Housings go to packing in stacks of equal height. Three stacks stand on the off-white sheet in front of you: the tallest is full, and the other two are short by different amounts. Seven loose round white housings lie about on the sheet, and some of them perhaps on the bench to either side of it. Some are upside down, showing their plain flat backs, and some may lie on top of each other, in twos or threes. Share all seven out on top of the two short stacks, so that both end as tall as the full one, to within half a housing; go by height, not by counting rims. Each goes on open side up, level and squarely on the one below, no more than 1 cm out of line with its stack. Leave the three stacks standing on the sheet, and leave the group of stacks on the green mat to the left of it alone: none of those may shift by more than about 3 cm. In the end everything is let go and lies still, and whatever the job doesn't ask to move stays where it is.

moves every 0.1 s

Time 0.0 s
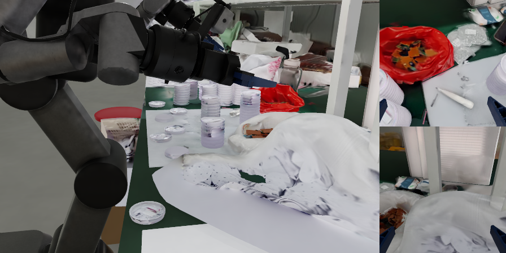C518 R534532425587526541542501409101e409517412 L530534582581558491488501401101e424526567

R495503497498497501487 L493503503500502501487
R489507494497495503487 L487506507501504502487
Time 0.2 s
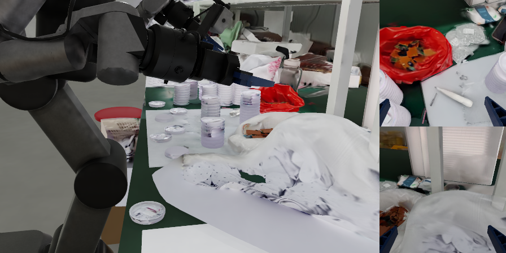C518 R532533424586528543545500411092e408516410 L528535582580559489485501401093e423526569

R477516486492490506493e491477466 L471515517503508505493e468484528
R467522481489484508500e491471459 L458521523503512507500e457476536
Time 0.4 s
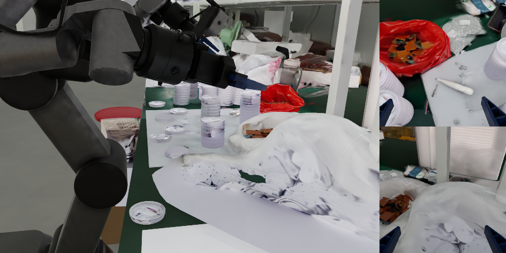C518 R527536422580534550554497416089e407512404 L522538585577561483477503403089e416523574

R459530474486482511500 L448528530504514509500
R457530472486481511500 L446528531504514509500
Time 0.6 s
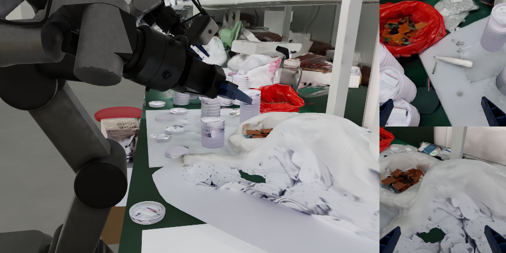C518 R518542417569545556566493425089e406506396 L511544591571566477465504406089e409517580

R456530473486480511500 L445529531504514509500e467470524
R457530473486481511500 L445529531503514509500e470467525
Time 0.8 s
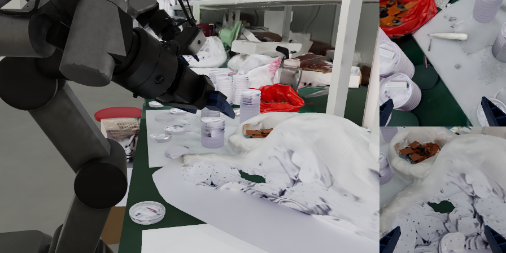C518 R508549412556556561577491437089e407501390 L500549597564571471455505411089e403512584

R457530473486481511500 L444532531504514510500
R457530473486480511500 L445531529504515509500
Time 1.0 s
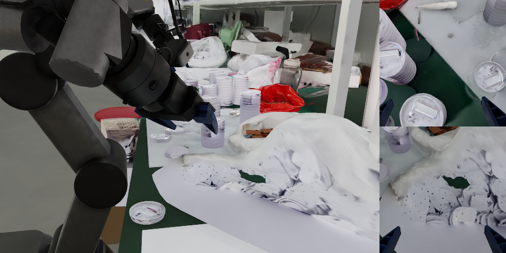C518 R499555406542566562586491450089e408497386 L488556604556576467444505417089e399506588

R458532474486481510500 L447530528503514508500e491474518
R457534476487481510500e510472476 L448531529503514508500e495473519
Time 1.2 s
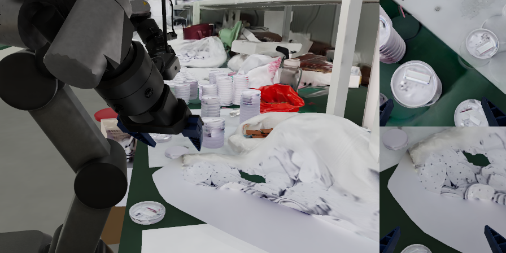C518 R491562401529575559593492464089e410493381 L478562610548580463434504425089e398502591

R460535478488483510500e512472477 L450535526503513509500
R462536479489484510500 L456534521502511508500
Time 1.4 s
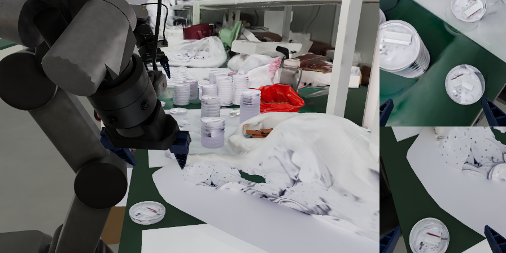C518 R483569396516582555597496477089e413488377 L467570615539583461427502431089e399499594

R476528488493490507500 L474525513501507505500
R489519495497496504500 L488518507501503503500e505490508
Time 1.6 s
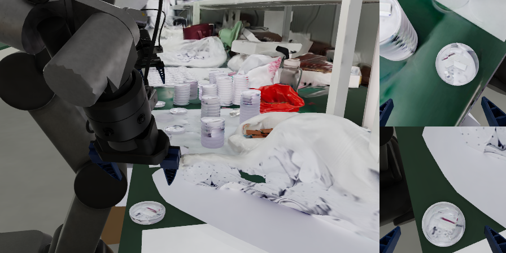C518 R478574394510585552598500482089e414487376 L463574617536584460424501434089e401498595

R497510498e506495495 L496509503e501490507
R500503499e504493495 L495503501
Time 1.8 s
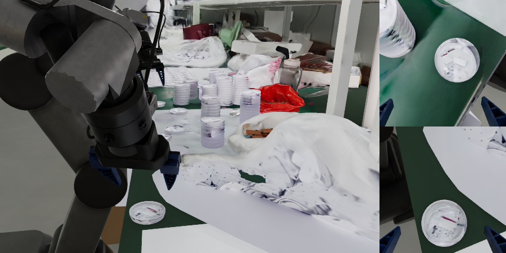C518 R478576394509585552599500483089e415487375 L462576617534585460424500435089e401496597

R498501500
hold
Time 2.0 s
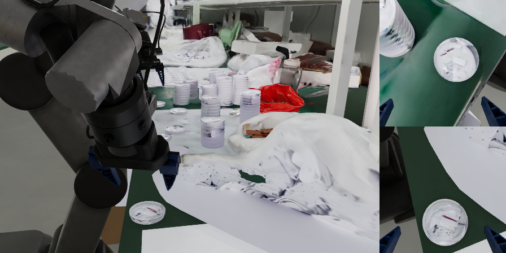C518 R478576394509585552599500483089e416486375 L462576617534585460424500435089e401496597

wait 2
L501501495
L502502491
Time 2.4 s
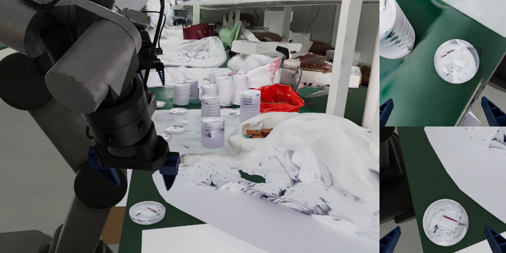C518 R478576394509585552599500483089e416486375 L463576617534585460424500435089e401496596

L503505482
Re503493496 L505507476e488494498
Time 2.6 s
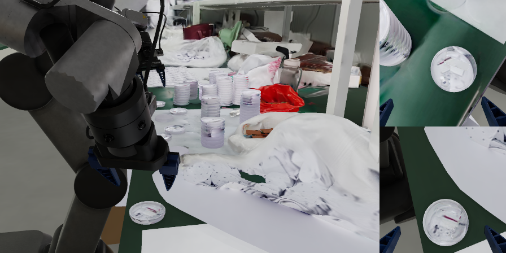C518 R478576394509585552599500483089e416486375 L464577612535585460424501435089e398496595

Re503491495 L505511473e489493499
L502513474499500500500
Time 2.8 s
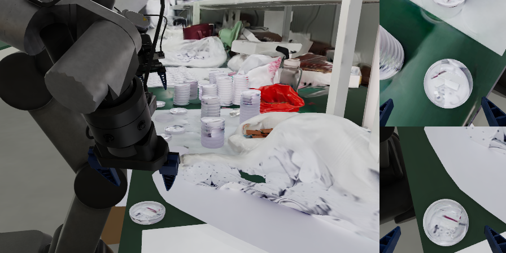C518 R478576394509585552599500483089e416485374 L465579607535585460424501435089e396495595

R501511502 L502517480
R503522505 L502521486
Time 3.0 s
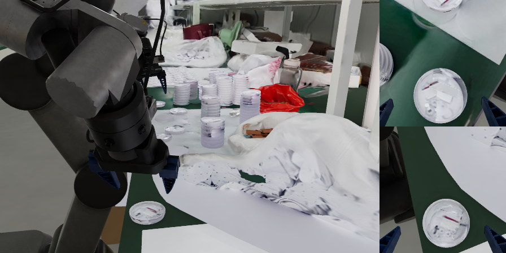C518 R478579394508585552599500484089e417486374 L466583604535584460424500435089e396497593

R504530506 L502522493
R505533506 L501522497
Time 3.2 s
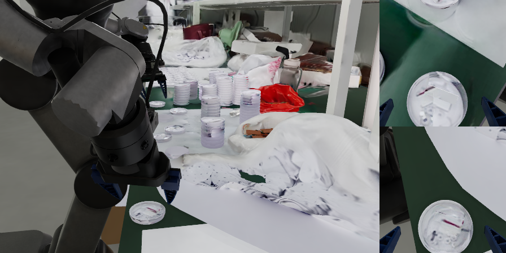C518 R478585396508585552599501484089e419490375 L466587602535584460424500435089e397499592

R504524504 L501516499
R503513502 L501509499e505501502
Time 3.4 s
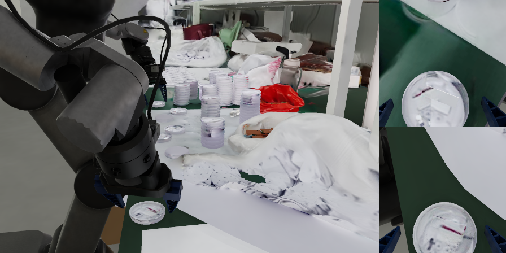C518 R479590397508585552599501484089e420493376 L466590602535584459424500434089e398501592

R502506499500500499465 L501504500500500500465e503498503
R501502498500500499465 L500501501500501501465
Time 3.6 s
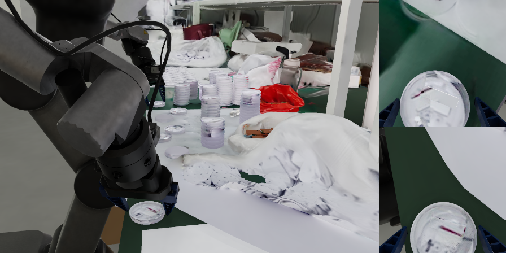C518 R479591397508585553599500484070e421494377 L466591602535584459424500435071e398500593

R501500498500500500480 L501500501500500500479
R501500499500500500489 L501500500500500500489
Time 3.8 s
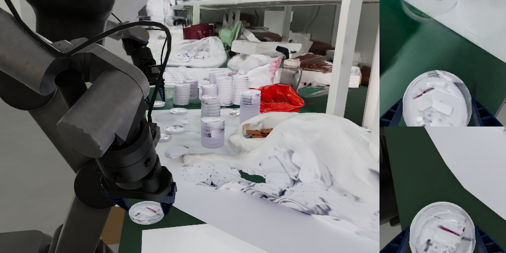C518 R479591397508585553599500484066e421494377 L466591602535585459424500435066e399500593

R501492501500500500489 L501494499500500500489
R502485503500500500489 L501488499500500500489
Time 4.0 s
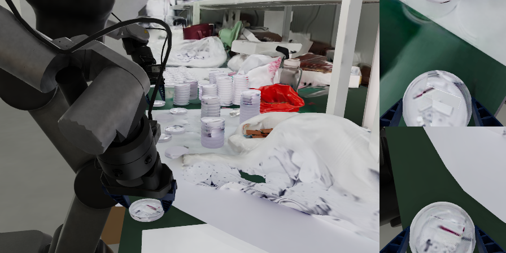C518 R479590397508584553599501484066e421493376 L466590602535584459424500435066e398500593

R509476517499499499490 L507476494501502500490
R515469532499498500490 L512467488500503500490
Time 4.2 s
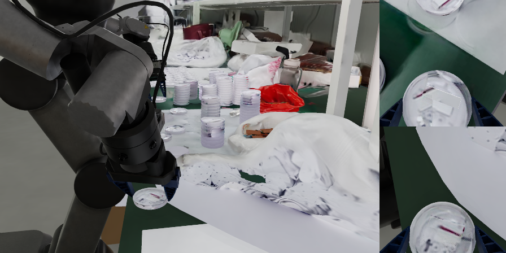C518 R482583402508585553599501484066e420490375 L468584600534585459424500435066e397497594

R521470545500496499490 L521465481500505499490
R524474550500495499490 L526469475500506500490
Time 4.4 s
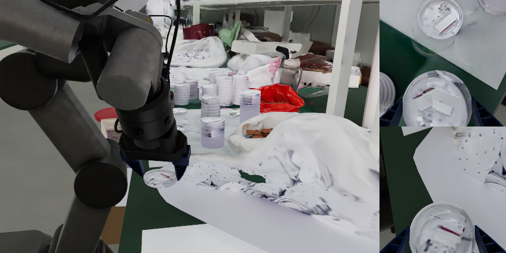C518 R486577412507585552599501486066e422489373 L473577596533584458422500438062e397494596

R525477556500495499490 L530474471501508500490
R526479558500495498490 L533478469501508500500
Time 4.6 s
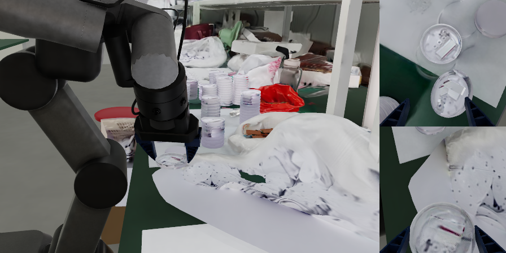C518 R490574420506585552599501487066e426489372 L478572591531585457419500441055e399493597

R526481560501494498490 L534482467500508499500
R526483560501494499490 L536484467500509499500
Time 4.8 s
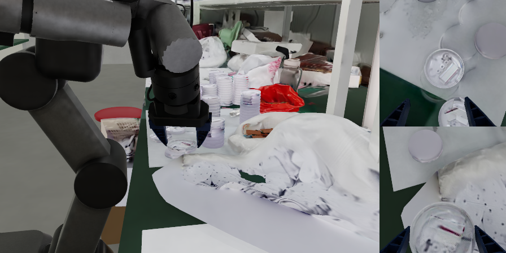C518 R497570435504585552600501490066e434493372 L486568583529584455416500446055e405493599

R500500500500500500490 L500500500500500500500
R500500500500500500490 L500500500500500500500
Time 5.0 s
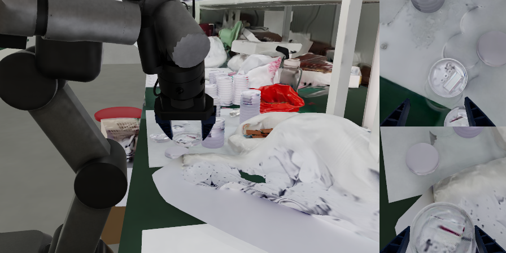C518 R497569436505585552600500491066e437494372 L487568582529584454415500447055e407494600

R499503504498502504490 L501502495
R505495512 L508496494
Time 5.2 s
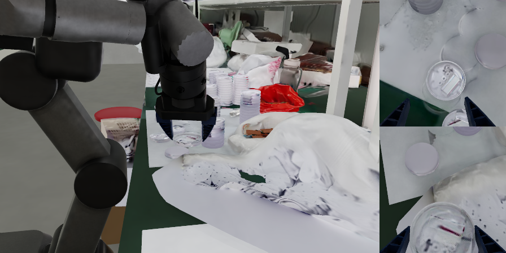C518 R498569438504585552600501491066e438494373 L488567581528584454415499447055e408494600

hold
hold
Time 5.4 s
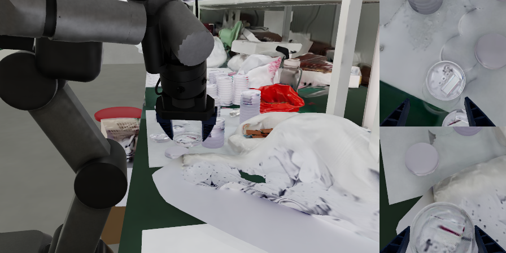C518 R498569438504585552600501491066e439494373 L488567580528584454415499447055e408494600

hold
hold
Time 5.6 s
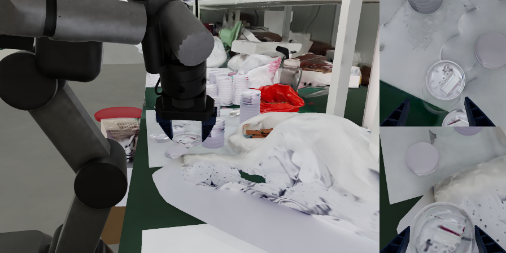C518 R498569438503585552600501491066e439494372 L488567581528584454415499447055e408494600

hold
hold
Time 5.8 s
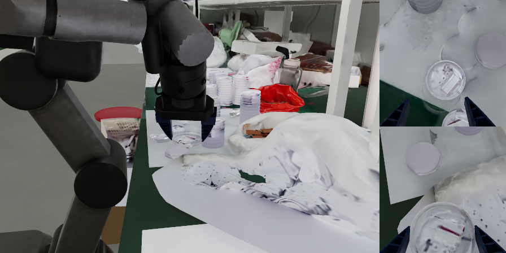C518 R498569438503585552600501491066e439494372 L488567581528584454415499447055e408494600

hold
R503499507 L496501502500498500533
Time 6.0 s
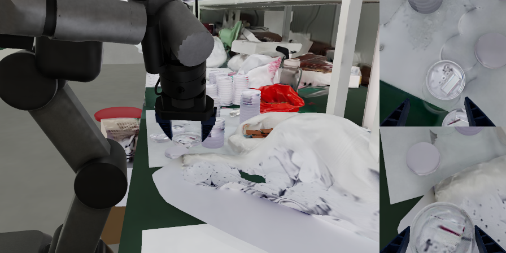C518 R498569438503585552600502491066e439494372 L488567581528584454415499447061e407494600

R506498515500499499490 L493501504500496500533
R515496533500497499490 L485504508500492500520
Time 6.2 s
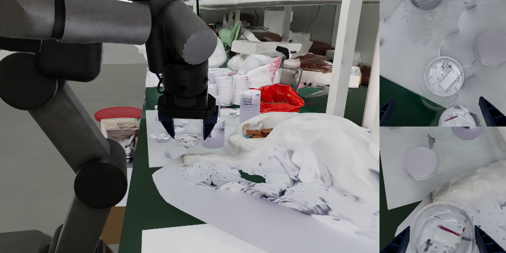C518 R499569442503586552600502491066e442496374 L486568582530584455417499444086e404493599

R520494547500496499490 L478506511501489500500
R527491559501495498490 L472509513501487500500
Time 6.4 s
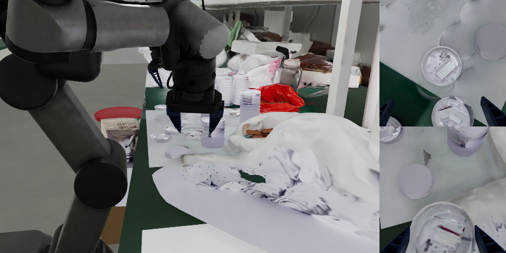C518 R504568452502586551600502494066e451501378 L481569585533585459422500437088e398492597

R528491563502494498490 L471510514500486500500
R528491560502494498490 L472512513500487500500
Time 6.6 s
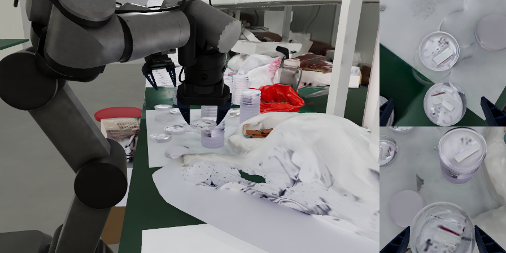C518 R508567462501585552600501496066e458506382 L477571587536585462428500431088e393492595

R525491556501496499490e551509532 L475513512500488500500
R518493540500497499490e540499521 L483511507500492500500
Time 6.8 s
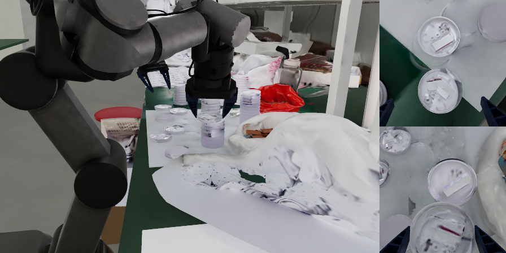C518 R513566475499585553600501499066e470509390 L471574590540585465435500424088e387492592

R513495525500497498490 L491509504500496500500
R506498511 L498505502
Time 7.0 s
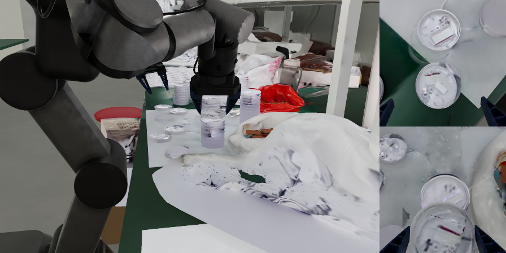C518 R515565478499585553600500501066e473508392 L470575590540585466436500423088e386492591

R502499504 L499502500
hold
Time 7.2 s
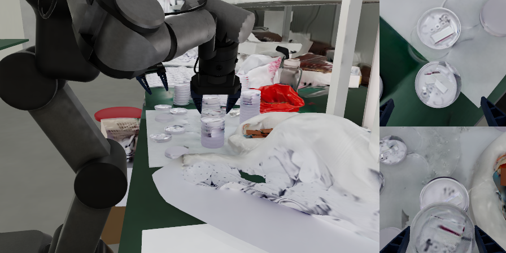C518 R515565479499585553600500501066e474509393 L469576590540585466436500423088e386492590

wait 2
R501502507 L504511497
R501504515 L508523494
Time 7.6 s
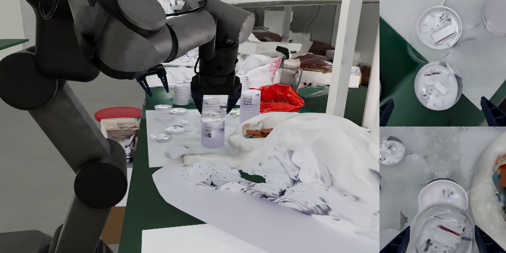C518 R516565480499585553600500501066e474509394 L470578590541585467437500423088e387493590

R500508522 L510530491
R500511525e513502515 L510532492
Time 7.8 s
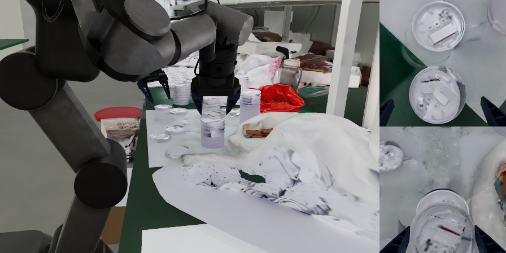C518 R516568486499585553600500501066e476511398 L472586588541585467436500423088e390498589

R500511519e511499510 L506524495
R501511510 L504514497
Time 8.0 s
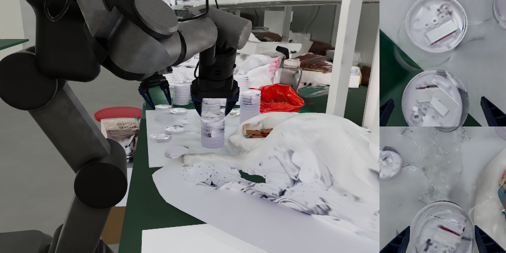C518 R516570489499585553600500501066e478511399 L473590587541585466436500423088e391501588

R501508504 L502505499500500499466
R500503502 L501501500500500499466
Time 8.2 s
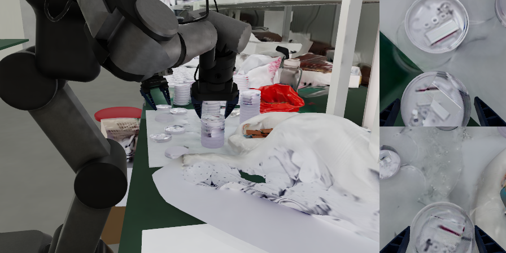C518 R516571489499585553600500501066e478511400 L473591587541585466436500423071e392501588

R501501501500500499523 L500500500500500500480
R501500501500500499523 L500500500500500500488
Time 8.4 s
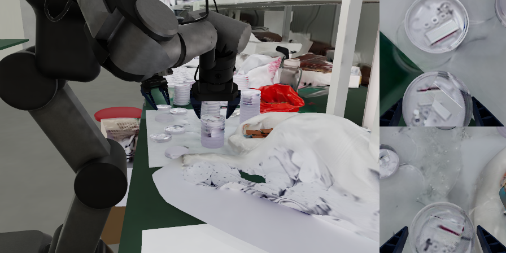C518 R516572489500585552600500501079e478511400 L473591587541585466436500423067e392501588

R499493501500500500515 L502491499500500500488
R497487501e507491495 L503483498500501500488
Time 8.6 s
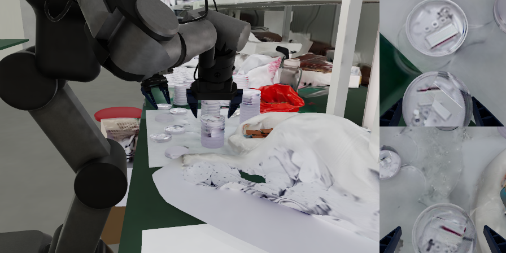C518 R515570490499585552600500501087e479511400 L474589587541585466436500423067e392500589

R485483503500495499500e507490492 L515471490500506500490
R471481505500491499500 L526462481500510500490
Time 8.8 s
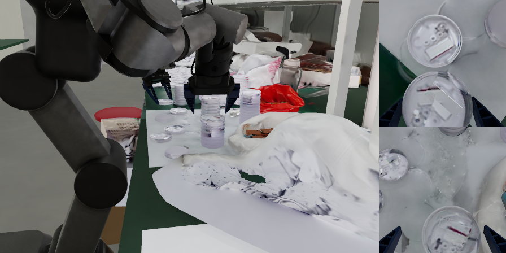C518 R512567490498585552600500505087e480509398 L477582584539585464433499426067e393498591

R458491507500488500500 L542460472501515498490
R453501507500487500500 L547465467501518499490
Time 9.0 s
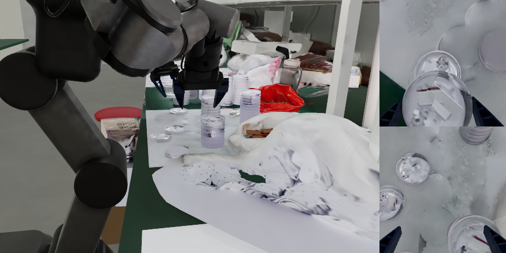C518 R503565492493585552599499514087e479509398 L486575578535585460425500434067e401498595

R450511506500487501500 L551469463500519499490
R451515507500487501500e493504499 L553472463500519499490e565506510
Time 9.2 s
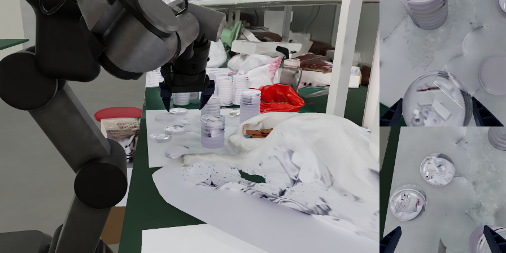C518 R493568493488585551597500523087e477510397 L496569570529585456416500445067e413499598

R456519507500489501500e493505501 L551477464500518499490
R462522506500490500500 L549480466500517499490
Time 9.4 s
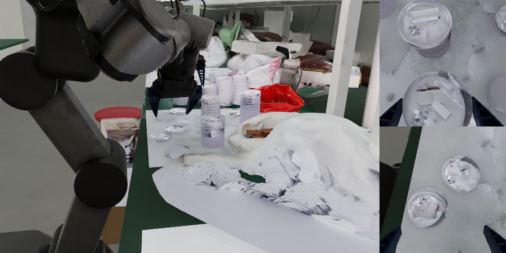C518 R485572494484585550595500531087e476511398 L506565563523585452410500456067e426500598

R476518504501494500500 L534486475500512499490
R487514502501497501500 L522490484500507499490e530488502
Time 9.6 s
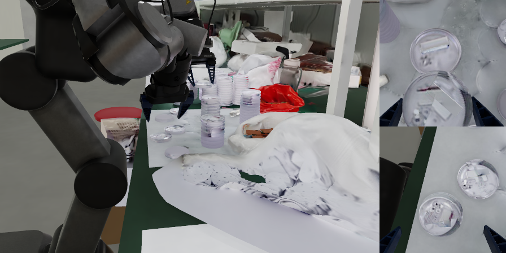C518 R480575495482585549594500535087e474513398 L512562558520584450407501463067e434500598

R496508500 L509497493500503500490e515488504
R498503500 L503499500
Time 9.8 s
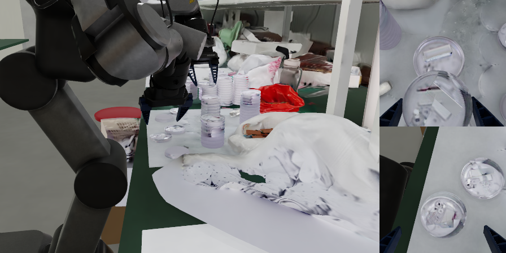C518 R479577495481585549594500535087e473513398 L514561557520585450406501465067e437498598

hold
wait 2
R499510506 L503502492
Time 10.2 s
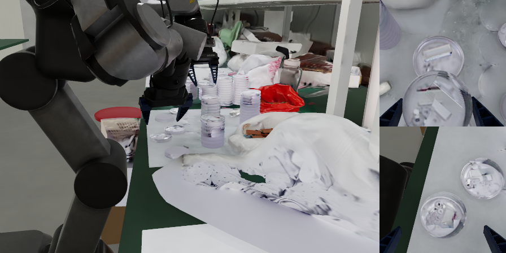C518 R479577495481585549594500535087e473513398 L514561557519585450406501465067e437498598

R497520511 L507504483
R494527512 L510507473500501501490
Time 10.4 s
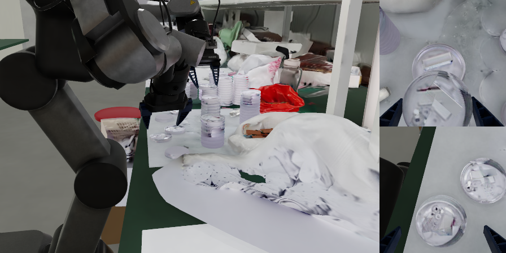C518 R479581497482585550594499535087e473515401 L515563554519585451407501464067e438499597

R495530511 L511511470e518503492
R496522506 L508512478e513500495
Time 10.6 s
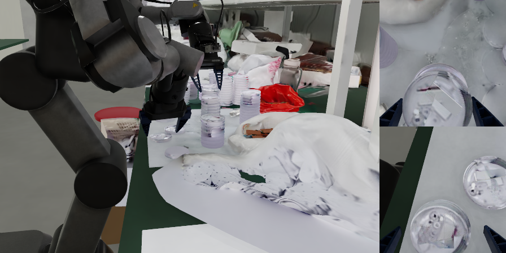C518 R479587500482585550594499535087e471517403 L517565548519585450406500465067e442500596

R497513503 L504512489
R499505501500500500467 L502508495
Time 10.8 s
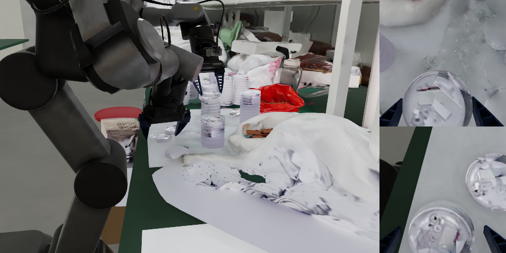C518 R478590500482585550594500535081e471518405 L518568545518585451406500465067e444500595

R500501500500500500467 L501504497
R500500500500500500480 L501501500500500500522
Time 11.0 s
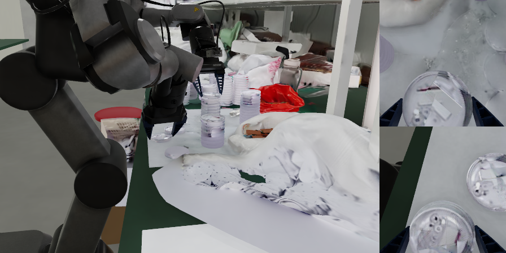C518 R478590500482585549594500535066e471518405 L518568545518585451406500465067e444501594

R500499501500500500488 L500500500500500500522
R501491500500500500488 L499493501500500500515
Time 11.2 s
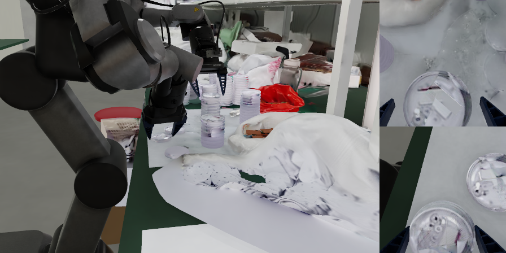C518 R478590500481585549594500535066e471518404 L518568545518585451406500465087e444500595

R502484499500500500488 L498486502e499487509
R512467494500503500490 L486483516e486480517
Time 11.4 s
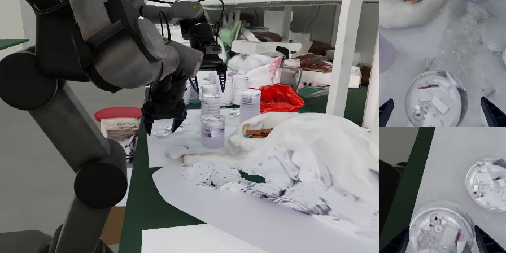C518 R478587500481585549594500535066e471518404 L518566545518585450406499465088e444498596

R520454489500505500490 L474483529
R536452482501508498490 L464496540
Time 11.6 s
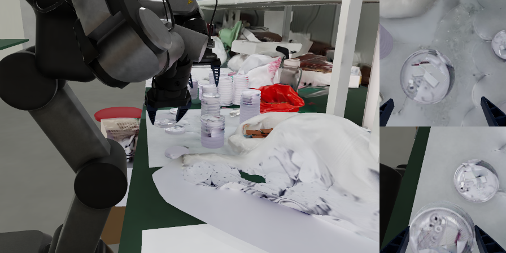C518 R483576497483585550595501530066e474513400 L511562553518585450406500466088e436493601

R545457476500511498490 L460507543
R552466470499512499490 L458518544
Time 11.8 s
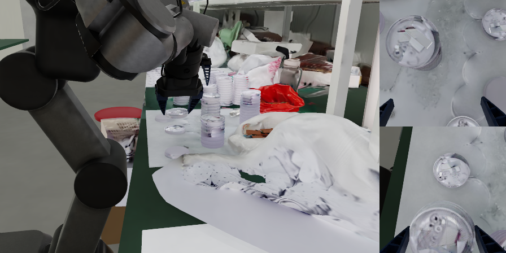C518 R490569493487585551597501524066e476510396 L504563560518585450406500466088e430490603

R555471469500513499490 L460522543
R555482468500514499490 L464527538
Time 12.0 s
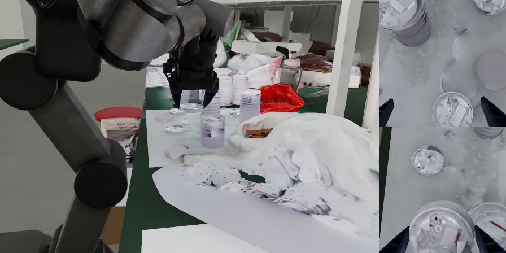C518 R503563485493585552599501513066e478504391 L495569570518585450406501466088e421488604

R552489470500513499490 L469529533
R535499479500509499490 L481524520
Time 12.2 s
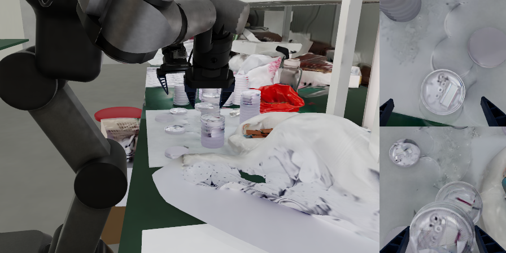C518 R513561479498585553600500504066e478501389 L489574577518585451406500466088e418489604

R521506488500505499490 L491518509
R507505495 L497509502
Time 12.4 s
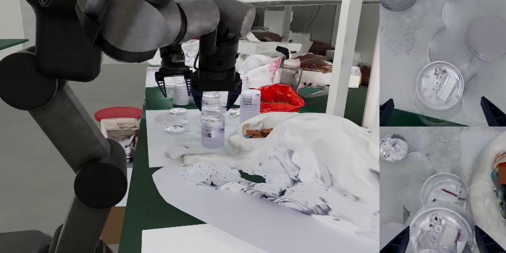C518 R516563477499585552600500502066e478501388 L488577578518585451406500465088e417490603

R502501499 L498504500e498506497
Le498505498
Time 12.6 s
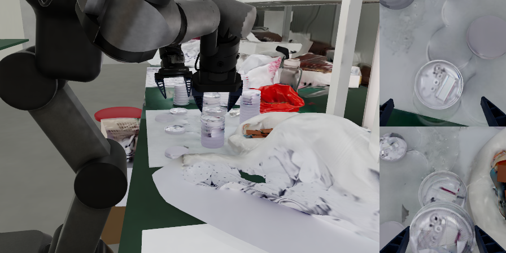C518 R516563477499585552600500502066e478501388 L488578578518585451406500465088e417491603

hold
hold
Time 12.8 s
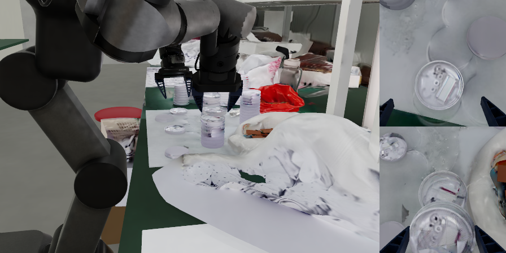C518 R516563477499585552600500502066e478501388 L488578578518585451406500465088e417491603

hold
R500501509 L501510496
R500502518 L502520491
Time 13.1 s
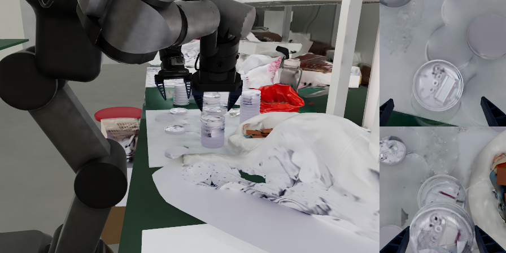C518 R516563480500585553600500501066e479502390 L488581577518585451406500465088e417493602

R500507525 L504525488
R500511528500500501490 L505528489
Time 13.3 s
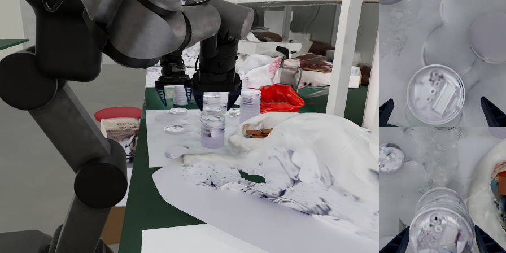C518 R516564483500585553600499501066e480504393 L488585575518585451406499465088e418496601

R499511521 L504520493
R499511512 L502511496
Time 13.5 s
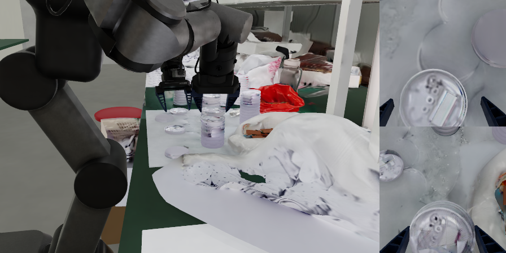C518 R516567489499585553600501501066e481507397 L488590573518585451406499465088e420499599

R500508504 L502504500500500499466
R500504501 L501501499499500499466
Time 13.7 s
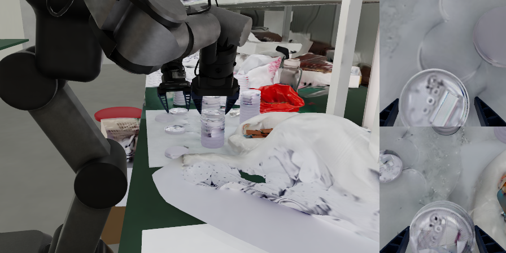C518 R516568490499585553600501501066e481507398 L489591573518585450406500465071e420500599

R501502500500500499522 L502500500499500499480
R500501500500500499522 L501500500500500500488
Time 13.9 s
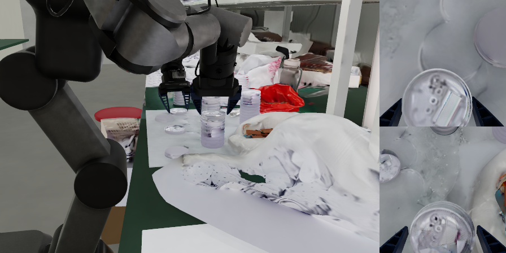C518 R516568490500585553600500500079e481507398 L489591573519585450406500465067e420500598

R497493499500500500515 L501491499500500500488
R496485497 L502483499500500500488
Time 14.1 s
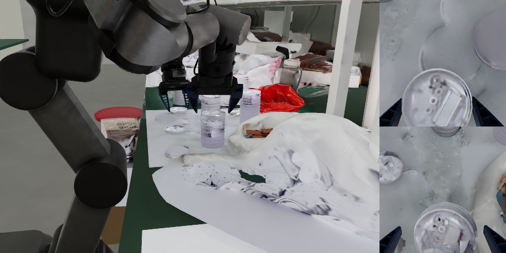C518 R515567490500585553600500500087e481507397 L489588573518585450406500465067e420499599

R482479483500496500500 L509466495
R469477470500492500500 L515453490
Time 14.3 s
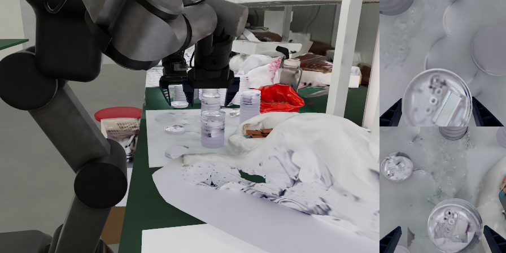C518 R511561486497584554600500504087e479504392 L491581572518585450407499464067e420495601

R458497459499491500500 L529449481
R453515456499491500500 L539452474e526495503
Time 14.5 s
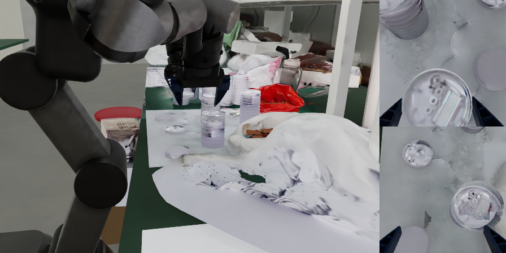C518 R502562478495584554599499512087e474500384 L497571567518585450407498463067e423492603

R458534463499493501500 L544462471e535502498
R469545472499495501500 L545470470
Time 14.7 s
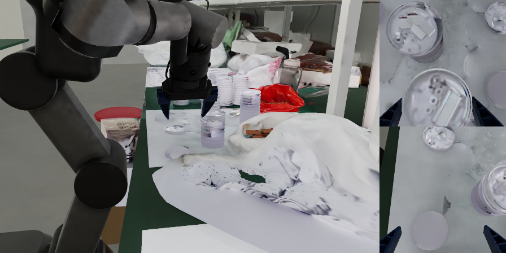C518 R495569471492584554598498517087e467498380 L506564561518585450407499464067e430493602

R481538483498498502500 L532482477
R491527492 L522490485
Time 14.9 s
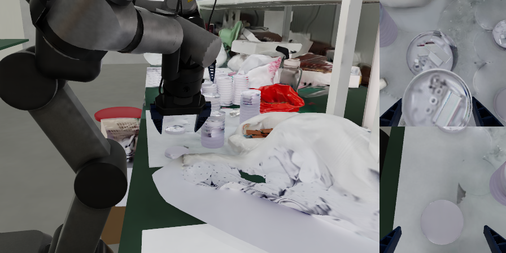C518 R492576468490585552598500518087e463499379 L512560557519585450407500464067e436493601

R499512499 L509497494
R499504499 L503498498e503495502
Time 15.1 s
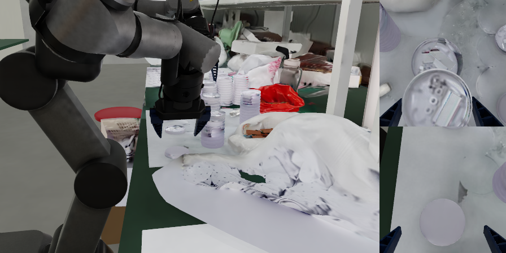C518 R492578468490585552598500518087e463500379 L513560556519585450406500465067e438494601

Le501495502
hold
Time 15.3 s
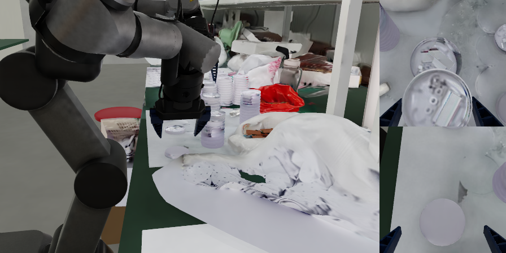C518 R492578468490585552598500518087e463500379 L513560556518585450406499465067e438493601

hold
hold
R499510502 L504501492
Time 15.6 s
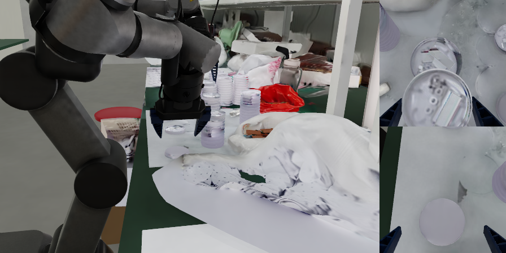C518 R492579468490585552598500518087e463501380 L514560556518585450407499464067e438493601

R498520505 L507503484
R497527506 L509507476
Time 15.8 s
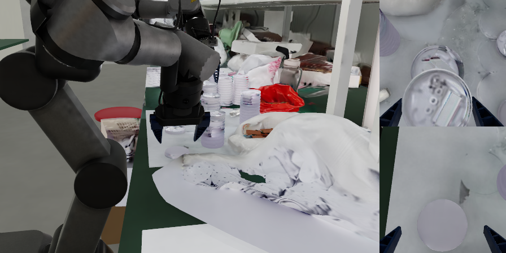C518 R491583469490585552598500518087e462503382 L515561552519585450407499464067e440494599

R498529506 L511510473501501499490
R498521504 L508511479
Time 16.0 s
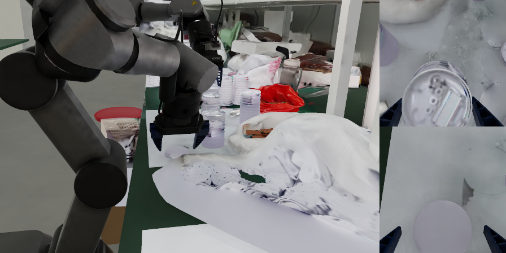C518 R491588470490585552598500518087e462506383 L517563548519585451407500464067e442496598

R499512502 L504510487
R501505500500500499467 L502507495
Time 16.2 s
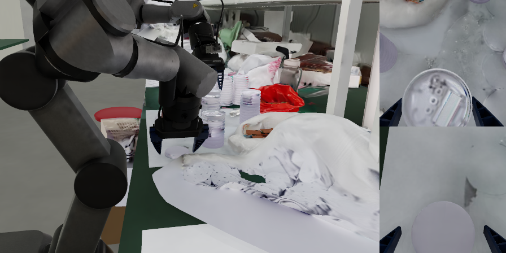C518 R491591471490585552598500518081e462507385 L518565545519585451406500465067e444498596

R500502500500500499467 L501504498
R499500500500500500480 L501501500500500500522
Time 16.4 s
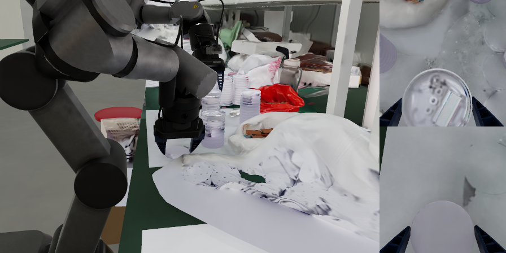C518 R491591471491585552598500518067e461507385 L518566545519585451406500465070e444498596

R499500500500500500488 L500501500500500500522e501495503
R499494500501500500488 L499492498498500501515e501492505
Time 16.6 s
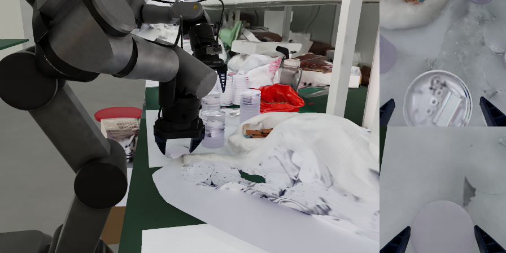C518 R491590471491585552598500518067e461507384 L518565545518585450406500465087e444497597

R499487500501500500488 L498484499497499502500
R503473504506501500490 L496473495490495508500
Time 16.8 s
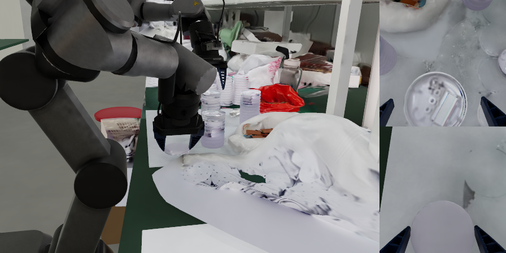C518 R491587472491583555598500518067e461505383 L517561544516583446407494463088e445495597

R504462507511502500490 L492466490483492514500
R506457509515504500490 L493467489479489517500
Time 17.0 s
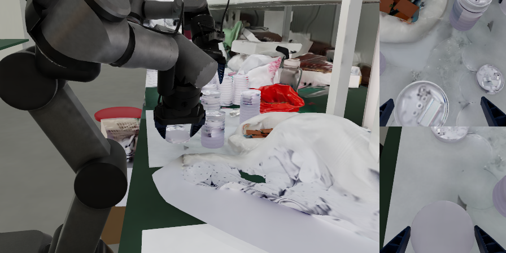C518 R491580473491579560599499516067e461503381 L516556542512578439410483460088e445495598

R505455511518505500490e482488486 L491471487477488519500
R506456511520505500490e478494490 L490475485476488520500e501499500
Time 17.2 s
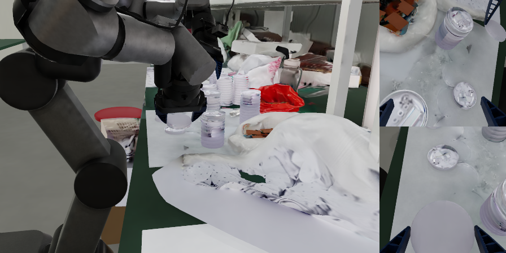C518 R492568477493567574599496513067e456500377 L513547538507565424420458457088e446495597

R506458512521506500490 L489477484476488520500e498500501
R508461512521507500490 L489481486477488520500
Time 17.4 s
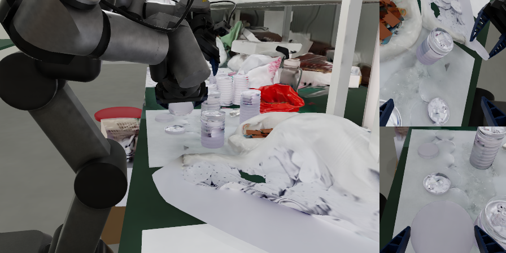C518 R494559480496554584599494508067e452500377 L511542535506551414432439459088e445496597

R506461514522506501490 L488482485476488520500
R507462514522506501490 L488482484475488521500
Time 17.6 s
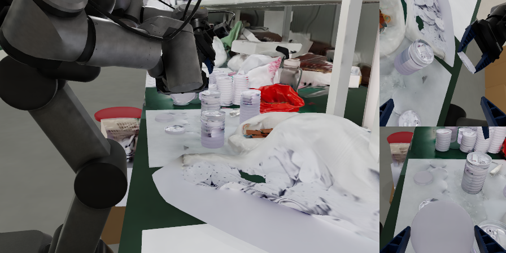C518 R495552483499543590600493504067e448502377 L509539532507539408442427464088e443498596

R507462514522506501490 L487482484475488521500e482512498
R507463515522506501490 L487483483475488520500e477512498
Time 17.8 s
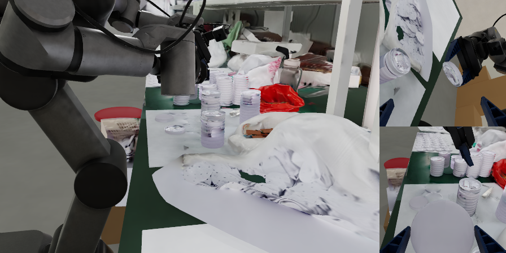C518 R496542487503524597600494498067e442507381 L507533528512518402461411479088e439502595

R507463516523506501490 L486486483476489521500
R507463517523506501490 L487485480476489521500
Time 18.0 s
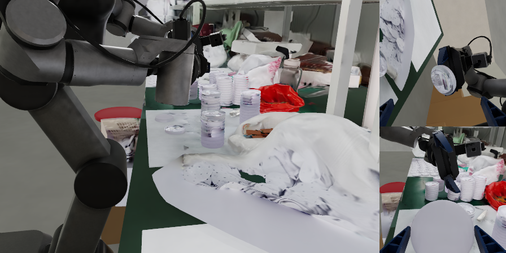C518 R497534491507507600600495493067e438512387 L504530524519503402477403493088e433505594

R507464517523506501490 L487484480476488520500
R507467518522506501490 L487484479477489519500
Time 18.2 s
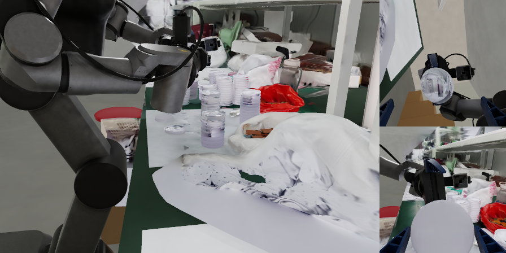C518 R499526494512490599599497488067e435517393 L502526519528489405491401509088e425509592

R507471518520505501490 L487486477478490518500
R504481515514503501490 L490489480486493511500
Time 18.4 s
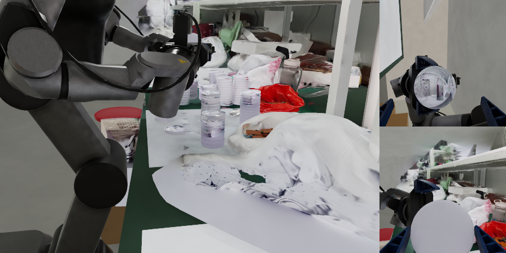C518 R500522497515479597599498485067e433520398 L501524516535481408500402520088e420511590

R503489512508502500490e496511522 L492493483492496506500
R501495506504500500490 L497496492496498503500
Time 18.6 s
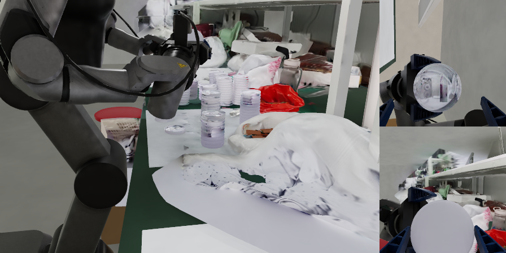C518 R500519500516473595599500484067e432523403 L499522512539477411504404526088e416512588

R501499501 L498499497
hold
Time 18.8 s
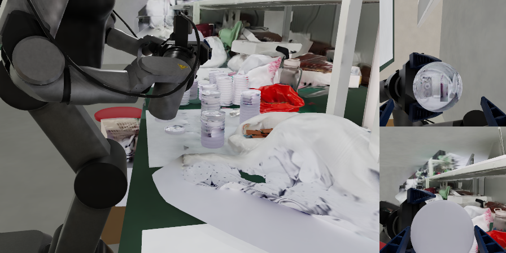C518 R501519500516472595599500484067e432523404 L499522512539477411504404527088e415513587

hold
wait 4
L503498490
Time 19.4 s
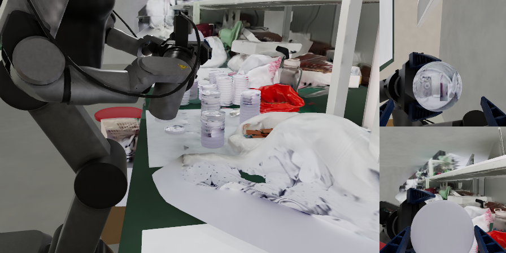C518 R501519500516472595599500484067e432523404 L499522511539477411505404527088e415513587

L505496480
L504493472
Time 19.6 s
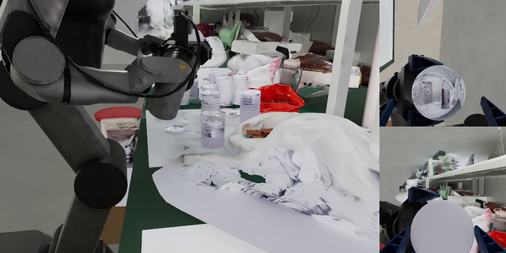C518 R501519500516472595599500484067e432523404 L500521507540477411505404527088e416514586

L504492470
L502493479
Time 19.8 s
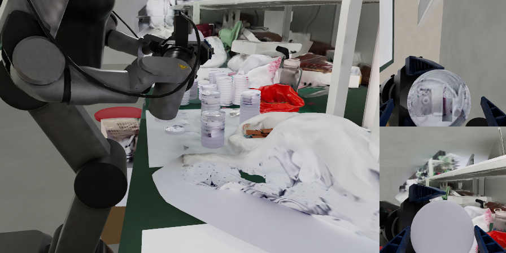C518 R501519500516472595599500484067e432523404 L501520502540477411505404527088e417515585

L500496488
L500499494500501500466
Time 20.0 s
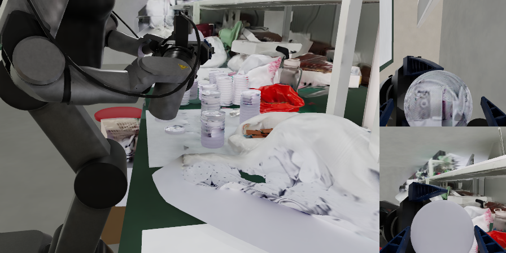C518 R501519500516472595599500484067e432523404 L501519500539477411505404527081e417515585

L499499497500501500466
L500499499500500499480
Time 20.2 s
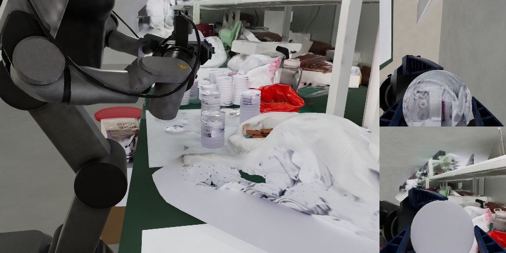C518 R501519500516472595599500484067e432523404 L501519499539477411505404527067e417515585

L500500499500500499488
R500500500500500500522 L500500500500500500488
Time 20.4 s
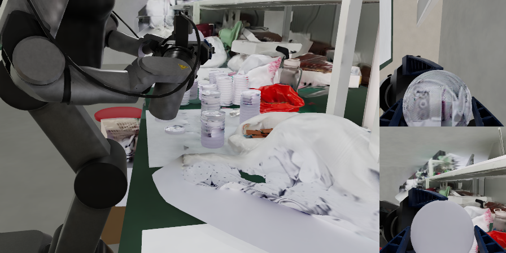C518 R501519500516472595599500484067e432523404 L501519499539477411505404527067e417516584

R500500500500500500522 L500500500500500500488
R499499495499500500514 L501500508502501498490
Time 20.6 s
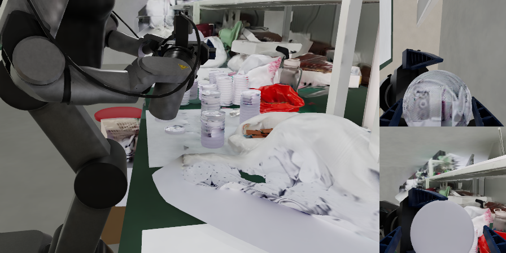C518 R501519500515472595599500484087e432523403 L501519500539477411505404527067e418515585

R497499489498500500500 L503500516503501497490
R494509488490499501500 L507507529510504492490
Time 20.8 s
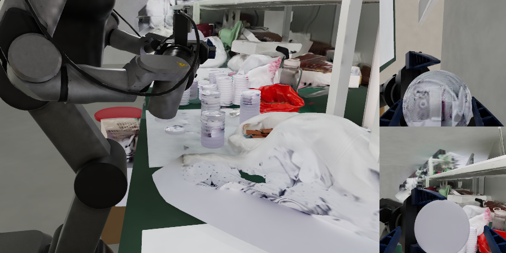C518 R500519498515476596599500484087e431521401 L501520504536479409502403523067e419513587

R490518489482498502500 L508512538516508487490
R490525496478498501500 L511516541522510482490
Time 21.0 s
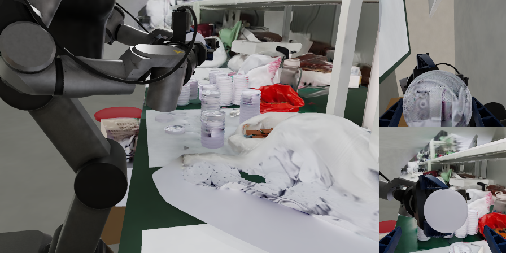C518 R498524496515490598599499485087e432517394 L502523512528488405492401510067e425510591

R490529503477497501500 L511519538524511480490e533482514
R489530509477496501500 L511520535524511480490e532482511
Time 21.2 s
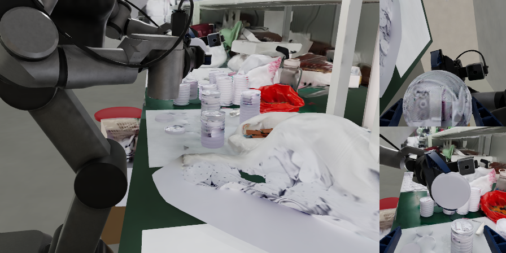C518 R497531497513508599599499487087e436513388 L504528519518502402477403493067e432506594

R489530512477496500500 L511519533524511480490
R489530514478496500500e540483483 L510520532525512480490
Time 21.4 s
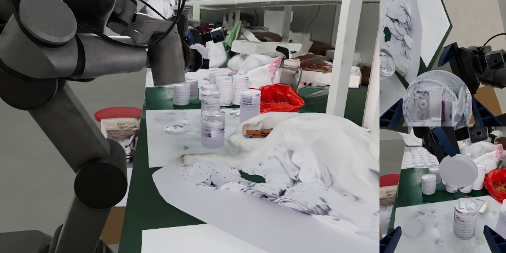C518 R495538499511525596599499489087e444509383 L506532526511518402462410479067e438501596

R489529514479496500500e540492495 L509521531525512480490
R491528515479496500500 L508521529524511480490
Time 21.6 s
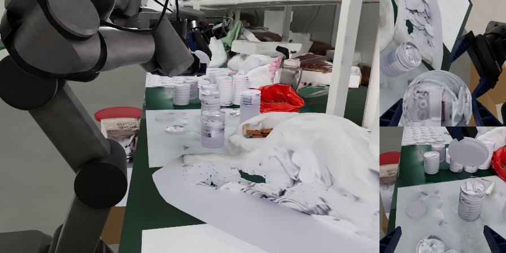C518 R493545501508541591600499491087e451508383 L508537533507535407446422467067e442497597

R492529517479496500500 L508521529524511480490
R493529519480496500500 L507521528525512480490e508474511
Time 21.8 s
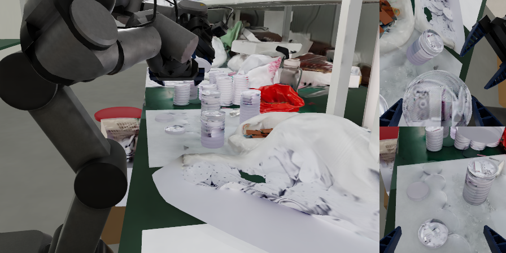C518 R491553504506556583600498494087e456513389 L509542539506550414432439459067e443493599

R493529519480496500500 L508521527525512480490e505474511
R494531519480496500500 L507522527525512481490
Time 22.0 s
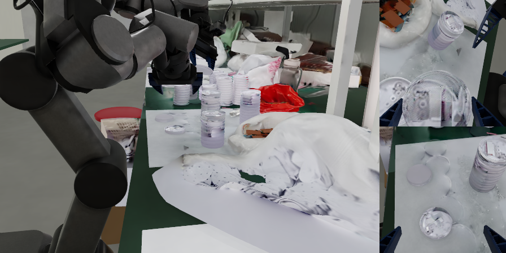C518 R490560507504568573600498497087e460518397 L511547545507565424421458456067e444488601

R493533520481496501500 L507522526524512481490
R494533518483497501500 L506519524522512481490
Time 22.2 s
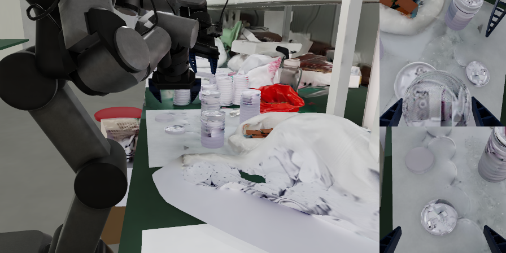C518 R489565510502576565600499498087e464521405 L512551549510574433414473457067e443485603

R495532516485497501500 L505518521521511483490
R496524510491498500500 L502514515515507489490
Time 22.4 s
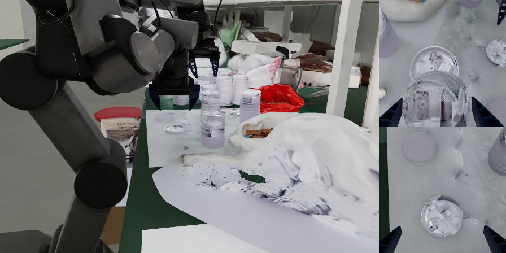C518 R488573514500583555600500501087e468523414 L514555555516583447408494462067e441483604

R499516506496499500500 L500508508508504493490
R499509502 L500504504504502497490
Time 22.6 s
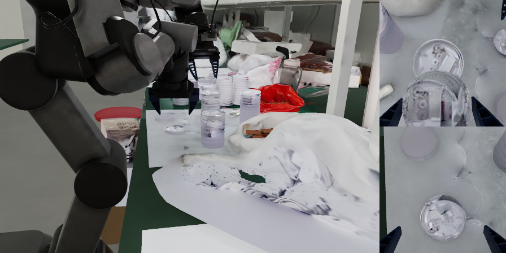C518 R488576514499585553600500501087e468524416 L514556556519584450407499464067e440482605

R500502501 L499502501
hold
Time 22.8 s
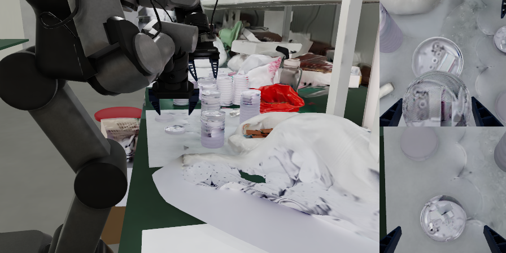C518 R488576514499585553600500501087e468524417 L514557556519585451406500465067e440482604

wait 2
R501510504 L503502492
R501521508 L506503484
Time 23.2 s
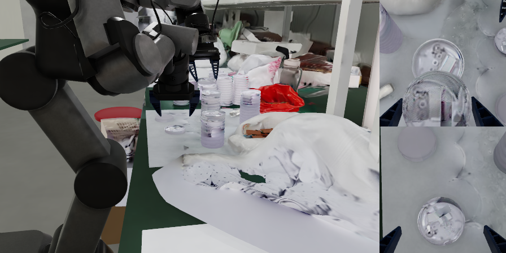C518 R488578515500585553600500501087e468524417 L514557555518585451407500464067e441483604

R499530509 L509506475
R498533508 L511509472
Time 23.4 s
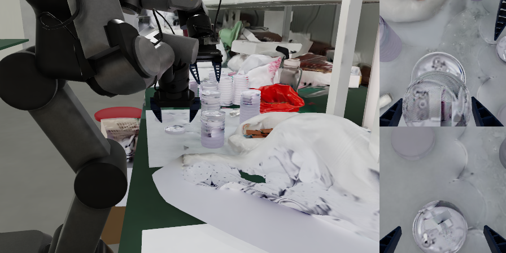C518 R488585518500584554600499501087e467525419 L516559549518585451407500464067e444485602

R498524504 L507510479
R498514501 L504509488
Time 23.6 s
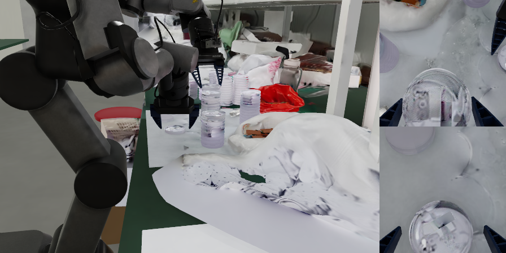C518 R488589518499585553600500501087e466526420 L517561546518585451406500465067e446487601

R499506501500501499467 L502507496
R499502500499501500467 L501503498
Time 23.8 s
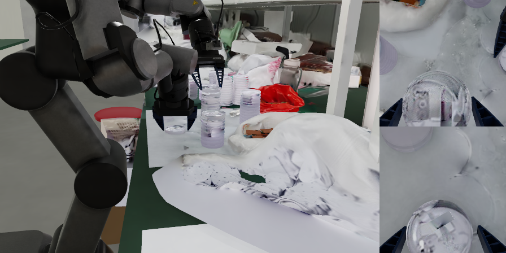C518 R488590518501585553600499501074e465526421 L518562545518585451406500465067e446488600

R498500501500500501480 L501501500499500499522
R500499500500500500488 L501500500499500499522
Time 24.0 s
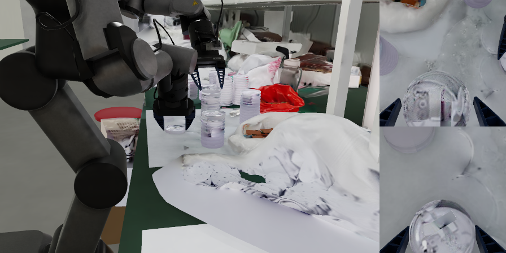C518 R488590519500585553600500501067e465526421 L518563545519585450406500465079e446488600

R501492499500500500488 L499494500500500500515
R501485499500500500488 L498487500
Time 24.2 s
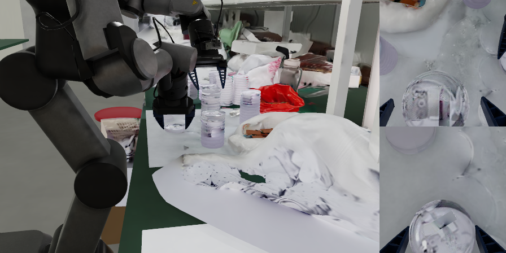C518 R488588518500585553600500501067e466526420 L517561545518585450406500465088e446487601

R505468494 L485480504500506500500
R508455489 L472477507500511500500
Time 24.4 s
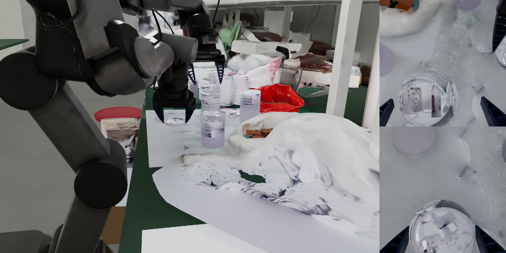C518 R488581517499585552600500501067e468525419 L513557545515585449404500471088e444484603

R519451479 L460489511500514500500
R524452470 L453500512500517500500e473493509
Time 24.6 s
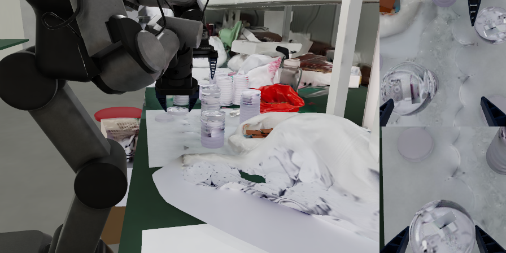C518 R491571512499585553600501501067e471522415 L505555547510585448401501483088e439482605

R532460461e529471463 L450511512500516501500e473498506
R534467457e528464457 L453516510500516501500
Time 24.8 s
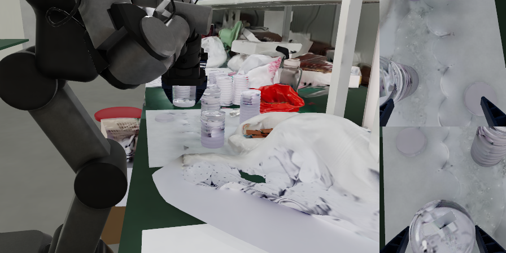C518 R497563503498585553600501501067e476516407 L495557550503585447400501496088e434481606

R539477451 L455526510500515501500
R538482450 L459531510500514501500
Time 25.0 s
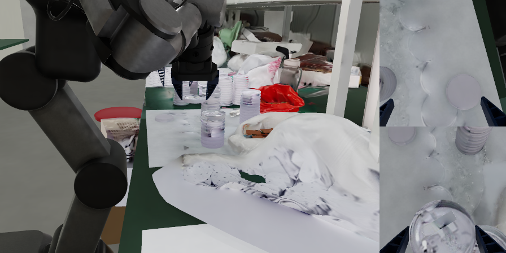C518 R504559494499585553600500502067e479509399 L486563552497585447400501508088e430482606

R536492451 L468537508500509502500
R534499454e498472469 L478540505500506501500
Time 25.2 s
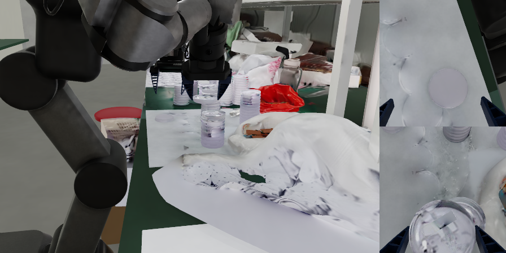C518 R511557484499585553600499502067e479504392 L480571553493585448401500514088e428484606

R522506468e499480480 L488531501499503500500
R514509480 L495520500
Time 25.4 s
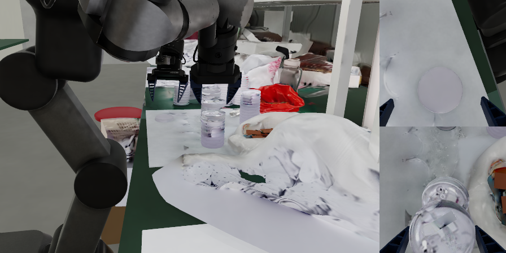C518 R516559478500585553600499501067e479500388 L478576554492585447401500516088e428487605

R504506492 L499509500
R501502497 L499503500
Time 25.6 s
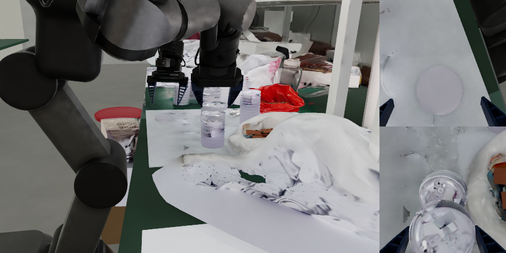C518 R516560477500585553600499501067e478500388 L478578554492585447401500516088e428488604

hold
hold
R501502509 L499510497501501500500
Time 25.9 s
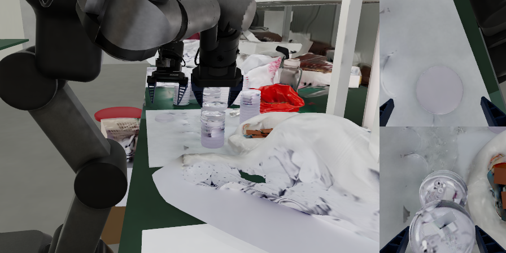C518 R516560478500585553600499501067e479500388 L478579554492585448401500516088e428489604

R501503518 L498520494
R499507525 L498526492
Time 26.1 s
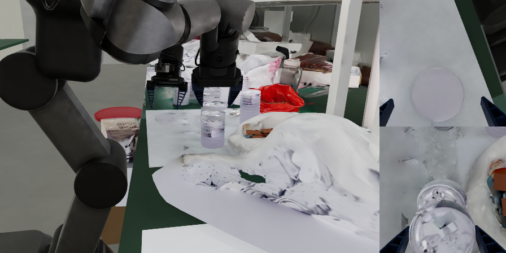C518 R517561482501585553600499500067e480502391 L477583552491585448401500516088e428492603

R499511528 L499529493
R498512521 L499521495
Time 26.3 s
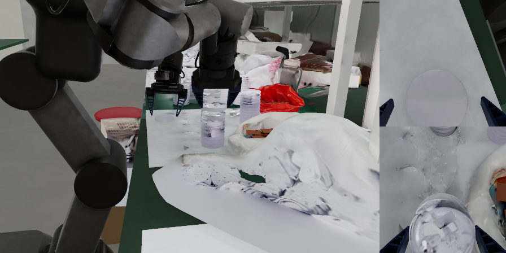C518 R517563486501585553600499500067e481505395 L477588551491585448401500517088e429495601

R498511513 L500511498
R500507505 L501505500500500500466
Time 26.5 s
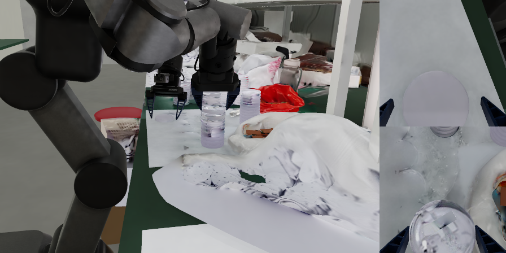C518 R516565489500585553600499501067e482506397 L477591551491585448401500516081e429497600

R500504502 L501501500500501500466
R501502500500500500522 L501500500500501500480
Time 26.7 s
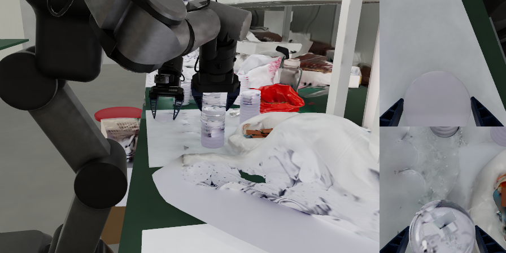C518 R516566489500585553600499501067e482507397 L477591551491585448401500517067e430497600

R500501500500500501522 L500500500500500500488
R499494500501500500514 L500492498499499501488
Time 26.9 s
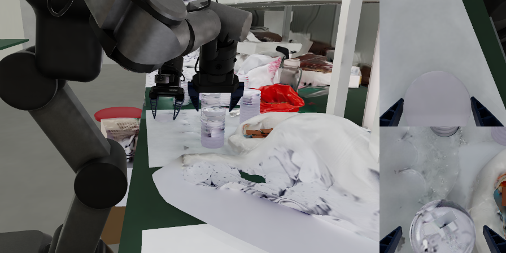C518 R516566489500585553600500500086e482506397 L477590550491585448401499517067e430496600

R499488501 L501483497498498502488
R497477498507500500500e496490484 L505469491493494509490
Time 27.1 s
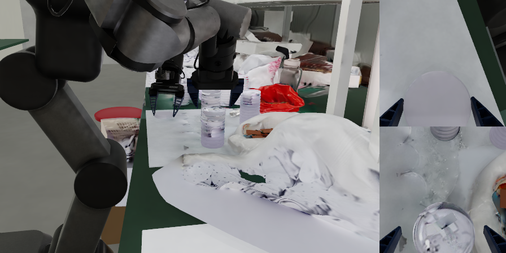C518 R516562490500583556600500501087e481505396 L477586549488583445401495514067e430495601

R494468497512501499500e487488475 L509459484489490516490
R493467492515503498500 L515457480486487519490
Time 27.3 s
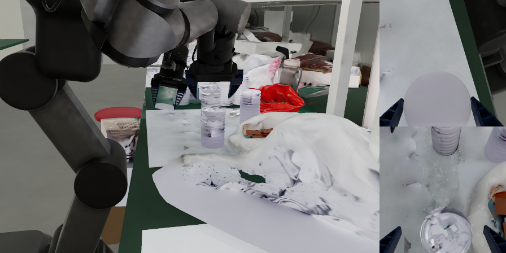C518 R515555489501577564600498500087e478503390 L478577545483575436402483506067e434495600

R489467493519502499500 L515458476484485521490
R489472490520503499500 L516460475484484522490
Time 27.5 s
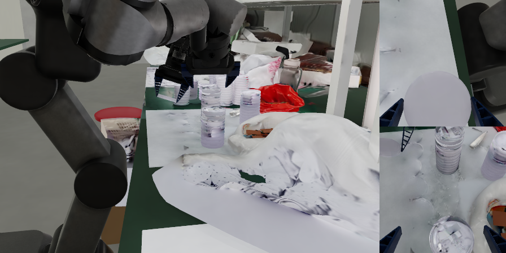C518 R513549489502569572600498499087e473501385 L480570541480566428404471500067e437496599

R489474490521504499500 L516462475483485523490
R487477491521504500500 L515464475483485523490e519503493
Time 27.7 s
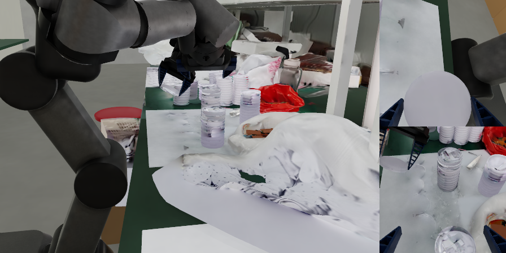C518 R510541487505553585600496496087e462501380 L484560534478549415414450493067e442498597

R488478491521504500500 L515465475483484523490e514501495
R488479492522504500500 L513467476484485524490
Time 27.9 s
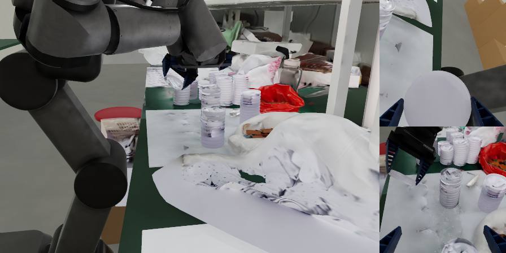C518 R507536486507538592600495494087e452503379 L487552529482534408425434490067e444499596

R490480492522505500500 L512468475483485524490
R489481493522504501500 L513468474482484523490
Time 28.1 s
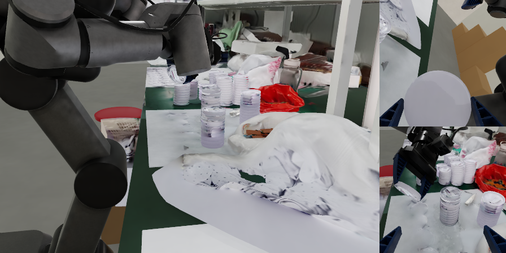C518 R505531485510522597600496491087e443507381 L490545523488519403440421492067e444501594

R489480494522503501500 L513469474483484523490
R490481496523504500500 L512469473483485524490e485507500
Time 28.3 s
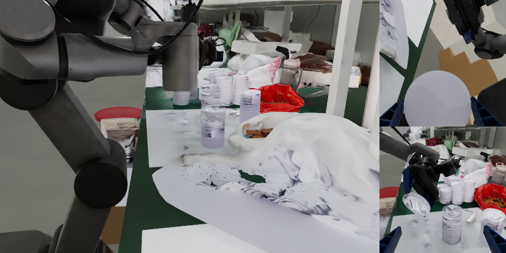C518 R503527484511510599599497490087e437510385 L492540519495509400451413495067e441503594

R491482497523504499500e469523533 L512469474482484524490e481507500
R492485500521503500500 L510471474483484524490
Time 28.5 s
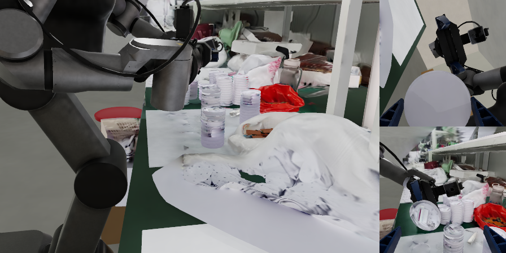C518 R500523484513493599599497487087e431515391 L496533513507495400468405502067e438504594

R493486503520503500500 L510471474483485524490
R495492507513502500500 L510472474483486522490
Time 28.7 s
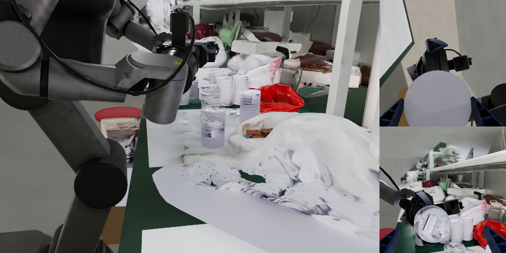C518 R499520484515477596599499484087e427519398 L499526506524483404488402514067e431507593

R498498510507501501500 L509474474484487520490
R499499506504500500500 L504481480489491514490
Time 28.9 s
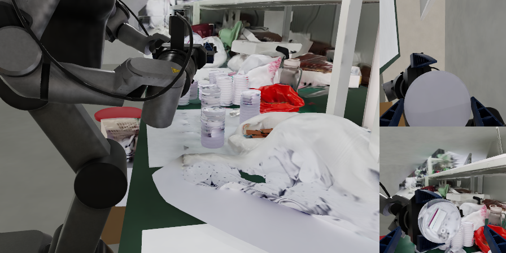C518 R499520486516474595599500483087e426520401 L501522502533479408498403522067e427509592

R499499502 L501487487494495508490
L501494494497497504490
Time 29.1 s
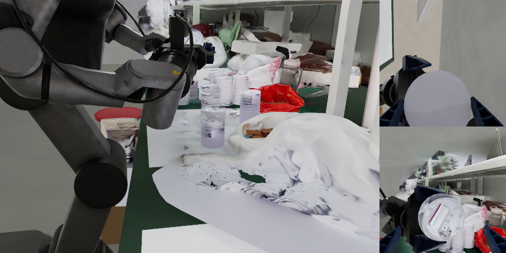C518 R499520486516472595599500483087e427520401 L501519499538476411504404527067e424510591

L501497498
hold
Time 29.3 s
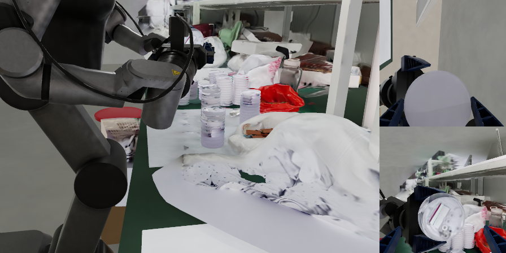C518 R499520486516472595599500483087e427520401 L501519499539476411504404527067e423510591

hold
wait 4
R501498511
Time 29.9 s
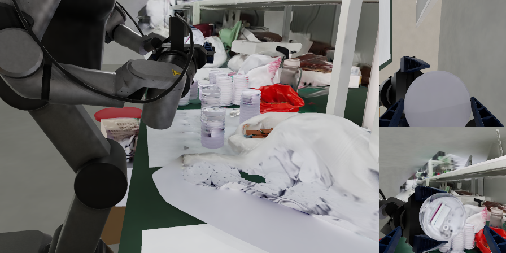C518 R499520486516472595599500484087e427520401 L501519499539476411504404528067e423510591

R503496521
R504496528
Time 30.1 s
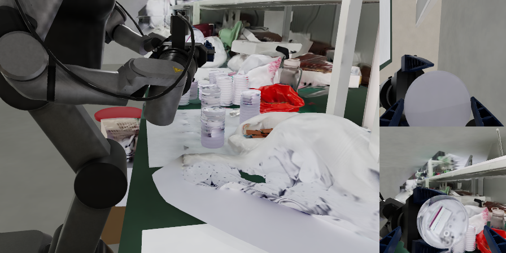C518 R499519490516472595599500483087e427521403 L501519499539476411504404528067e423510591

R504498530
R502499522
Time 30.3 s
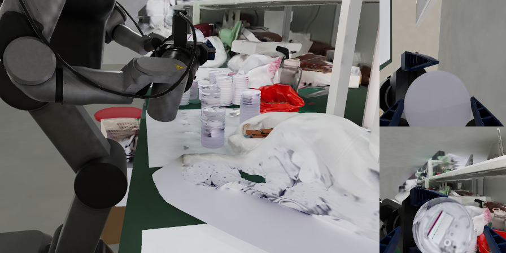C518 R500519497516472595599500483087e429523406 L501519499539476411504404528067e423510591

R502499513
R502500505499500500467
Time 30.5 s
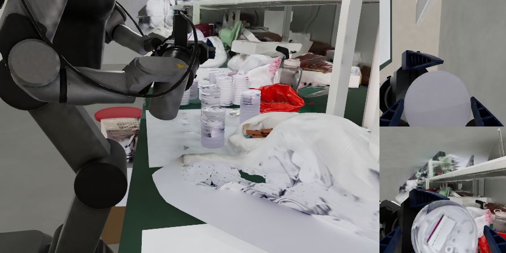C518 R500519500516472595599500484080e430524407 L501519499539476411504404528067e423510591

R501501501499500500467
R500501500499500500480
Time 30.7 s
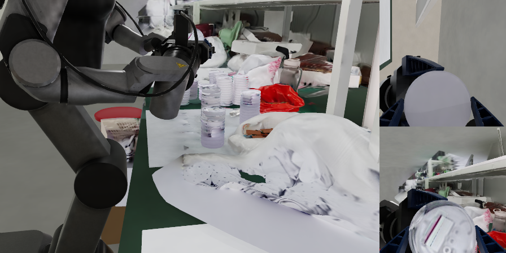C518 R501519500516472595599500483067e430524407 L501519499539476411504404528067e423510591

R499501500499500500488
R499501500499500500488 L500500501500500500522
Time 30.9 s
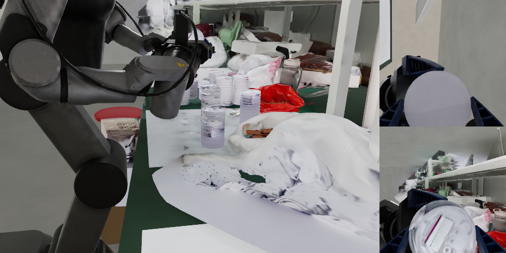C518 R501519500516472595599500483067e430524407 L501518499539476411504404528070e423510591

R499501500500500500488 L500501501500500500522
R499500491498500500490 L500502503501500500515
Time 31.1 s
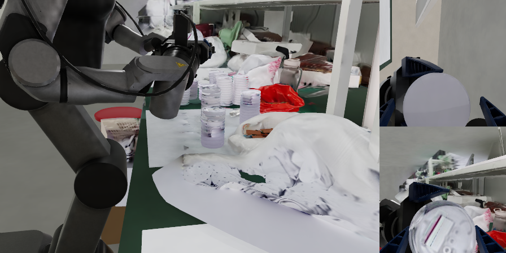C518 R500519500516473595599500484067e430524407 L501518499539476411504404528086e423510591

R499500483496500500490 L500502505
R505510475486499501490 L500504512
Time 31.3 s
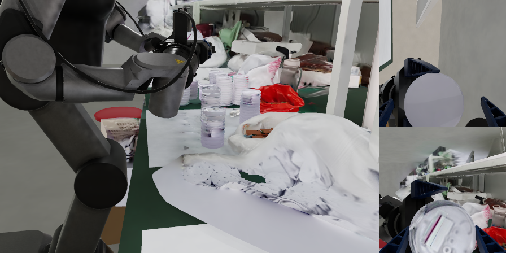C518 R500520495515479597599500485067e430521402 L501519500539476411504404527088e423509591

R509520470476497502490 L501506518
R514528472469497501490 L500507522
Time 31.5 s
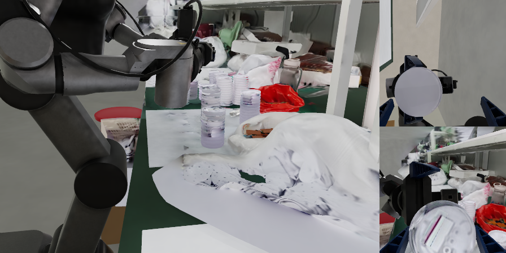C518 R502525489513499599599500487067e434516392 L501520504539476411504404527088e423508592

R515532478466496500490 L498507523
R516532483466495500490 L495507521
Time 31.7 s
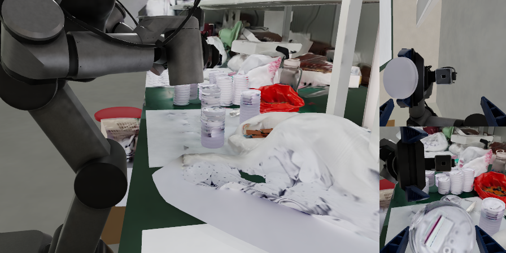C518 R506533485510524596599499490067e443508382 L501521508539476411504404527088e422507593

R516533486466495501490 L494506519
R517533488467494500490 L494504510
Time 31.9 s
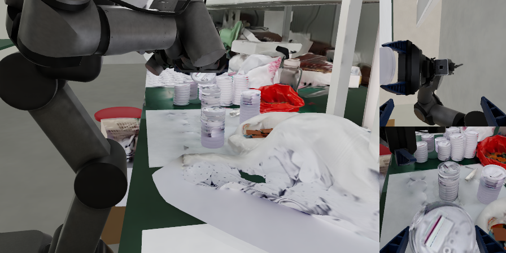C518 R509541481506548587600500493067e455500377 L500522512539476411504404527088e421506594

R517533490467494500490e560479503 L495502503
R517531493469495500490e556492517 L496500500
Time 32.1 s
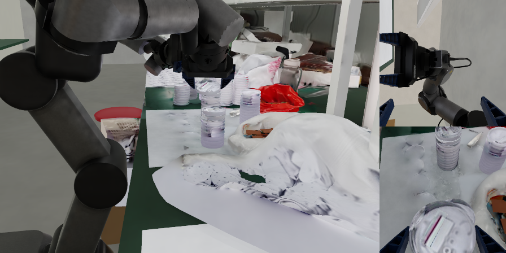C518 R512549479503568573600500496067e467497379 L499522512539476411504404527088e421506594

R518527496472495500490
R513517499481496500490
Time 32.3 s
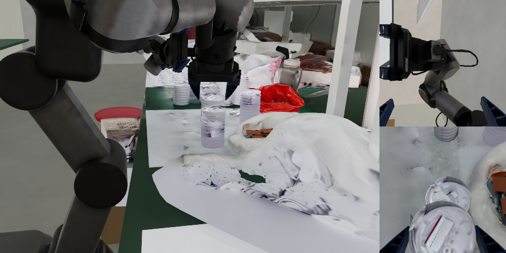C518 R515555477500581559600501499067e476496383 L499522512539476411504404527088e420506594

R509508502489497499490
R504505501495499500490
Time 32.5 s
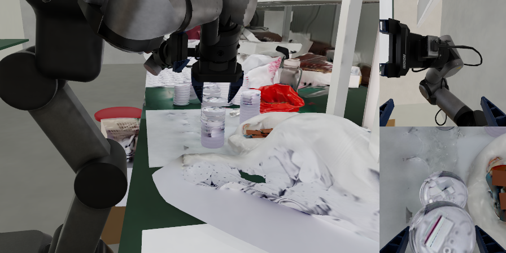C518 R516557477499585553600500501067e480496386 L499522512539476411504404527088e420506594

R502500502
hold
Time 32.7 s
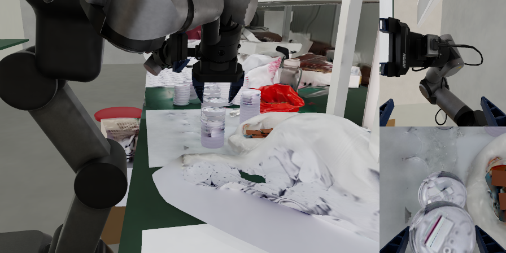C518 R516557477499585553600500501067e481497387 L498522512539477411504404527088e420506594

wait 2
R500501510
R500504518
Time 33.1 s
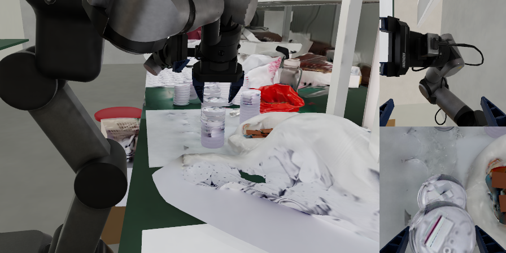C518 R516557480499585553600500500067e482498388 L498522512539477411504404527088e420506594

R499507526
R499511529500499499490
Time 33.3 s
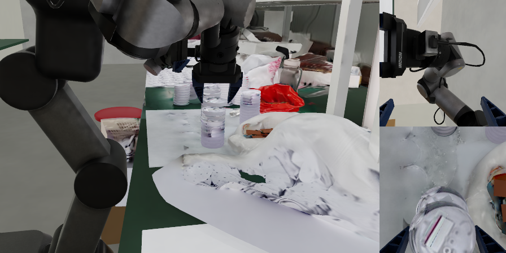C518 R517559485500585553600500500067e483500392 L498522512539477411504404527088e420506594

R498511522
R498511512
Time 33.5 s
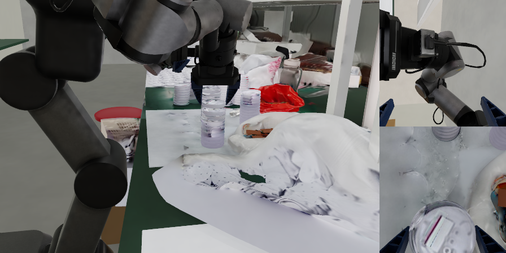C518 R516562489500585553600500501067e484503395 L498522512539477411504404527088e420506594

R500507505
R500503503
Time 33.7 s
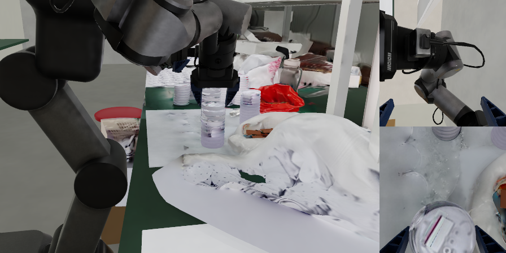C518 R516563489499585553600500501067e484503396 L498522512539477411504404527088e420506594

R501501501500500500522
R501500501500500500522
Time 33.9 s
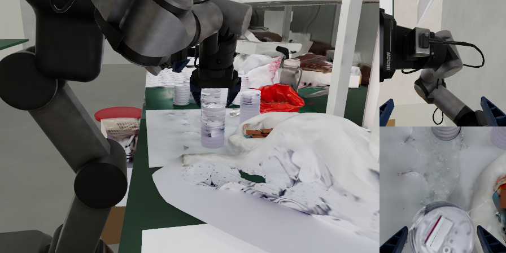C518 R516563490499585553600500501080e484503396 L498522512539477411504404527088e420506594

R501493500500500500514
R500487499
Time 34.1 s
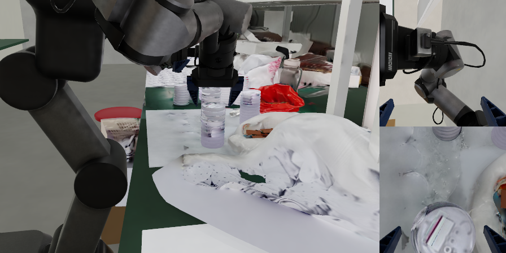C518 R516563490499585552600501501087e485503397 L498522512539477411504404527088e420506594

R502474488
R502466477
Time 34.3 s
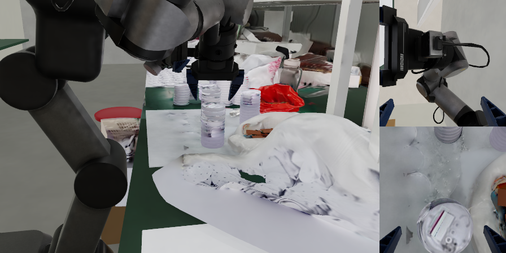C518 R515556486498585553600501502087e485500393 L498522512539477411504404527088e420506594

R504470466
R503477459
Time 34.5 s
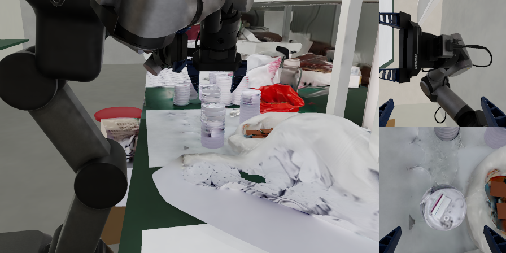C518 R516550479498585553600501502087e483495388 L498522512539477411504404527088e420506594

R503487467
R503494480
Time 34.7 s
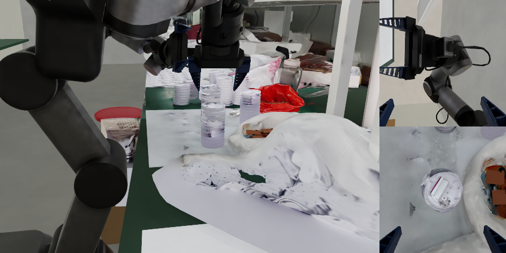C518 R516548473499585552600500501087e481491383 L498522512539477411504404527088e420506594

R500498492e496490491
R500499497e499493495
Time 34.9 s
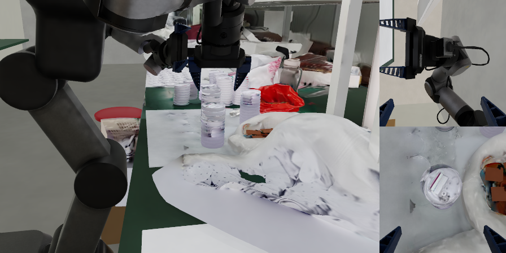C518 R517548471499585552600500501087e480489382 L498522512539477411504404527088e420506594

R500499500
hold
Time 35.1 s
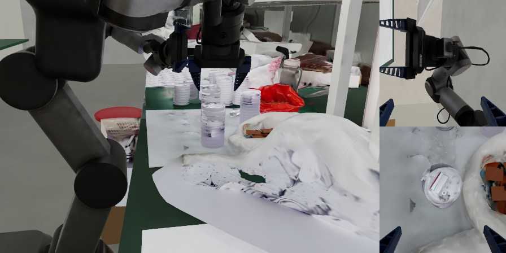C518 R517547471499585552600500501087e480489381 L498522512539477411504404527088e420506594

hold
hold
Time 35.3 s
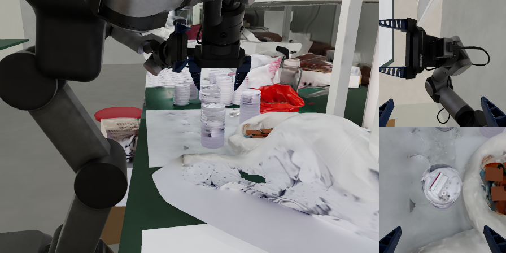C518 R517547471499585552600500501087e480489381 L498522512539477411504404527088e420506594

hold
hold
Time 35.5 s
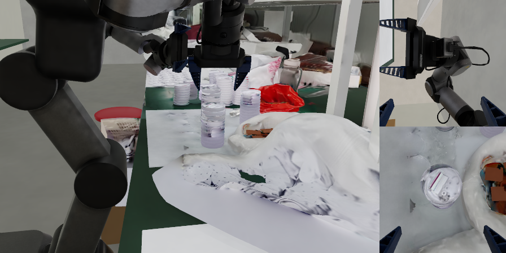C518 R517547471499585552600500501087e480489381 L498522512539477411504404527088e420506594

hold
hold
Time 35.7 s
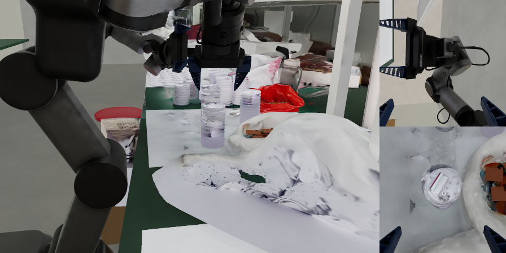C518 R517547472499585552600500501087e480489381 L498522512539477411504404527088e420506594

hold
hold
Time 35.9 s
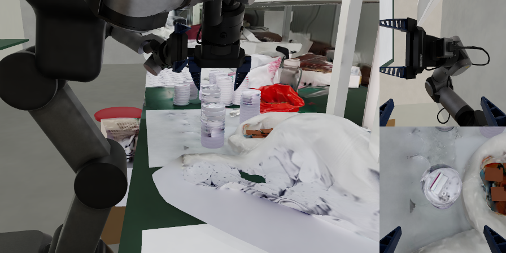C518 R517547472499585552600500501087e480489381 L498522512539477411504404527088e420506594

hold
hold
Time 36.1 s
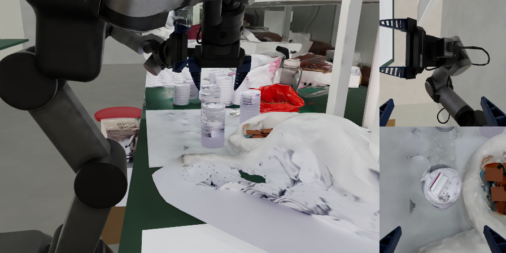C518 R517547472499585552600500501087e480489381 L498522512539477411504404527088e420506594

hold
hold
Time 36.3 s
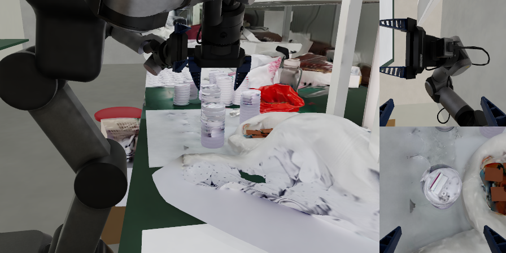C518 R517547472499585552600500501087e480489381 L498522512539477411504404527088e420506594

done
